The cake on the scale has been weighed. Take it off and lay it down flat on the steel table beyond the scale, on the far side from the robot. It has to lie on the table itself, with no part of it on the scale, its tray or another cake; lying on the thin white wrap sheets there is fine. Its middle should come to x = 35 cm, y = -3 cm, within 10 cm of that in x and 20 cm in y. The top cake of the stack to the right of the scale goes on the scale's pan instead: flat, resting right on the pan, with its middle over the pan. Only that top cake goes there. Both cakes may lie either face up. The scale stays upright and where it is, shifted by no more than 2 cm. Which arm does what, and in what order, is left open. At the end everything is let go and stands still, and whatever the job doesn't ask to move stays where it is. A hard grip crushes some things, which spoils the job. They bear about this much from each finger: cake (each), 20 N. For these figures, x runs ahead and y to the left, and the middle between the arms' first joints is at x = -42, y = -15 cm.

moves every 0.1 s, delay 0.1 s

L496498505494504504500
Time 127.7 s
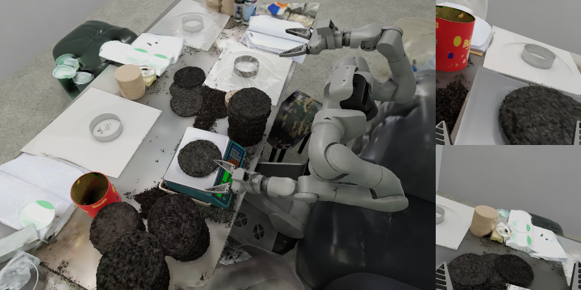C556 R574684514413533537527469591119e696710475 L493758386417542538527472592119e646712334

L492497510488507507500
L491495514486509509500e475511462
L491494515485509509500e472510461
L491495516485510509500
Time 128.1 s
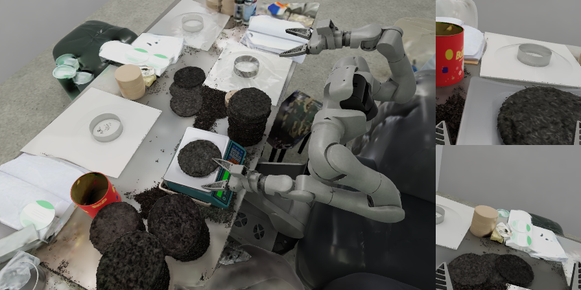C556 R574684514413533537527469591119e696710475 L490756389417540538537490592119e640714326

L491495516485509509500
L491497514485509509500
L491497514485509508500
L491497514485509508500
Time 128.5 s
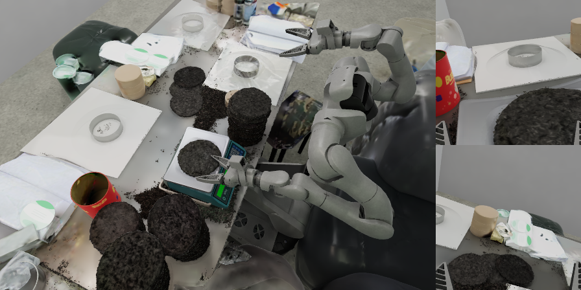C556 R574684514413533537527469591119e696710475 L486754395417538540548515586119e629719315

L490495515486509509500
L490495514485509509500
L491496514485509509500
L491496514485509509500
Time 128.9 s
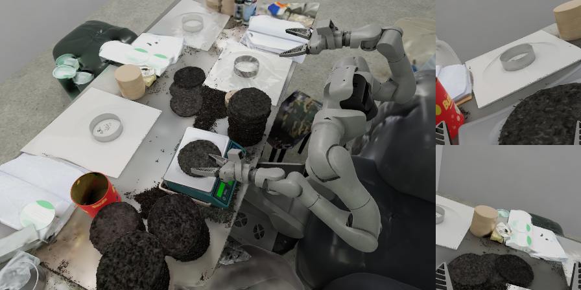C556 R574684514413533537527469591119e696710475 L482752400417537542555539574119e615723307

L491497514485510508500
L491497514485510508500
L490496514485509509500
L491497514485509509500
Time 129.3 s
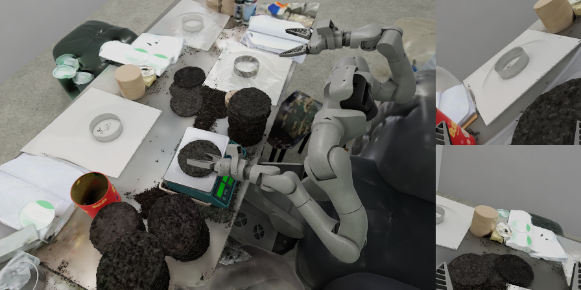C556 R574684514413533537527469591119e696710475 L479751405418536544557557559119e602724302

L490496513484509509500
L491496514484509509500
L490495513485509509500e458493496
L489496513485509509500e460491498
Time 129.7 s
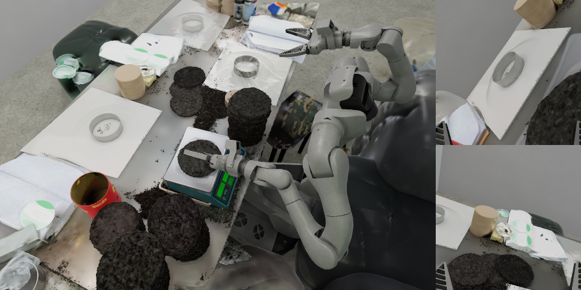C556 R574684514413533537527469591119e696710475 L476749411419536547555575537119e583722298

L490497513485509509500
L489495512485509509500
L489495512484508509500
L492496507490505506500
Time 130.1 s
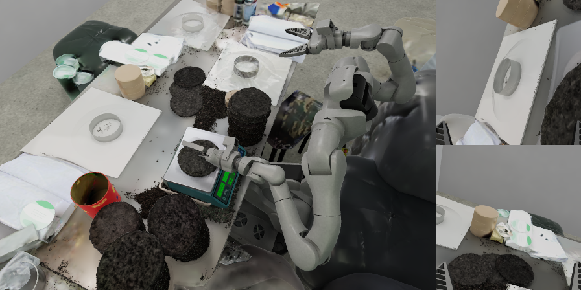C556 R574684514413533537527469591119e696710475 L472748417421537549548586513119e567718297

L490493505492504506500e481490501
L494498507491505506500
L493497508491505506500
L495498504495503503500
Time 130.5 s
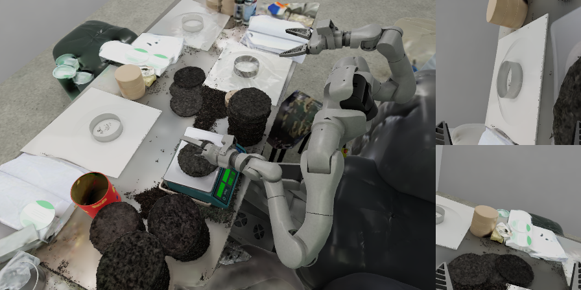C556 R574684514413533537527469591119e696710475 L470747420422537550540591495119e556713298

L495497502496503503500
L497500504495503503500
L498501504494503503500
L494496503494503504500
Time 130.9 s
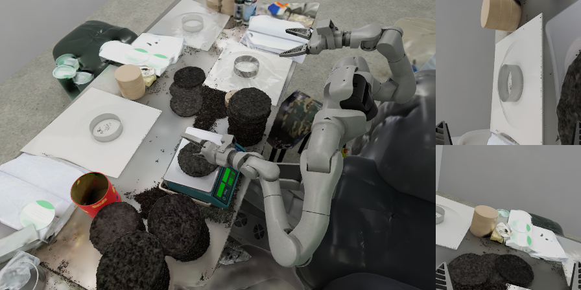C556 R574684514413533537527469591119e696710475 L469747422422537551536592487119e551710299

L495498503494503503500
L496499504495503503500
L497498502498501502500e500503501
Le503505500
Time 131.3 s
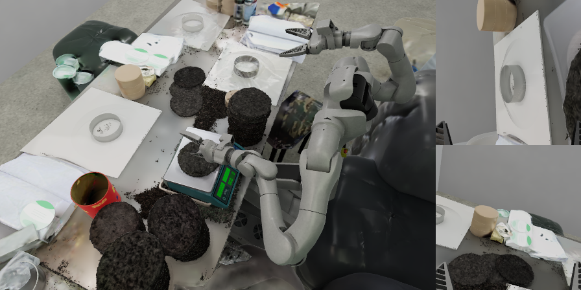C556 R574684514413533537527469591119e696710475 L467746424423538551532593480119e547707299

hold
hold
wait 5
L490504510497500496500
L480507521494500492500
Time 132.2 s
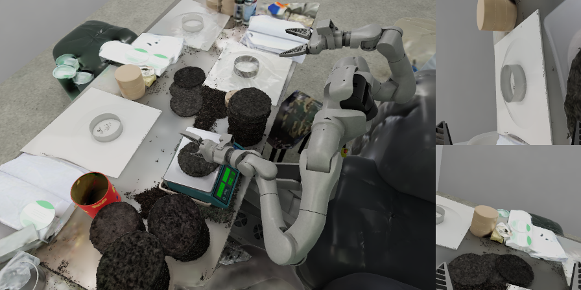C556 R574684514413533537527469591119e696710475 L467748424424540551534592478119e546709301

L472491519496500496500
L469486521497499496500
L474500525495500492500
L475490521498500496500
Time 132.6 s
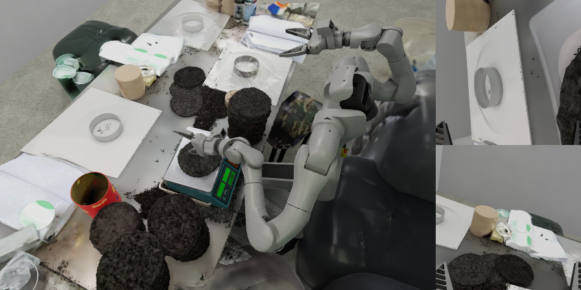C556 R574684514413533537527469591119e696710475 L461753430429553547544585471119e536713309

L476494520498500497500
L478508522496500493500
L479507520497500495500
L484507516498500497500
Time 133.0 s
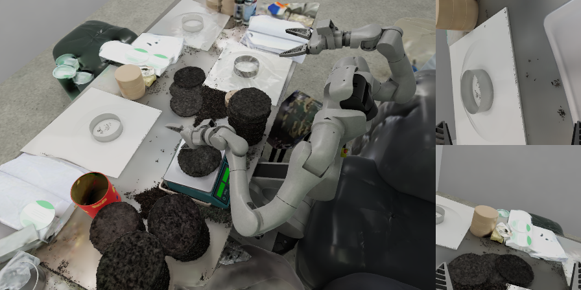C556 R574684514413533537527469591119e696710475 L450755439434562543552578465119e524715322

L493514509e490495509
L497515505e495495502
L501506494
L509502490
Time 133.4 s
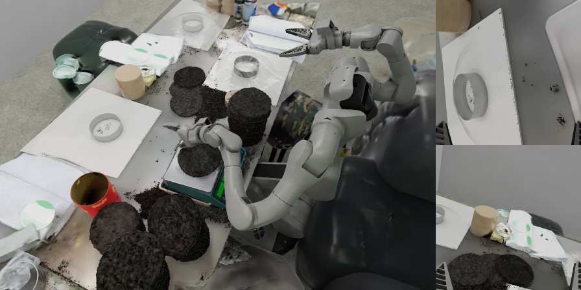C556 R574684514413533537527469591119e696710475 L448760442436564542553577464119e521715326

L513500490
L513500489
L513500489
L513501489e501489490
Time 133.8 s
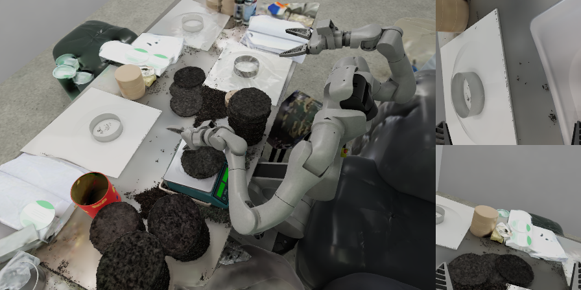C556 R574684514413533537527469591119e696710475 L453760439436564542553577464119e523714322

L513501489e501488490
L512500488
L507492494
L501484499
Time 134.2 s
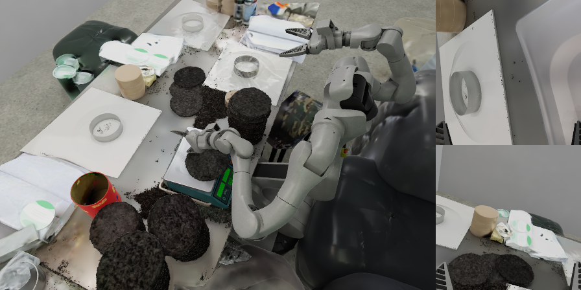C556 R574684514413533537527469591119e696710475 L458760435436564542553577464119e524711318

L509484492502498502460
L521488483503495505460
L530496478503494505460e511504491
L520499486502497502460
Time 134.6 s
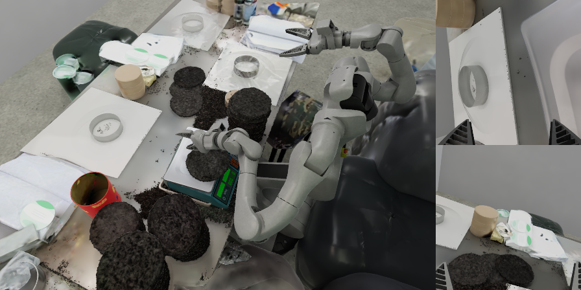C556 R574684514413533537527469591119e696710475 L462755432432561541551579467075e525710317

L519499485502497502461
L524496480503495505485
L532500478504495505500e531526490
L521503486502497502500e529522490
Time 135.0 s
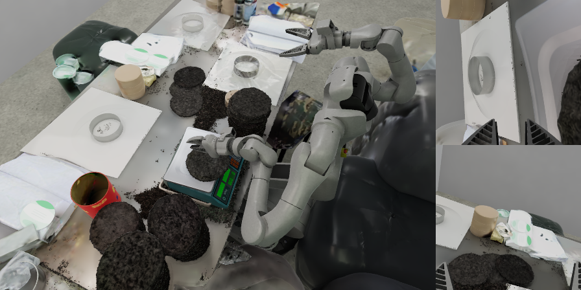C556 R574684514413533537527469591119e696710475 L472751424424552539546585474027e530714315

L527511487501498500500
L530503483503497504500
L531504482504497504500e546520484
L532506482504497505500e553516481
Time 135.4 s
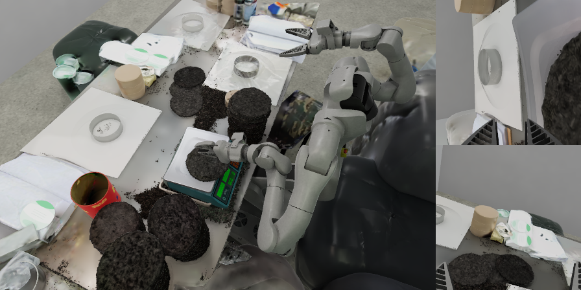C556 R574684514413533537527469591119e696710475 L481750418419545537541589480027e542722311

L539512482504498505500
L530511484503499504500
L526508483502499506500e536497484
L529509483503499508500e540496483
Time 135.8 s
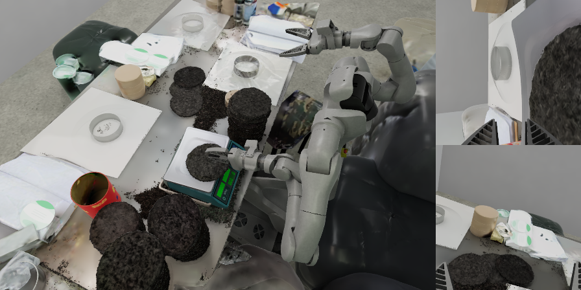C556 R574684514413533537527469591119e696710475 L493751412414535538532594486027e558725305

L529516487502499504500
L526513485502499504500
L528510484504499507500
L520508487502500506500e527492489
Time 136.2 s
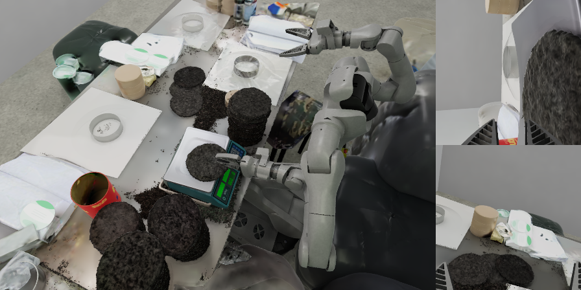C556 R574684514413533537527469591119e696710475 L503755408412526539524596490027e569724301

L521509487502500506500e534490488
L535520487503500505500
L523515490501500503500
L517513492501500503500
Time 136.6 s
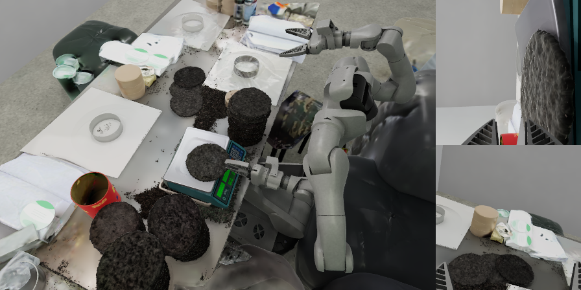C556 R574684514413533537527469591119e696710475 L514759403409514539513599495027e581721297

L517513491503500505500e530496497
L514512494502500503500e531495498
L515518495501500500500
L509515496501500502500
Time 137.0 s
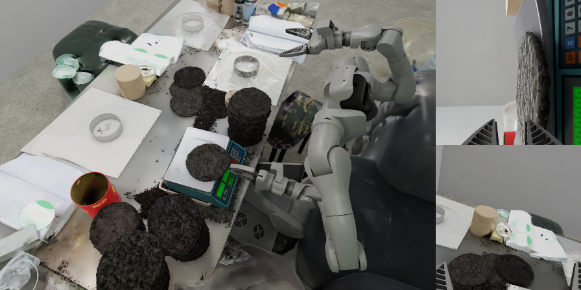C556 R574684514413533537527469591119e696710475 L519763400409508540508600497027e589720297

L506513497501500503500
L503507498e513502503
L500506499e512502503
L502509500501499500500
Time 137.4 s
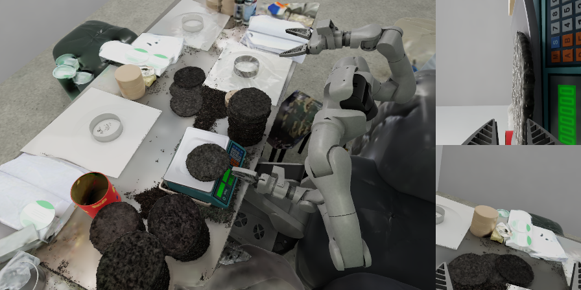C556 R574684514413533537527469591119e696710475 L521767399409505540504600498027e593721298

L501508500
L499505500501500501500
L499504500
L499505500501500502500
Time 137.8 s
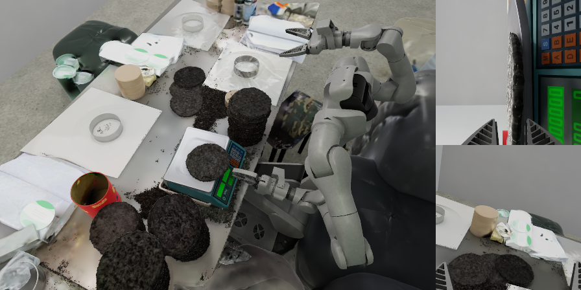C556 R574684514413533537527469591119e696710475 L522770399408504540504600499027e595722299

L499505499e510502504
L499503499e511500502
L502503500
hold
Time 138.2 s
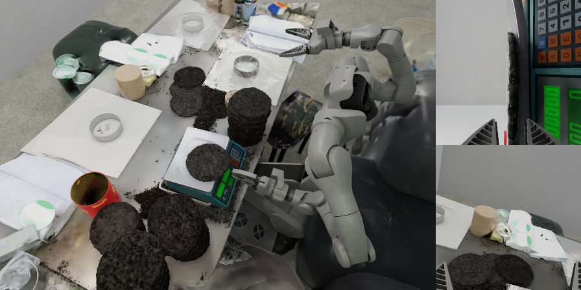C556 R574684514413533537527469591119e696710475 L521772399408502540502600500027e597723300

hold
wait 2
L489501507500500500495
L478502514500500500495
L473499516
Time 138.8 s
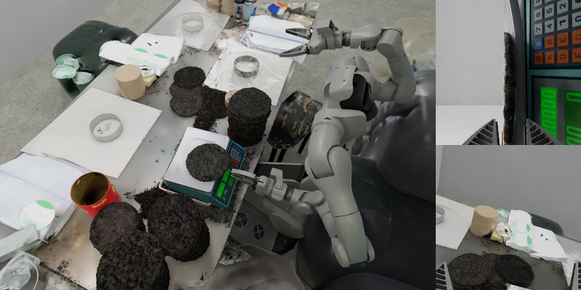C556 R574684514413533537527469591119e696710475 L519773401408503540503600499024e597724301

L475497513
L481496508
L490496504500499501495
L496497501500499501495
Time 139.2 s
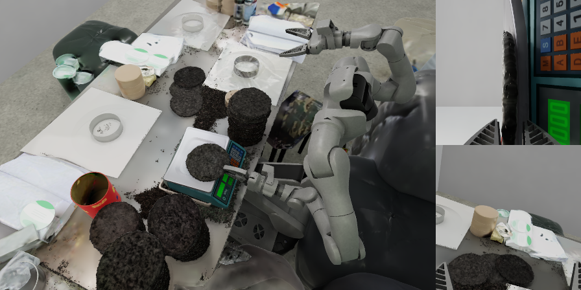C556 R574684514413533537527469591119e696710475 L511773405408503540503600500021e593728303

L499499500500500500494
L500500499500500500494
L499500499500500500494
hold
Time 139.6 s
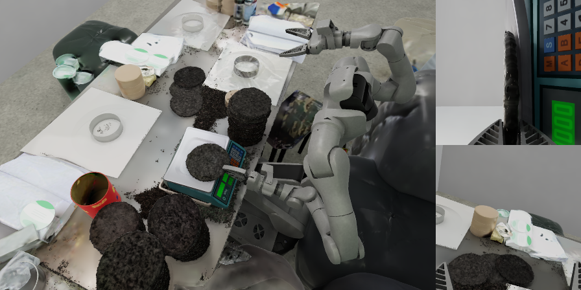C556 R574684514413533537527469591119e696710475 L510773405408502540502600500013e593728303

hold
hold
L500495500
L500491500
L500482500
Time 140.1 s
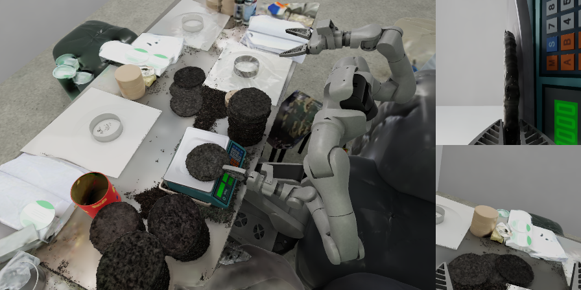C556 R574684514413533537527469591119e696710475 L510772405408502540502600500013e592727303

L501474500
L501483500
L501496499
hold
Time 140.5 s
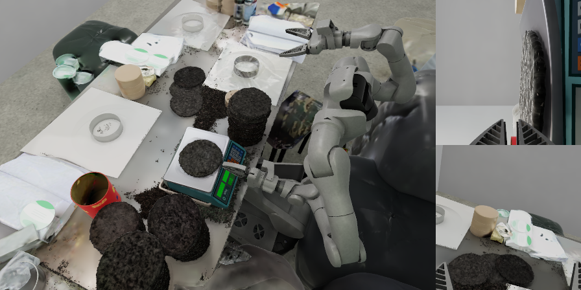C556 R574684514413533537527469591119e696710475 L510764405408502540502600500010e592725301

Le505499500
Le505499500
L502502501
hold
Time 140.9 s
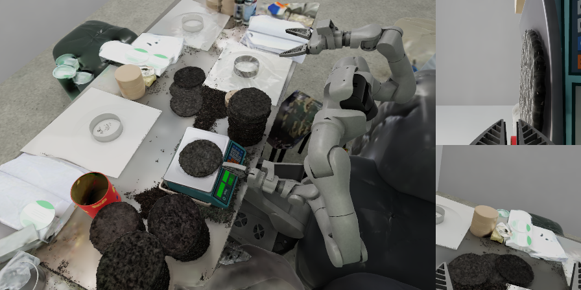C556 R574684514413533537527469591119e696710475 L510764405408502540502600500010e593725301

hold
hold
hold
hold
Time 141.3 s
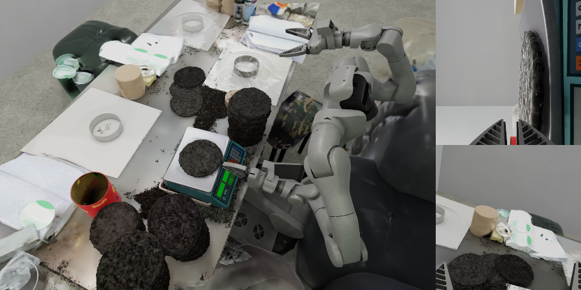C556 R574684514413533537527469591119e696710475 L510765405408502540502600500010e593725300

hold
L499487501
L497474501
L491470502499501498500
L487474505498501496500
L478478508497502495540
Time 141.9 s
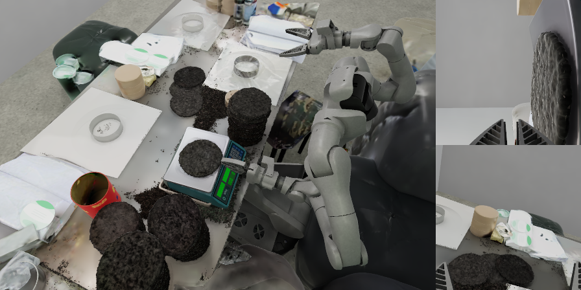C556 R574684514413533537527469591119e696710475 L508756406409505541505600498010e590722298

L471484511497503494540
L478487509498503497540
L478489511498503497540e483495498
L471493514497504494540e478495499
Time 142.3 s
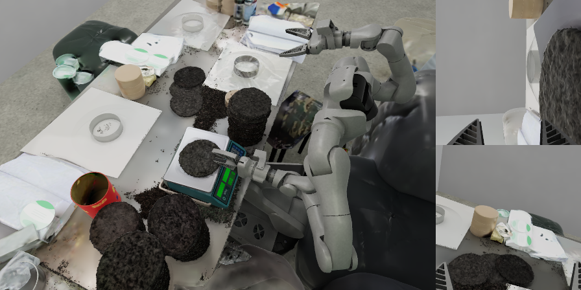C556 R574684514413533537527469591119e696710475 L499751409411512543511599495057e582720296

L471492516497504494540
L471493517497504494531
L468492517497504494517
L470490517497505495506
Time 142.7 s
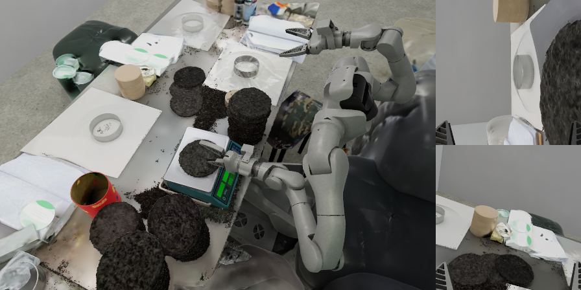C556 R574684514413533537527469591119e696710475 L487750414414523546520597488114e572718296

L480492512498504497500
L484494510498503498500
L485496510498502497500
L485494509499502497500
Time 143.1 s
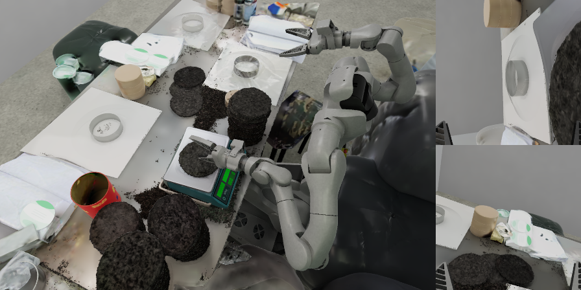C556 R574684514413533537527469591119e696710475 L477748419418531549526595484118e562715297

L486495507499502498500
L490497506499502498500e495501502
L492498505e497503503
L494499504500501499500
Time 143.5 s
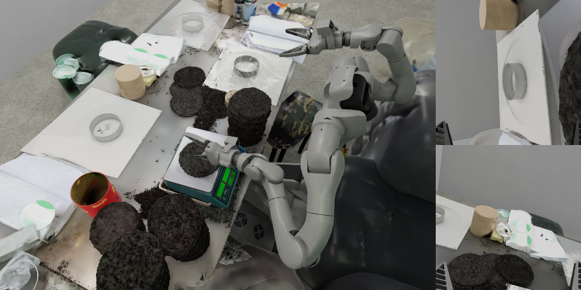C556 R574684514413533537527469591119e696710475 L472747421421535550529594481118e557714298

L495500503499501499500
L495499503
L495499503499500499500
L495500503499501498500
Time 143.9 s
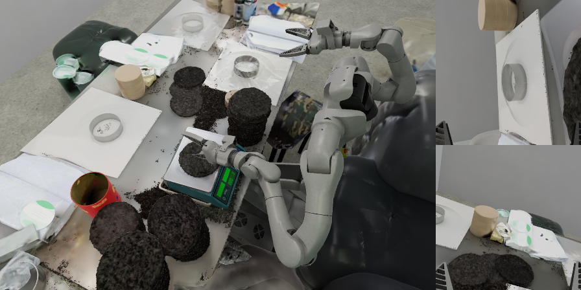C556 R574684514413533537527469591119e696710475 L469747422422537551530593480118e556714299

L495498502
Le502503501
Le503504501
hold
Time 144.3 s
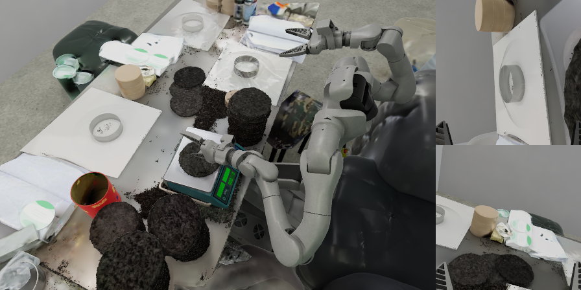C556 R574684514413533537527469591119e696710475 L468746423423538551531592479118e554714299

hold
hold
L490503510498500496500
L479506520495500492500
L474494520496499495500
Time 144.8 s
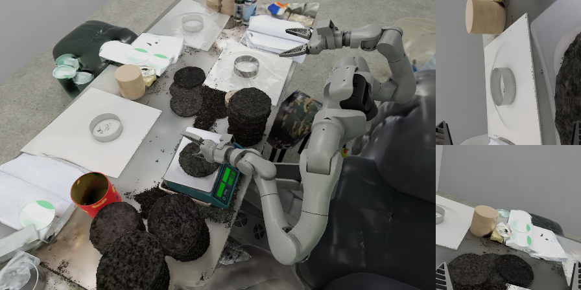C556 R574684514413533537527469591119e696710475 L468751426426545550537589475118e551716302

L471489521497499496500
L471496524496499493500
L476494521497499495500
L476493521497500497500
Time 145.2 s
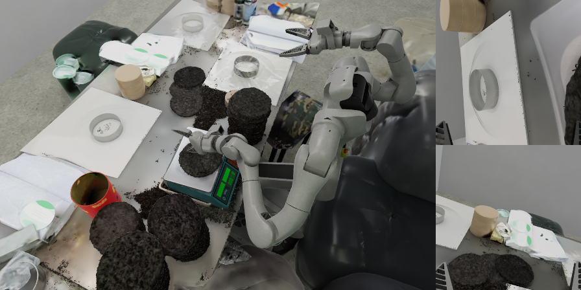C556 R574684514413533537527469591119e696710475 L459754433431556546547583469118e537721314

L476503523496500495500
L479507520497500495500
L484508516498500497500e478489517
L493513510e486489507
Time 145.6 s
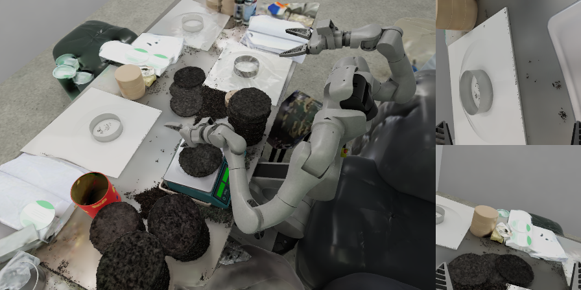C556 R574684514413533537527469591119e696710475 L451757441435564542553577464118e526721325

L490508501500499500500
L502507496
L511504493
L516501490
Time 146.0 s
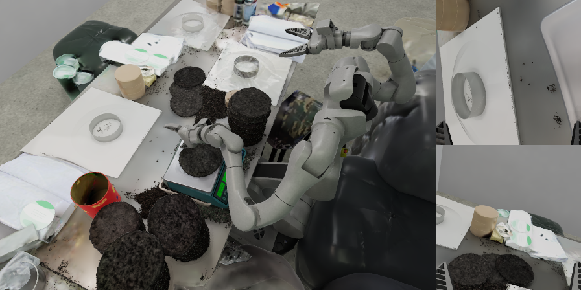C556 R574684514413533537527469591119e696710475 L449760442436565541554576464118e524719327

L517500488e502488485
L518501487e501485484
L517499486
L510492492
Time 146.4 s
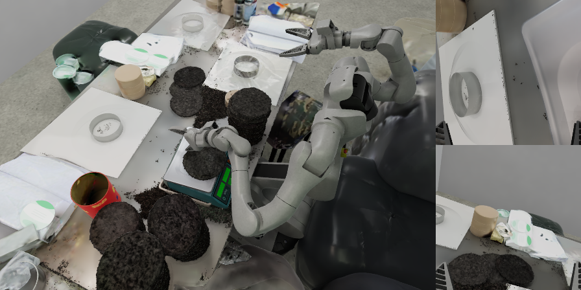C556 R574684514413533537527469591119e696710475 L457760437436565542554576464118e525716321

L501484498
L509484492502498503460
L522488484503496506460e506495489
L532498479503495505460e510500489
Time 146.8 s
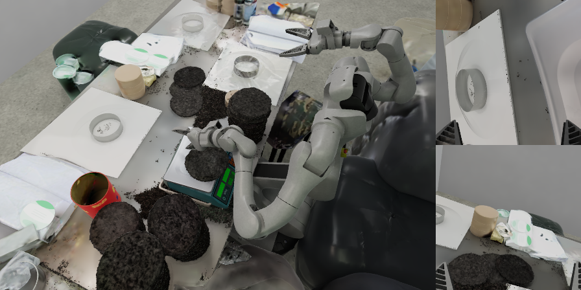C556 R574684514413533537527469591119e696710475 L459755435434563541553578466099e525714319

L517496485503496503460
L520500486502497502462
L525496481503496505485
L532499479504495504500
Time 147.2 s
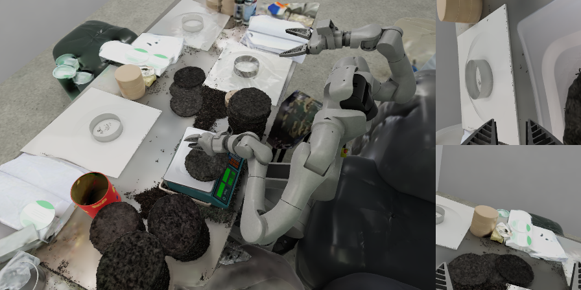C556 R574684514413533537527469591119e696710475 L469753427427555540548583472027e530715316

L522503486502497501500e529522492
L523505488502498502500e538524489
L533507484503497504500
L535508482503497503500
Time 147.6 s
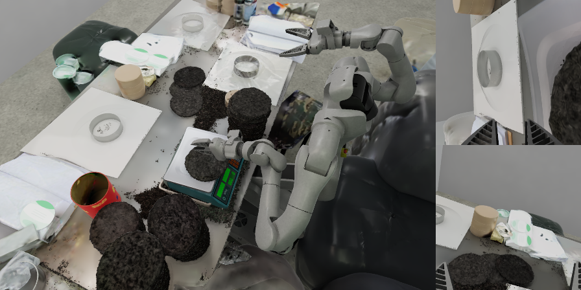C556 R574684514413533537527469591119e696710475 L476750421421549538543587477027e540722313

L533506482504497504500
L533506482504498507500e554507479
L527507484503498505500e551503480
L534517485502500503500
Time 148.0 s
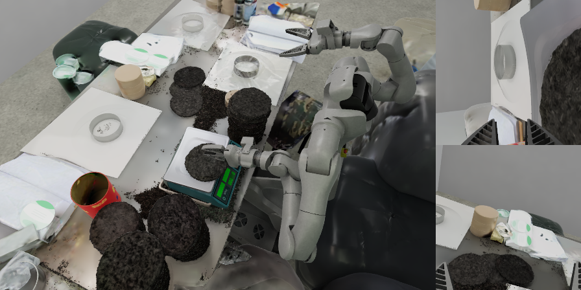C556 R574684514413533537527469591119e696710475 L490750414415536537533593485027e558726306

L534512485504500507500
L523510485502499506500e529493487
L522509485502499506500e532493488
L533515487503500506500
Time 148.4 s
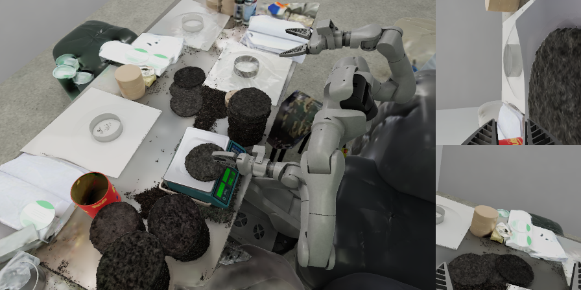C556 R574684514413533537527469591119e696710475 L500753409411526538524597490027e570725301

L525513488502500504500
L522511487502499505500e526493492
L527512486503500507500e536491492
L524516491
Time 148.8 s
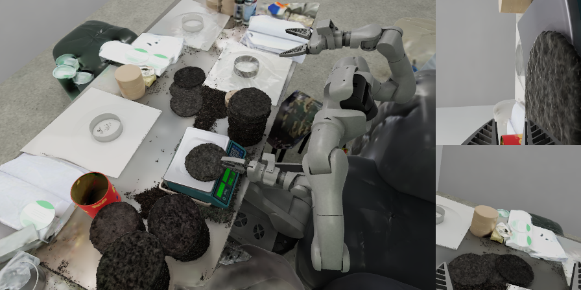C556 R574684514413533537527469591119e696710475 L510757404409515539514599494027e579722298

L521515493501500502500
L519514492502500505500e527499500
L514513494502500503500e525497500
L512516496502500501500
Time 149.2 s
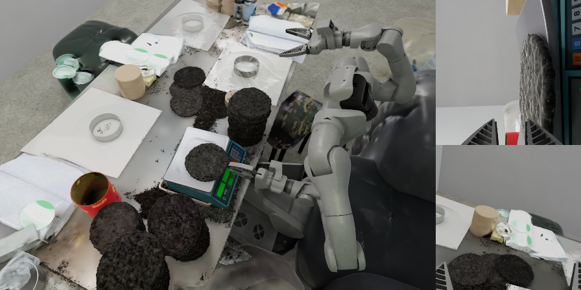C556 R574684514413533537527469591119e696710475 L518762401409509540508600496027e589721297

L508514497502499502500
L506513497501500503500
L503507499
L501506500e510502503
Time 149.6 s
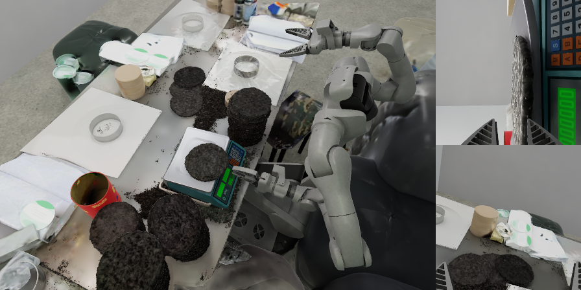C556 R574684514413533537527469591119e696710475 L521767400409505540505600498027e593722298

L500506500501499501500e511502503
L502508500
L501507500
L500506501501500501500
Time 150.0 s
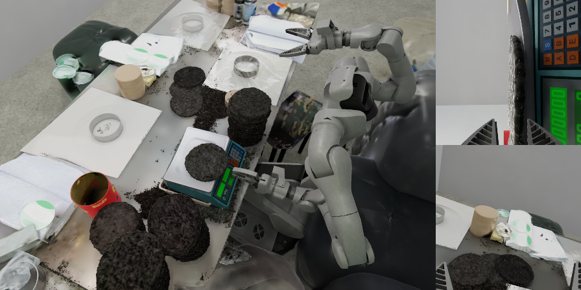C556 R574684514413533537527469591119e696710475 L522770400408504540504600498027e596722299

L499505501
L499505500
L499503500e509500502
Le509499501
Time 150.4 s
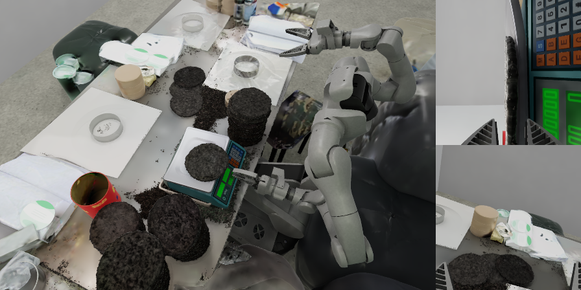C556 R574684514413533537527469591119e696710475 L522772400408503540503600499027e596724300

L502502500
hold
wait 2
L490500505
L482500508
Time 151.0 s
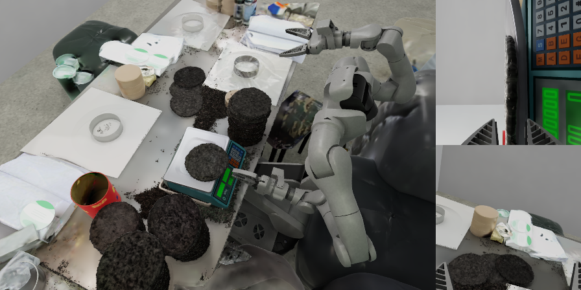C556 R574684514413533537527469591119e696710475 L521773400408503540503600499027e598723300

L480497509
L488497505
L490497504
L489498505
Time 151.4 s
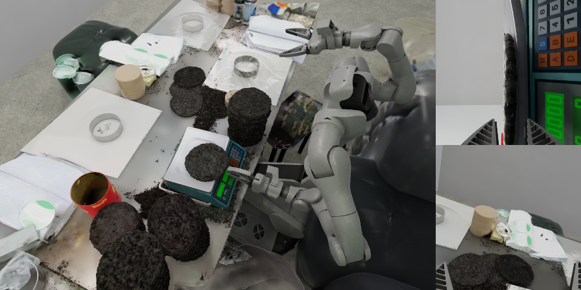C556 R574684514413533537527469591119e696710475 L516773402408504539503600499027e596725301

L489497505
L490498504
L492498503
L493498503
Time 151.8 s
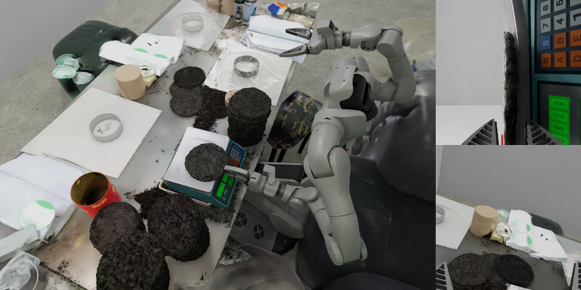C556 R574684514413533537527469591119e696710475 L512773404408504539503600499027e594727302

L494498503
L494498503
L494498503
L496498502
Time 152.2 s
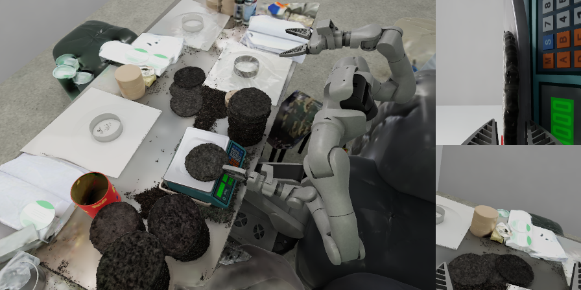C556 R574684514413533537527469591119e696710475 L510773405408504539503600499027e593727303

L497498501
L498498501
L499498501
L499498501
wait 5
L500500500501500501495
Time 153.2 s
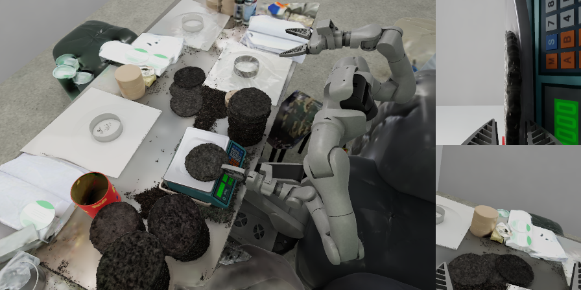C556 R574684514413533537527469591119e696710475 L509772405408503540503600499027e592728303

L500500500501500501495
L500501499500500500494
L500501499500500500494
L500501499500500500494
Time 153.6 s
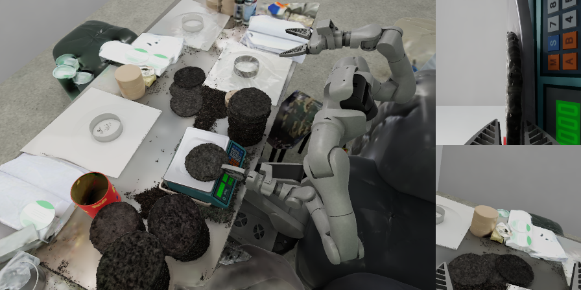C556 R574684514413533537527469591119e696710475 L509772405408502540502600500020e592728303

L500501499500500500494
L500500500500500500494
hold
hold
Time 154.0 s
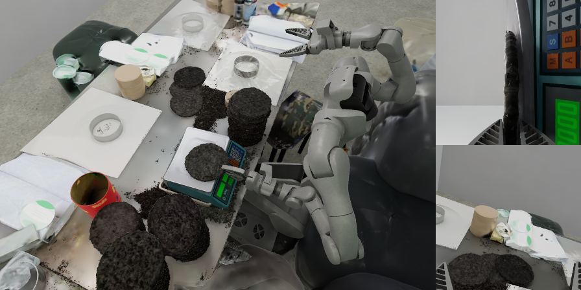C556 R574684514413533537527469591119e696710475 L509772405408502540502600500013e592728303

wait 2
L501496500
L501492500
L500482500
L500474500
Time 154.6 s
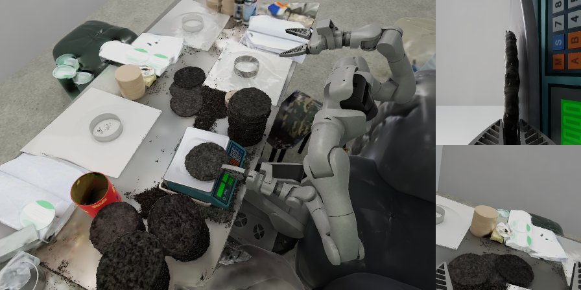C556 R574684514413533537527469591119e696710475 L509771405408502540502600500013e592727303

L500482499
L501495499
hold
hold
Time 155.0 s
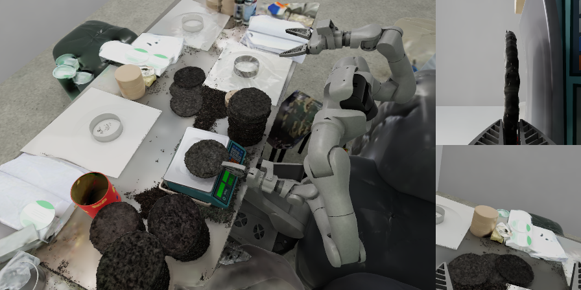C556 R574684514413533537527469591119e696710475 L509764405408502540502600500013e591725301

hold
L487494506499500499500
L474490512498500497500
L472486513499500498500
L472488514499500498500
L469490516499500497500
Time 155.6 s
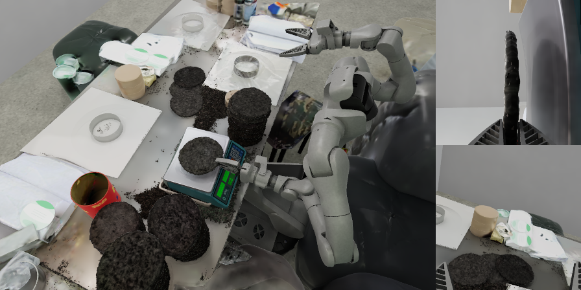C556 R574684514413533537527469591119e696710475 L501762410409508540507600497013e586727302

L470489514499500497500
L469490515499500498500
L467492517499500498500
L469492516499500498500
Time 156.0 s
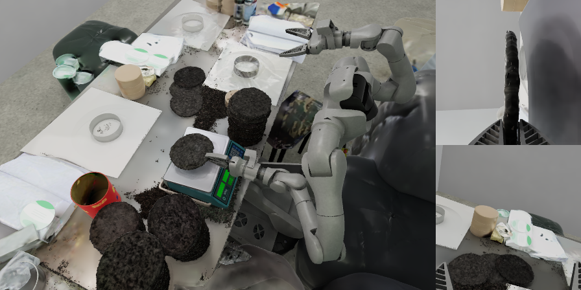C556 R574684514413533537527469591119e696710475 L489761415409514540513599494013e578730305

L469491518499501497500
L467493519499501497500
L469491518499500498500e485511515
L469494518499500497500e485512517
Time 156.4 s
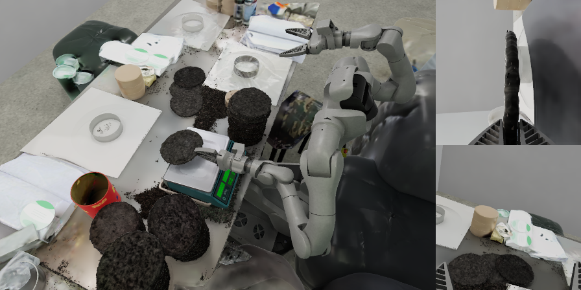C556 R574684514413533537527469591119e696710475 L476760421410520540518598492013e570734309

L468496519499501496500
L469495518499501497500
L469497518499500497500
L468500519499500496500
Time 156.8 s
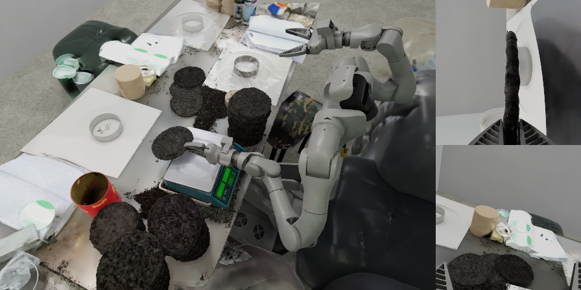C556 R574684514413533537527469591119e696710475 L464760428412526539524596489013e562737316

L470498518499501497500
L470500517499501497500
L469506518498500496500
L471505516498500496500
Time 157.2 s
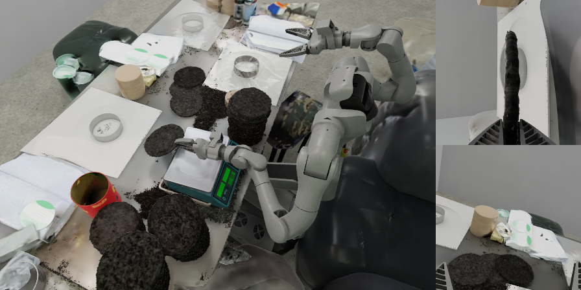C556 R574684514413533537527469591119e696710475 L453762434414533539530594486013e553739323

L472506517499501496500
L470509518498501496500
L472509516498500496500
L473509517498500496500e483501522
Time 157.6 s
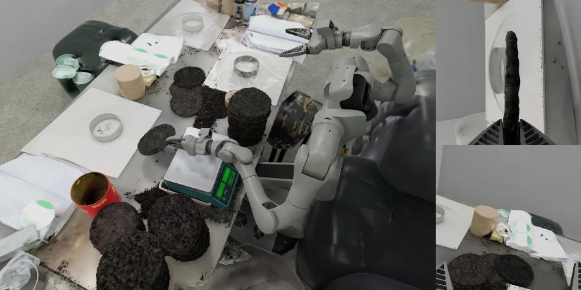C556 R574684514413533537527469591119e696710475 L441767440416540538536592483013e544739331

L472512518498501496500
L473511517499501496500
L472510516499501496500
L471512518498501495500
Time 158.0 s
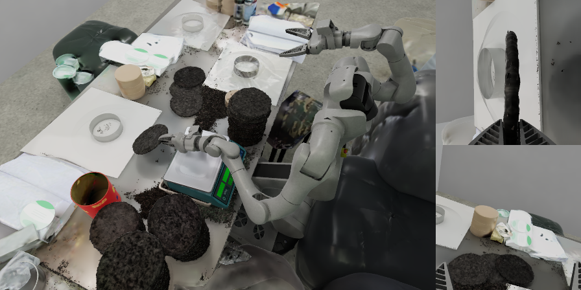C556 R574684514413533537527469591119e696710475 L430773446419546537542589480013e537738339

L474509516498500496500
L475510517498500496500
L474515517499501496500
L482508513
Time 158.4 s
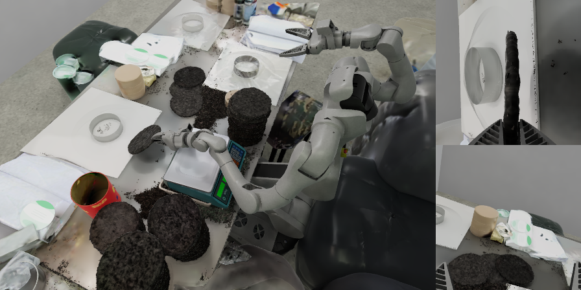C556 R574684514413533537527469591119e696710475 L421778450422552535547585478013e530736347

L486508511499501498500
L485514511
L486515510
L490516509
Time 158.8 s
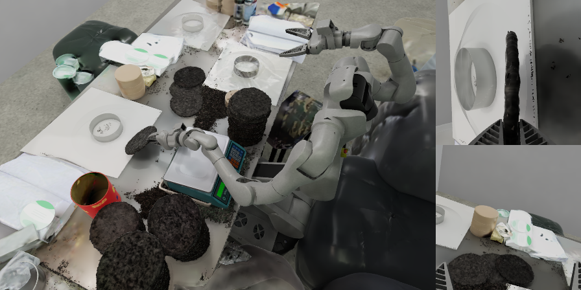C556 R574684514413533537527469591119e696710475 L413785454424555535550583476013e525733354

L500519504497500493506
L509522500494500487506
L509520499494500486509
L508521499494500487506
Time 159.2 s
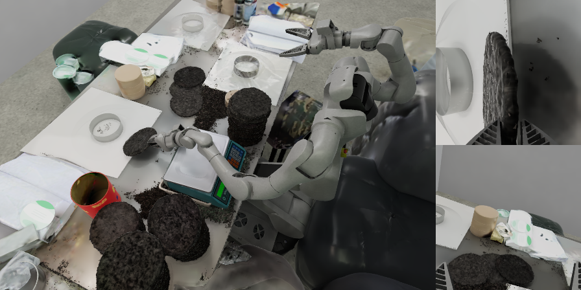C556 R574684514413533537527469591119e696710475 L414795454432566531559575471019e522730358

L505522501495501488508
L503522502495501489506
L501523502495500491500
L500520504497500492500
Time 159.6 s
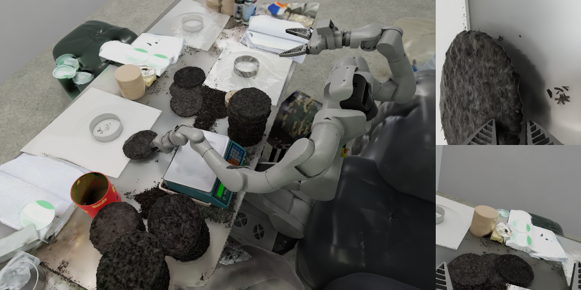C556 R574684514413533537527469591119e696710475 L416805453444579525571562466027e517725364

L501513505498501495500
L501501504499501498512
L503495504501501499512
L508483499501500500507
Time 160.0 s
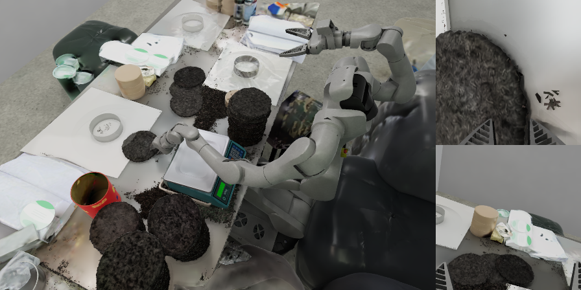C556 R574684514413533537527469591119e696710475 L416810453449583523574556464034e514722369

L514475494
L509484494
L502496496
L500500498
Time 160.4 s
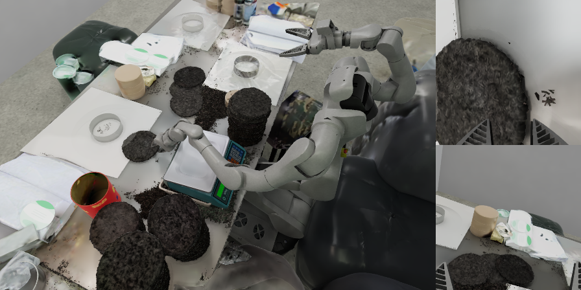C556 R574684514413533537527469591119e696710475 L420803453449583524574556464038e515723364

hold
hold
L508479495
L517458490
L516451486501500502500
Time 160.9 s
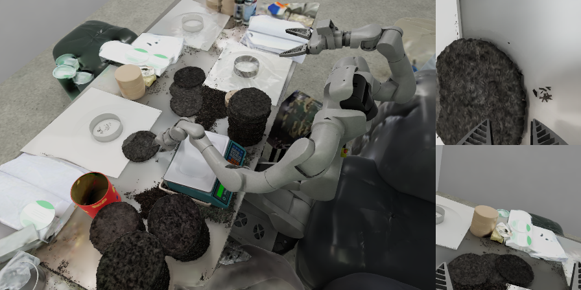C556 R574684514413533537527469591119e696710475 L421800452449583523575556464038e516724363

L513454484502501504500
L512456483502501504500e497491468
L513457482502501504500e494485469
L510455481502500504500
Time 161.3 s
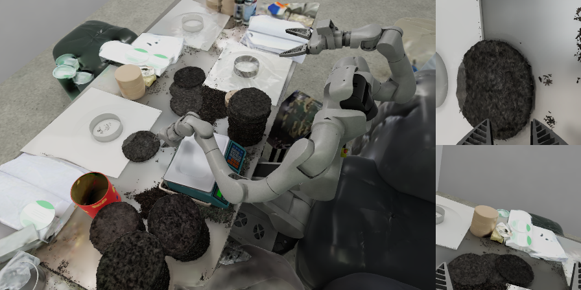C556 R574684514413533537527469591119e696710475 L429778446446580526572560465038e516722350

L510455482502500504500
L511458480502501505500
L510460477502501506500
L509464472503501506500
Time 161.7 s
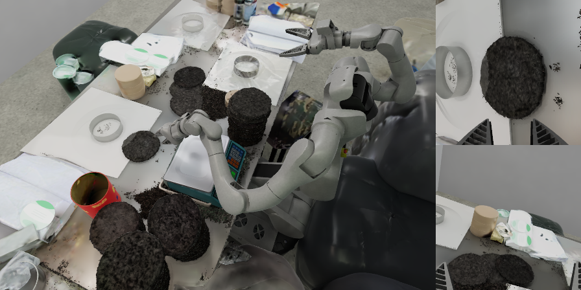C556 R574684514413533537527469591119e696710475 L433762439442576529568565466038e515717339

L509468469503501506500e510475457
L511475467502502506500e515471453
L507473462503501507500
L509477461503501507500
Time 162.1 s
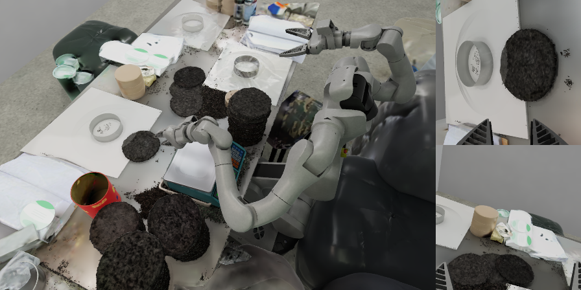C556 R574684514413533537527469591119e696710475 L436745426435567535560574469038e521706320

L514486462502502506500e539472452
L515494465501503505500e542476458
L515499467500503504500
L517510476499503501500
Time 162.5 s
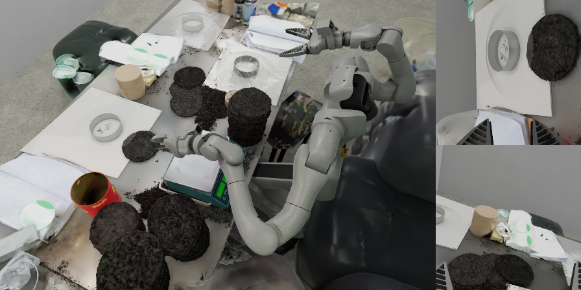C556 R574684514413533537527469591119e696710475 L438731411427556539549583474038e537698302

L518514476500502499500
L515504471502502501500
L514506473502502501500
L515508473502502501500
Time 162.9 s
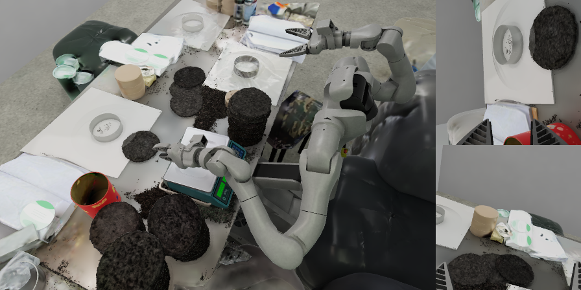C556 R574684514413533537527469591119e696710475 L442729399426552542545585474038e554702294

L513501471502502502500
L513502473502501502500
L509504484
L507502487502501500500
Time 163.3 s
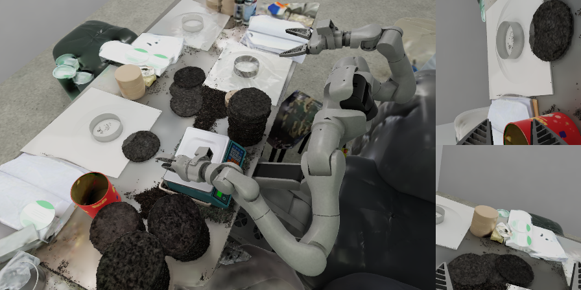C556 R574684514413533537527469591119e696710475 L446728389424549544541587475038e570708291

L505497486502501501500
L505500486501501501500
L505501489
L504501492502500501500
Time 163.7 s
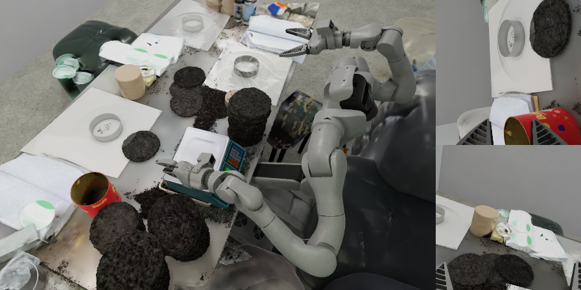C556 R574684514413533537527469591119e696710475 L448728382424547545540588475038e578710291

L503500494
L503499494
L502499495
L502500496501501500500
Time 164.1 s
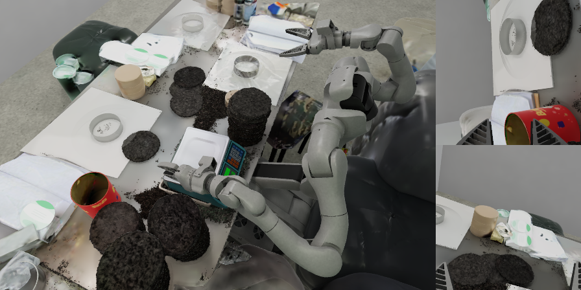C556 R574684514413533537527469591119e696710475 L449727379423545545539589476038e582711291

L502500496
L502499496
L501499498
hold
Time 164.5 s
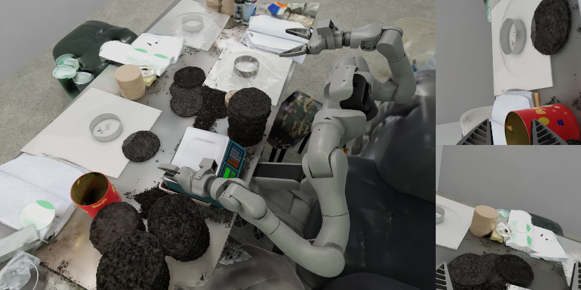C556 R574684514413533537527469591119e696710475 L450727378423545546538589477038e584711291

hold
hold
R499500498499499500500e500499501
R497500493496497501500e501496504
R493499487492493501500e502493507
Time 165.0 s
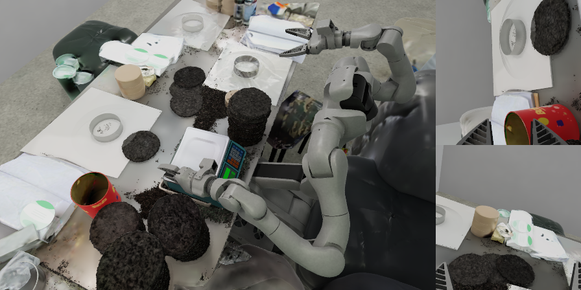C556 R573683513413533536527470592119e696710476 L450727377424545546539589477038e584711291

R491499481487490501500e504487511
R490498479483489501500e504484513
R489499478479488502500e503483515
R489501481475488501500e502483516
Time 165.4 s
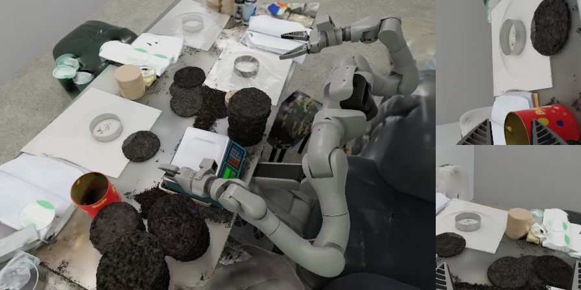C556 R570684505408537516513491599119e696705480 L450727377424545546539589477038e585711291

R489503484472489500500e502481517
R490508490469490499500e501481517
R491515498467493498500e500482516
R492523505466496496500e499483515
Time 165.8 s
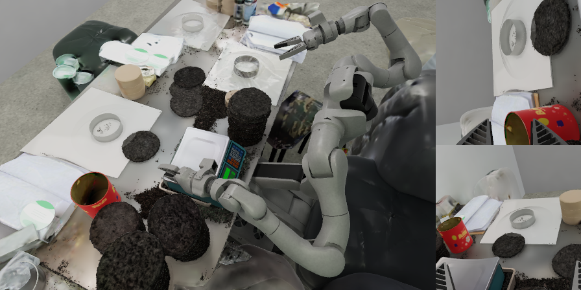C556 R565687500408537485499533594119e697699487 L450727377424545546539589477038e585711291

R493532509465498494500e499482515
R495542512465500492500e498483514
R499552513467503489500e498484512
R504559512469505488500e499485509
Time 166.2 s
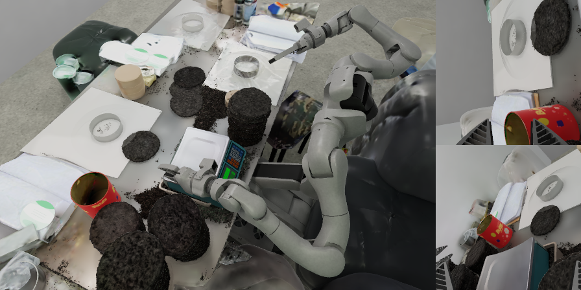C556 R563702504412533466502575566119e696693491 L450727377424545546538589477038e585711291

R509564510473506487500e499487507
R513563507476506487500e499488506
R516558503480506488500e499490506
R517549501484505489500e499491504
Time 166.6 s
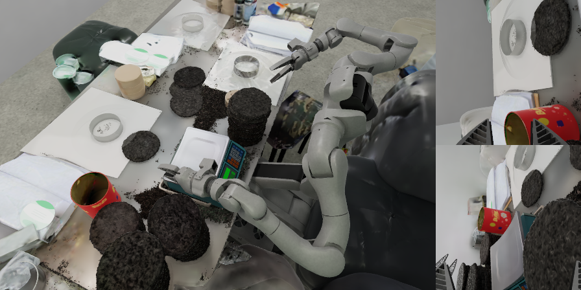C556 R567728507415535460522592533119e696689494 L450727377424545546538589477038e585711291

R514536500488504492500e499493503
R509522499493502495500e499496502
R504508500498501498500e500498501
hold
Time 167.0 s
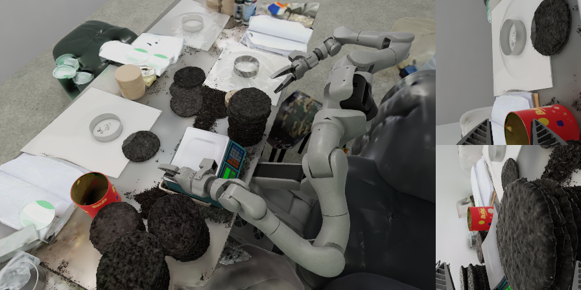C556 R572741507417537458532593519119e695687495 L450727377424545546538589477038e585711291

hold
hold
hold
R500506501498500504460
R501511502496500507460
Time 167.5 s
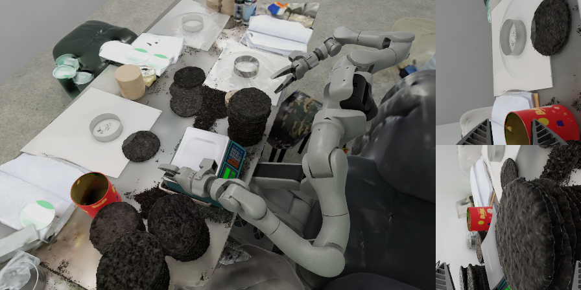C556 R572741507417537458533593518119e696687495 L450727377424545546538589477038e585711291

R500510504496500508460
R500508504497500508460
R500507503497500507466
R500506503497500506490e496503505
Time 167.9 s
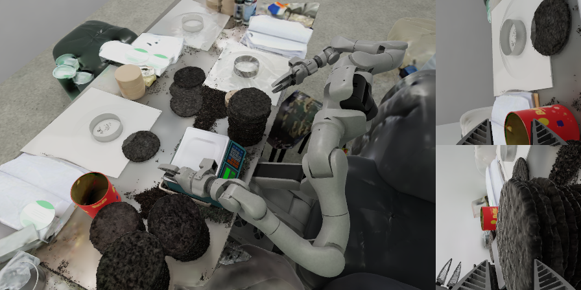C556 R573747507414527456524596513040e694697494 L450727377424545546538589477038e585711291

R500506502498500506500e497498507
R502510502498500504500
R502508502498500504500
R499506503499500504500
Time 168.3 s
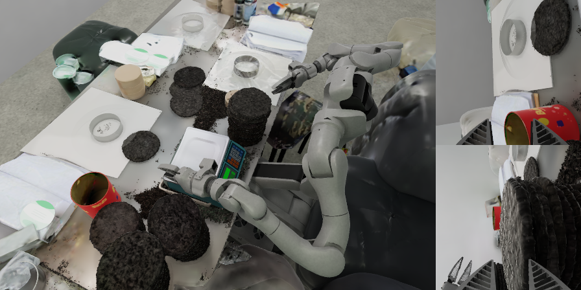C556 R574750508412517455515598508030e692699495 L450727377424545546538589477038e585711291

R499504503499500503500
R499503503499500503500
R499504502499500503500
R499504502500500503500e497503503
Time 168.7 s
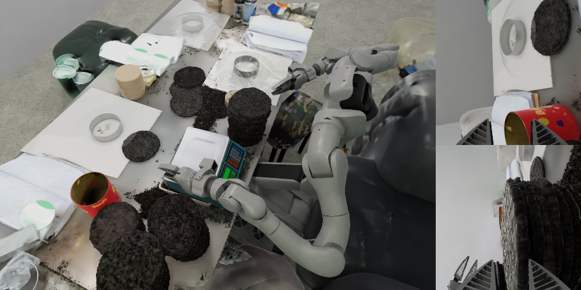C556 R574752508412512455511599506030e690702496 L450727377424545546538589477038e585711291

R500504502500500503500
R501505502499500502500
R500504502499500502500
R499503502499500503500
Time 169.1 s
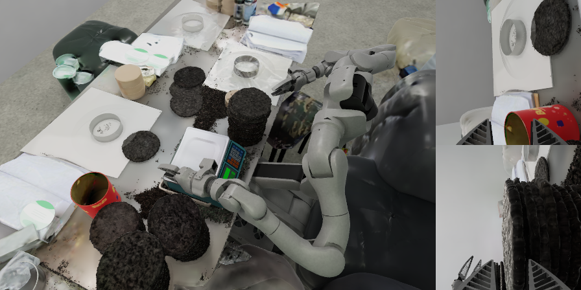C556 R575754508411509455508600504030e689703496 L450727377424545546538589477038e585711291

R499504502500500503500
R499504502500500503500
R500503502e495513498
R500503502499500502500e495514498
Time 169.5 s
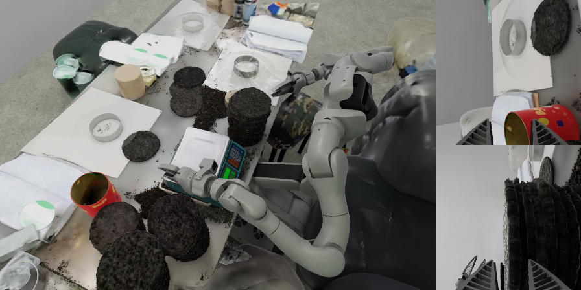C556 R575756509411505455504600503030e688706497 L450727377424545546538589477038e585711291

R500502502498500503500
R500503501
R498501502
hold
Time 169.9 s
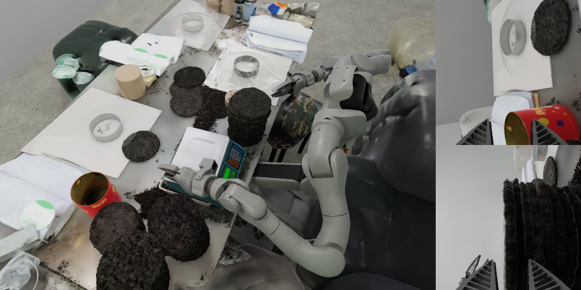C556 R575757509411502455502600501030e686709496 L450727377424545546538589477038e585711291

hold
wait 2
R495501497500500501495
R490501494500500501495
R486499493
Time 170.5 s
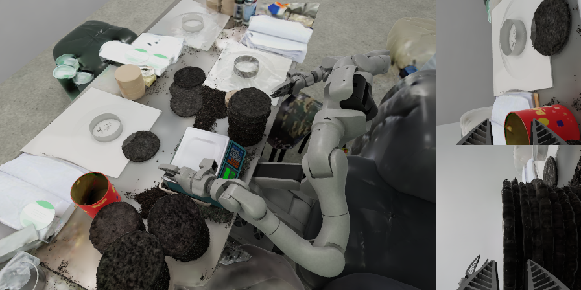C556 R574758508411502455501600502026e686710496 L450727377424545546538589477038e585711291

R487498494
R487498494
R486499493
R486498493e497510495
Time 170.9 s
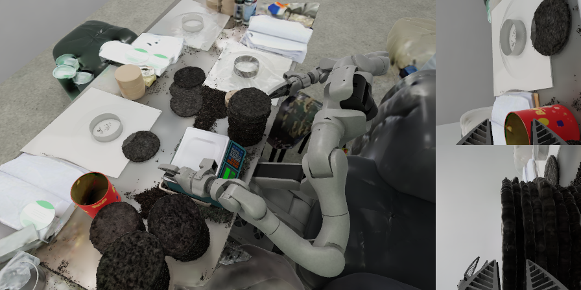C556 R569758506411502455501600502025e685711496 L450727377424545546538589477038e585711291

R487498494e497509495
R492497496499500500495
R497498498499500500495
R500498498500500500494
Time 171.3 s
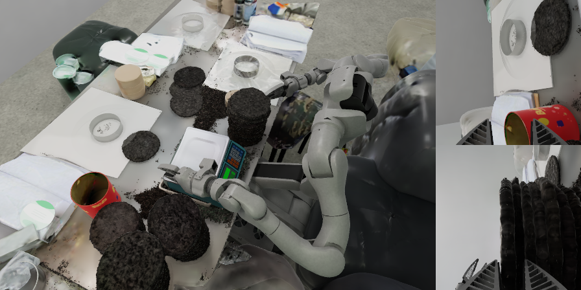C556 R565758504411502455501600502021e685714495 L450727377424545546538589477038e585711291

R500498499500500500494
R500499499499500500494
hold
hold
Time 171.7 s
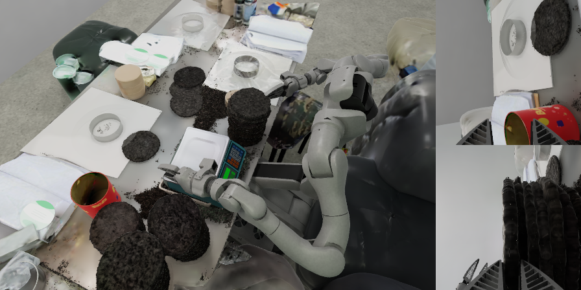C556 R564757504411502455501600502014e685714494 L450727377424545546538589477038e585711291

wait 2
R500496500
R500492500
R501488500
R501487499
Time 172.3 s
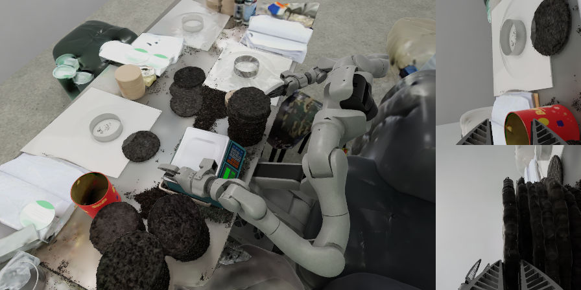C556 R564755504411501455501600501014e685713494 L450727377424545546538589477038e585711291

R501486498
R501486498
R501492498
R501492498501500499500
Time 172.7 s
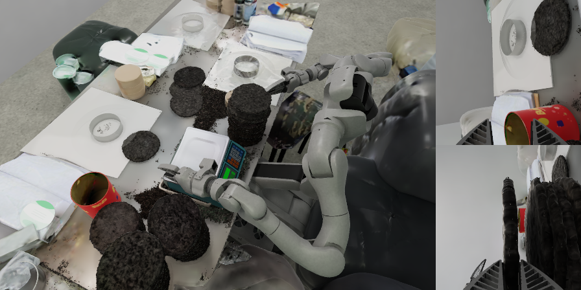C556 R564749504411501455501600501014e687711494 L450727377424545546538589477038e585711291

R500488499502500498500
R500487498501499497500
R500487497501499496500e507482504
R500490497501500497500e507482503
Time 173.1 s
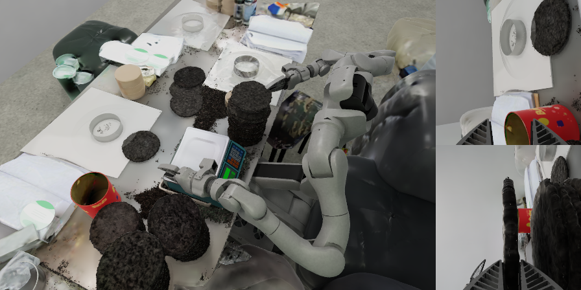C556 R564744504411505455504600503014e689707494 L450727377424545546538589477038e585711291

R501492496501500497500
R500489499502500497500
R499487499502500497500
R500488497501500497500
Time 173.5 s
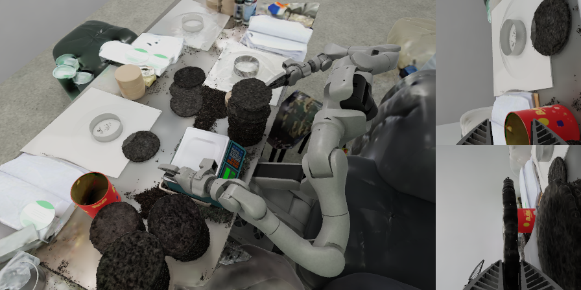C556 R563739504411509456507600506014e691701495 L450727377424545546538589477038e585711291

R501491497
R501496498e502489503
Re501491503
hold
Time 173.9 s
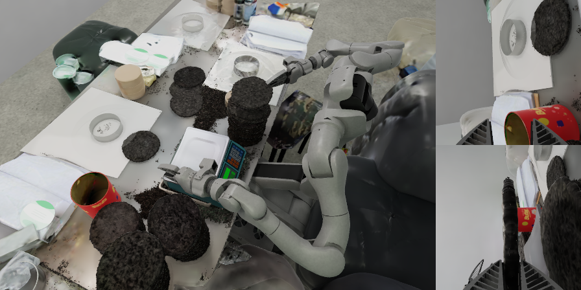C556 R563736503411511455510599506014e692698495 L450727377424545546538589477038e585711291

hold
R499498501
R499498501
hold
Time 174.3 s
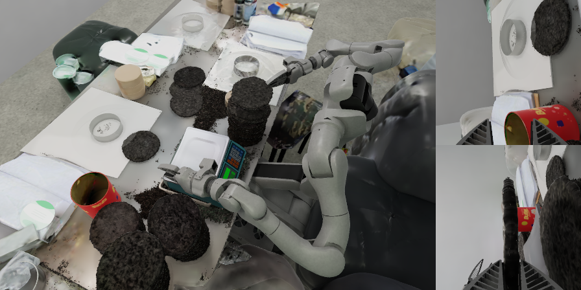C556 R563736503411512455510599506014e692697496 L450727377424545546538589477038e585711291

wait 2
R498501499e499500501
R494502497e498503501
R487505492500499501500e496509501
R479506489500499503500e493516502
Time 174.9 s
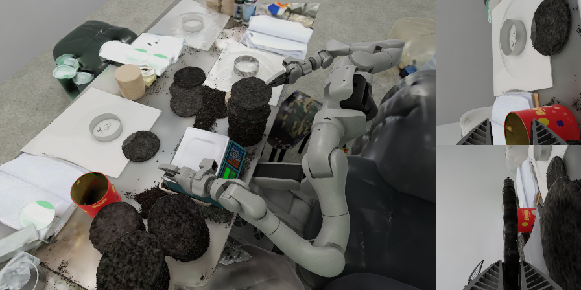C556 R562736503411511456510599506014e692697496 L450727377424545546538589477038e585711291

R472505486500500504500e491520502
R465504483500500505500e488524502
R459503479500499505500e484527504
R454500476501499506500e481529506
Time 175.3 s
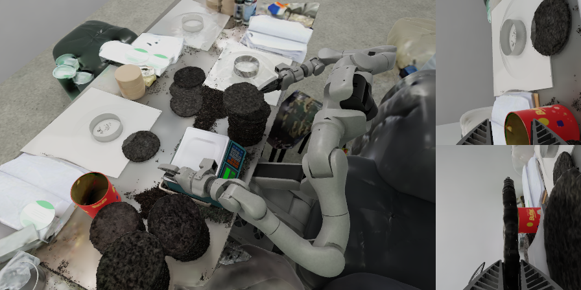C556 R551740495411507455505600504014e688705496 L450727377424545546538589477038e585711291

R451497473501499506500e478529506
R448495470500499506500e475529508
R446492466500498505500e472528510
R446488464501498505500e470527511
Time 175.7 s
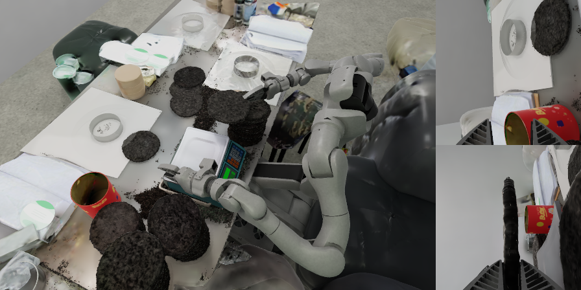C556 R532742482411501454499600503014e680717498 L450727377424545546538589477038e585711291

R448486462501498504500e468525512
R450485461501498503500e467521513
R454485459502498502500e465518514
R458485459503498501500e465515515
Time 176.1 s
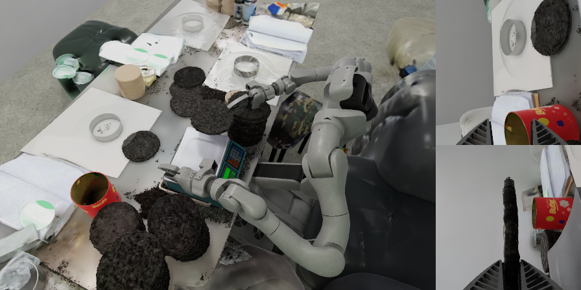C556 R512740464413499451497600502014e668726503 L450727377424545546538589477038e585711291

R463487461503498500500e465511516
R468490463503497498500e465508517
R473493466503498497500e466504517
R478495469504498497500e468501517
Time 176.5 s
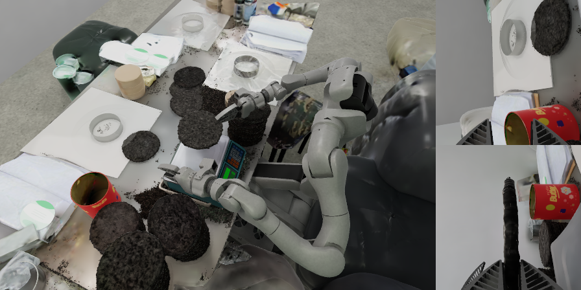C556 R500739447415504448502600504014e655730508 L450727377424545546538589477038e585711291

R483499474505498496500e470498517
R486502478505499495500e473496516
R490506482505500494500e475494515
R493506487505500495500e478493514
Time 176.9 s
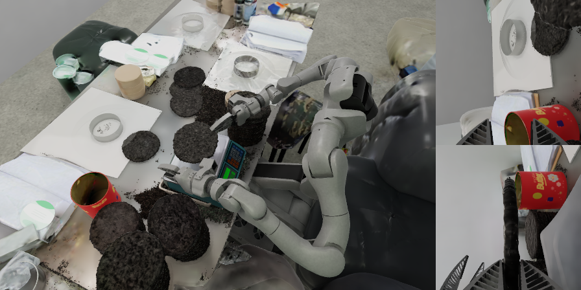C556 R495743434417514446511599509014e644730514 L450727377424545546538589477038e585711291

R495507492505500495500e481492513
R497508495505500495500e484492511
R498507497504500496500e486493509
R499506499503500496500e489494508
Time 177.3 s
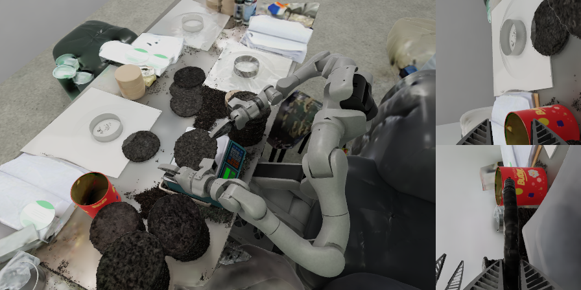C556 R495748430419525447520597514014e638727518 L450727377424545546538589477038e585711291

R499504500503500497500e492495506
R499502500e495497503
Re498499502
hold
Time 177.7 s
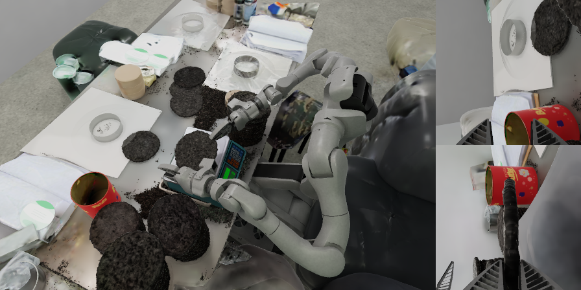C556 R495750429420529448524596516014e635726520 L450727377424545546538589477038e585711291

hold
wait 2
R500506501501500499500
R500512501501500498500
R499515501501500498500
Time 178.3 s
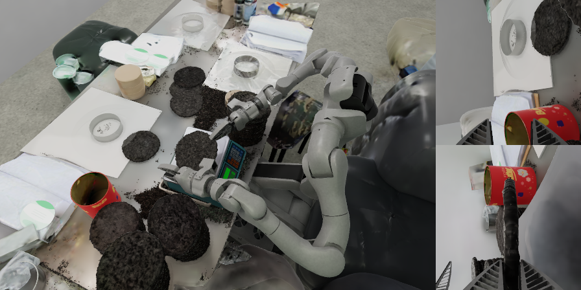C556 R495751430420530448524595517014e635726520 L450727377424545546538589477038e585711291

R500515499502500498500
R501515498
R500513499501500498500
R502514500503500495504
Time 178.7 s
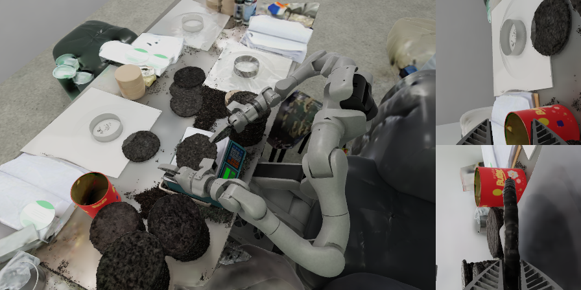C556 R495757430420533449527594519014e634727519 L450727377424545546538589477038e585711291

R503514500505500493500
R502510501504500493500
R501508500504500494506
R501508500504500494505
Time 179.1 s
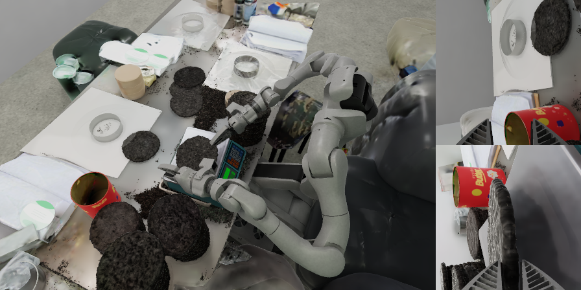C556 R496763431424544452536590525018e631728519 L450727377424545546538589477038e585711291

R501507500503499495500
R501506499503499495500
R501505499502500497500
R499503499501500497500
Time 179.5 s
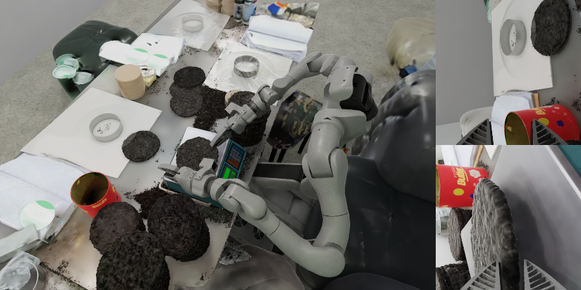C556 R496766431428551454542586530020e628729518 L450727377424545546538589477038e585711291

R500505499502500496500
R500505499502500497500
R500505500502500497500
R500505501502500497500
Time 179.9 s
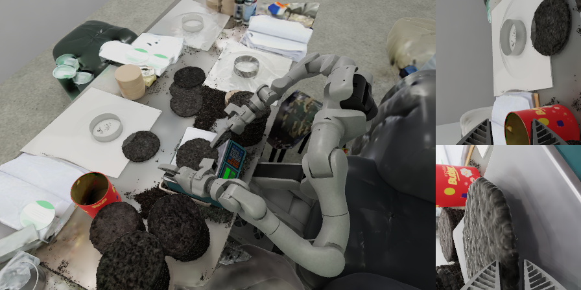C556 R497768431430556455546583532021e625730518 L450727377424545546538589477038e585711291

R499504500501500497500
R500505500501500497500
R500504500
R503498502501500499519
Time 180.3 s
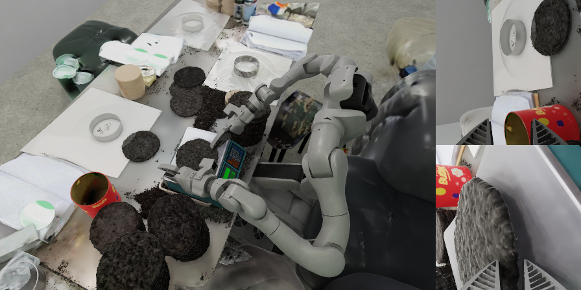C556 R497769431432559457549580534021e623731517 L450727377424545546538589477038e585711291

R506492504500500499519
R504492503500500500510
R502498502
Re499495504
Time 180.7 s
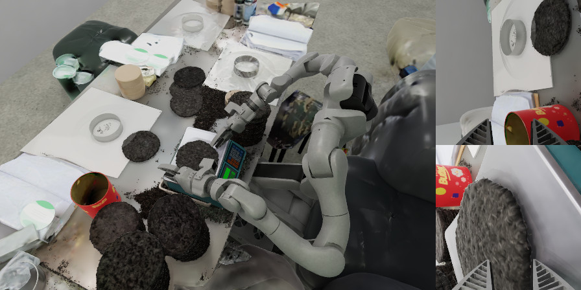C556 R498767432433560457549580534038e623730518 L450727377424545546538589477038e585711291

Re499496504
R498498502
hold
R501501499
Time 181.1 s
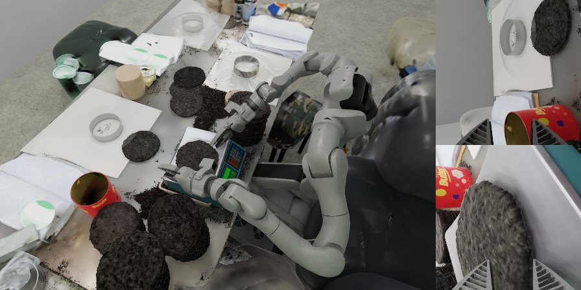C556 R498767432432560457549580534038e623728519 L450727377424545546538589477038e585711291

R501501499
R501501499
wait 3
R505499503
R510497506
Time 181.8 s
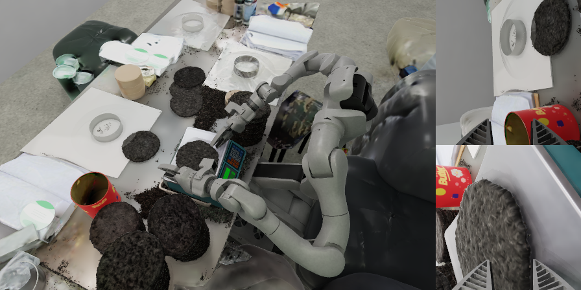C556 R498767432433560457549580534038e623728520 L450727377424545546538589477038e585711291

R512496508
R513497508
R509499505
R508496504
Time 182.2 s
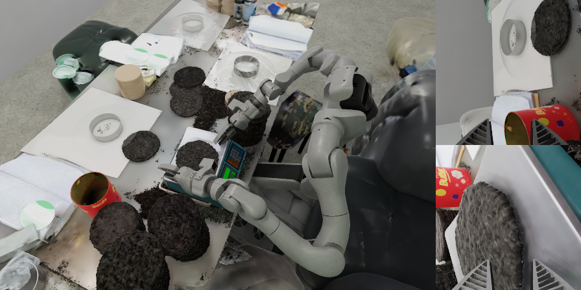C556 R502766435433560457549580534038e628724523 L450727377424545546538589477038e585711291

R509492504
R510491506
R510491507
R510491507
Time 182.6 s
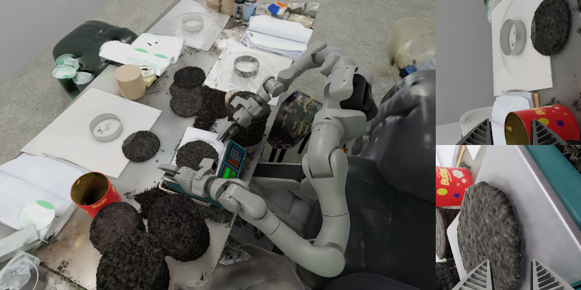C556 R505763437433560457549580534038e630720525 L450727377424545546538589477038e585711291

R510491507
R509493506
R507491505499501502500
R505488504498501503500
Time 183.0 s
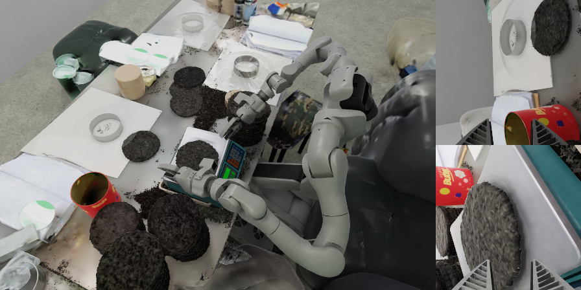C556 R509759439432559456549581534038e634714528 L450727377424545546538589477038e585711291

R505488505498500503500
R505488505498500504500
R507489504498500504500e517483502
R507489503498500503500e516482501
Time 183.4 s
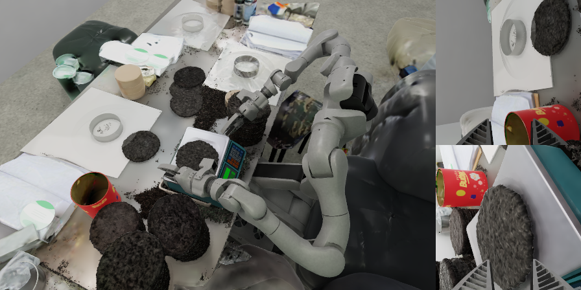C556 R510752441428553455543585531038e640706530 L450727377424545546538589477038e585711291

R513496499497500501500
R508490501497500503500
R511504497
R513516496498500496500
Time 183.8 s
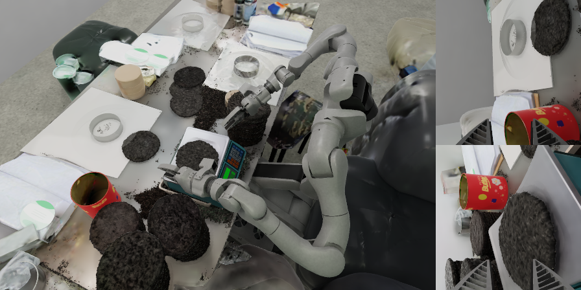C556 R511745443425547454538588529038e645701530 L450727377424545546538589477038e585711291

R505507498
R501502500
hold
hold
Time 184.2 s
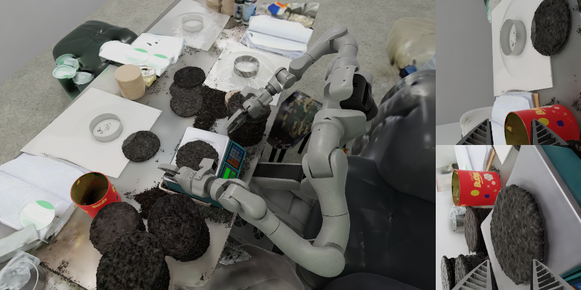C556 R513748442426548453540588527038e646701529 L450727377424545546538589477038e585711291

hold
hold
hold
hold
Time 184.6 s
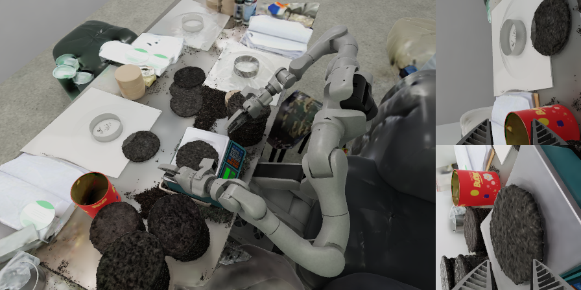C556 R513748442426548453540587528038e647701529 L450727377424545546538589477038e585711291

hold
hold
hold
hold
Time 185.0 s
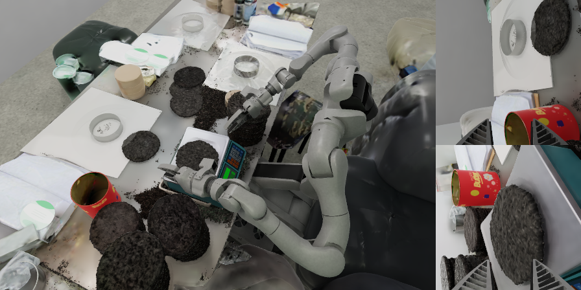C556 R513748442426548453540587528038e647701529 L450727377424545546538589477038e585711291

hold
hold
hold
hold
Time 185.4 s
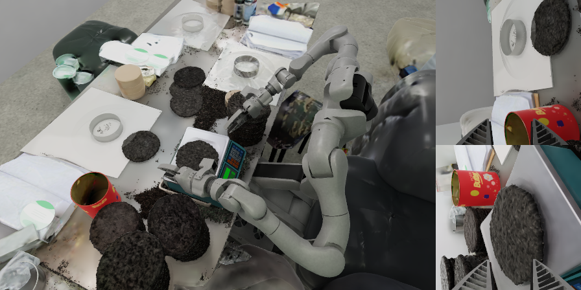C556 R513748442426548453540587528038e647701529 L450727377424545546538589477038e585711291

done
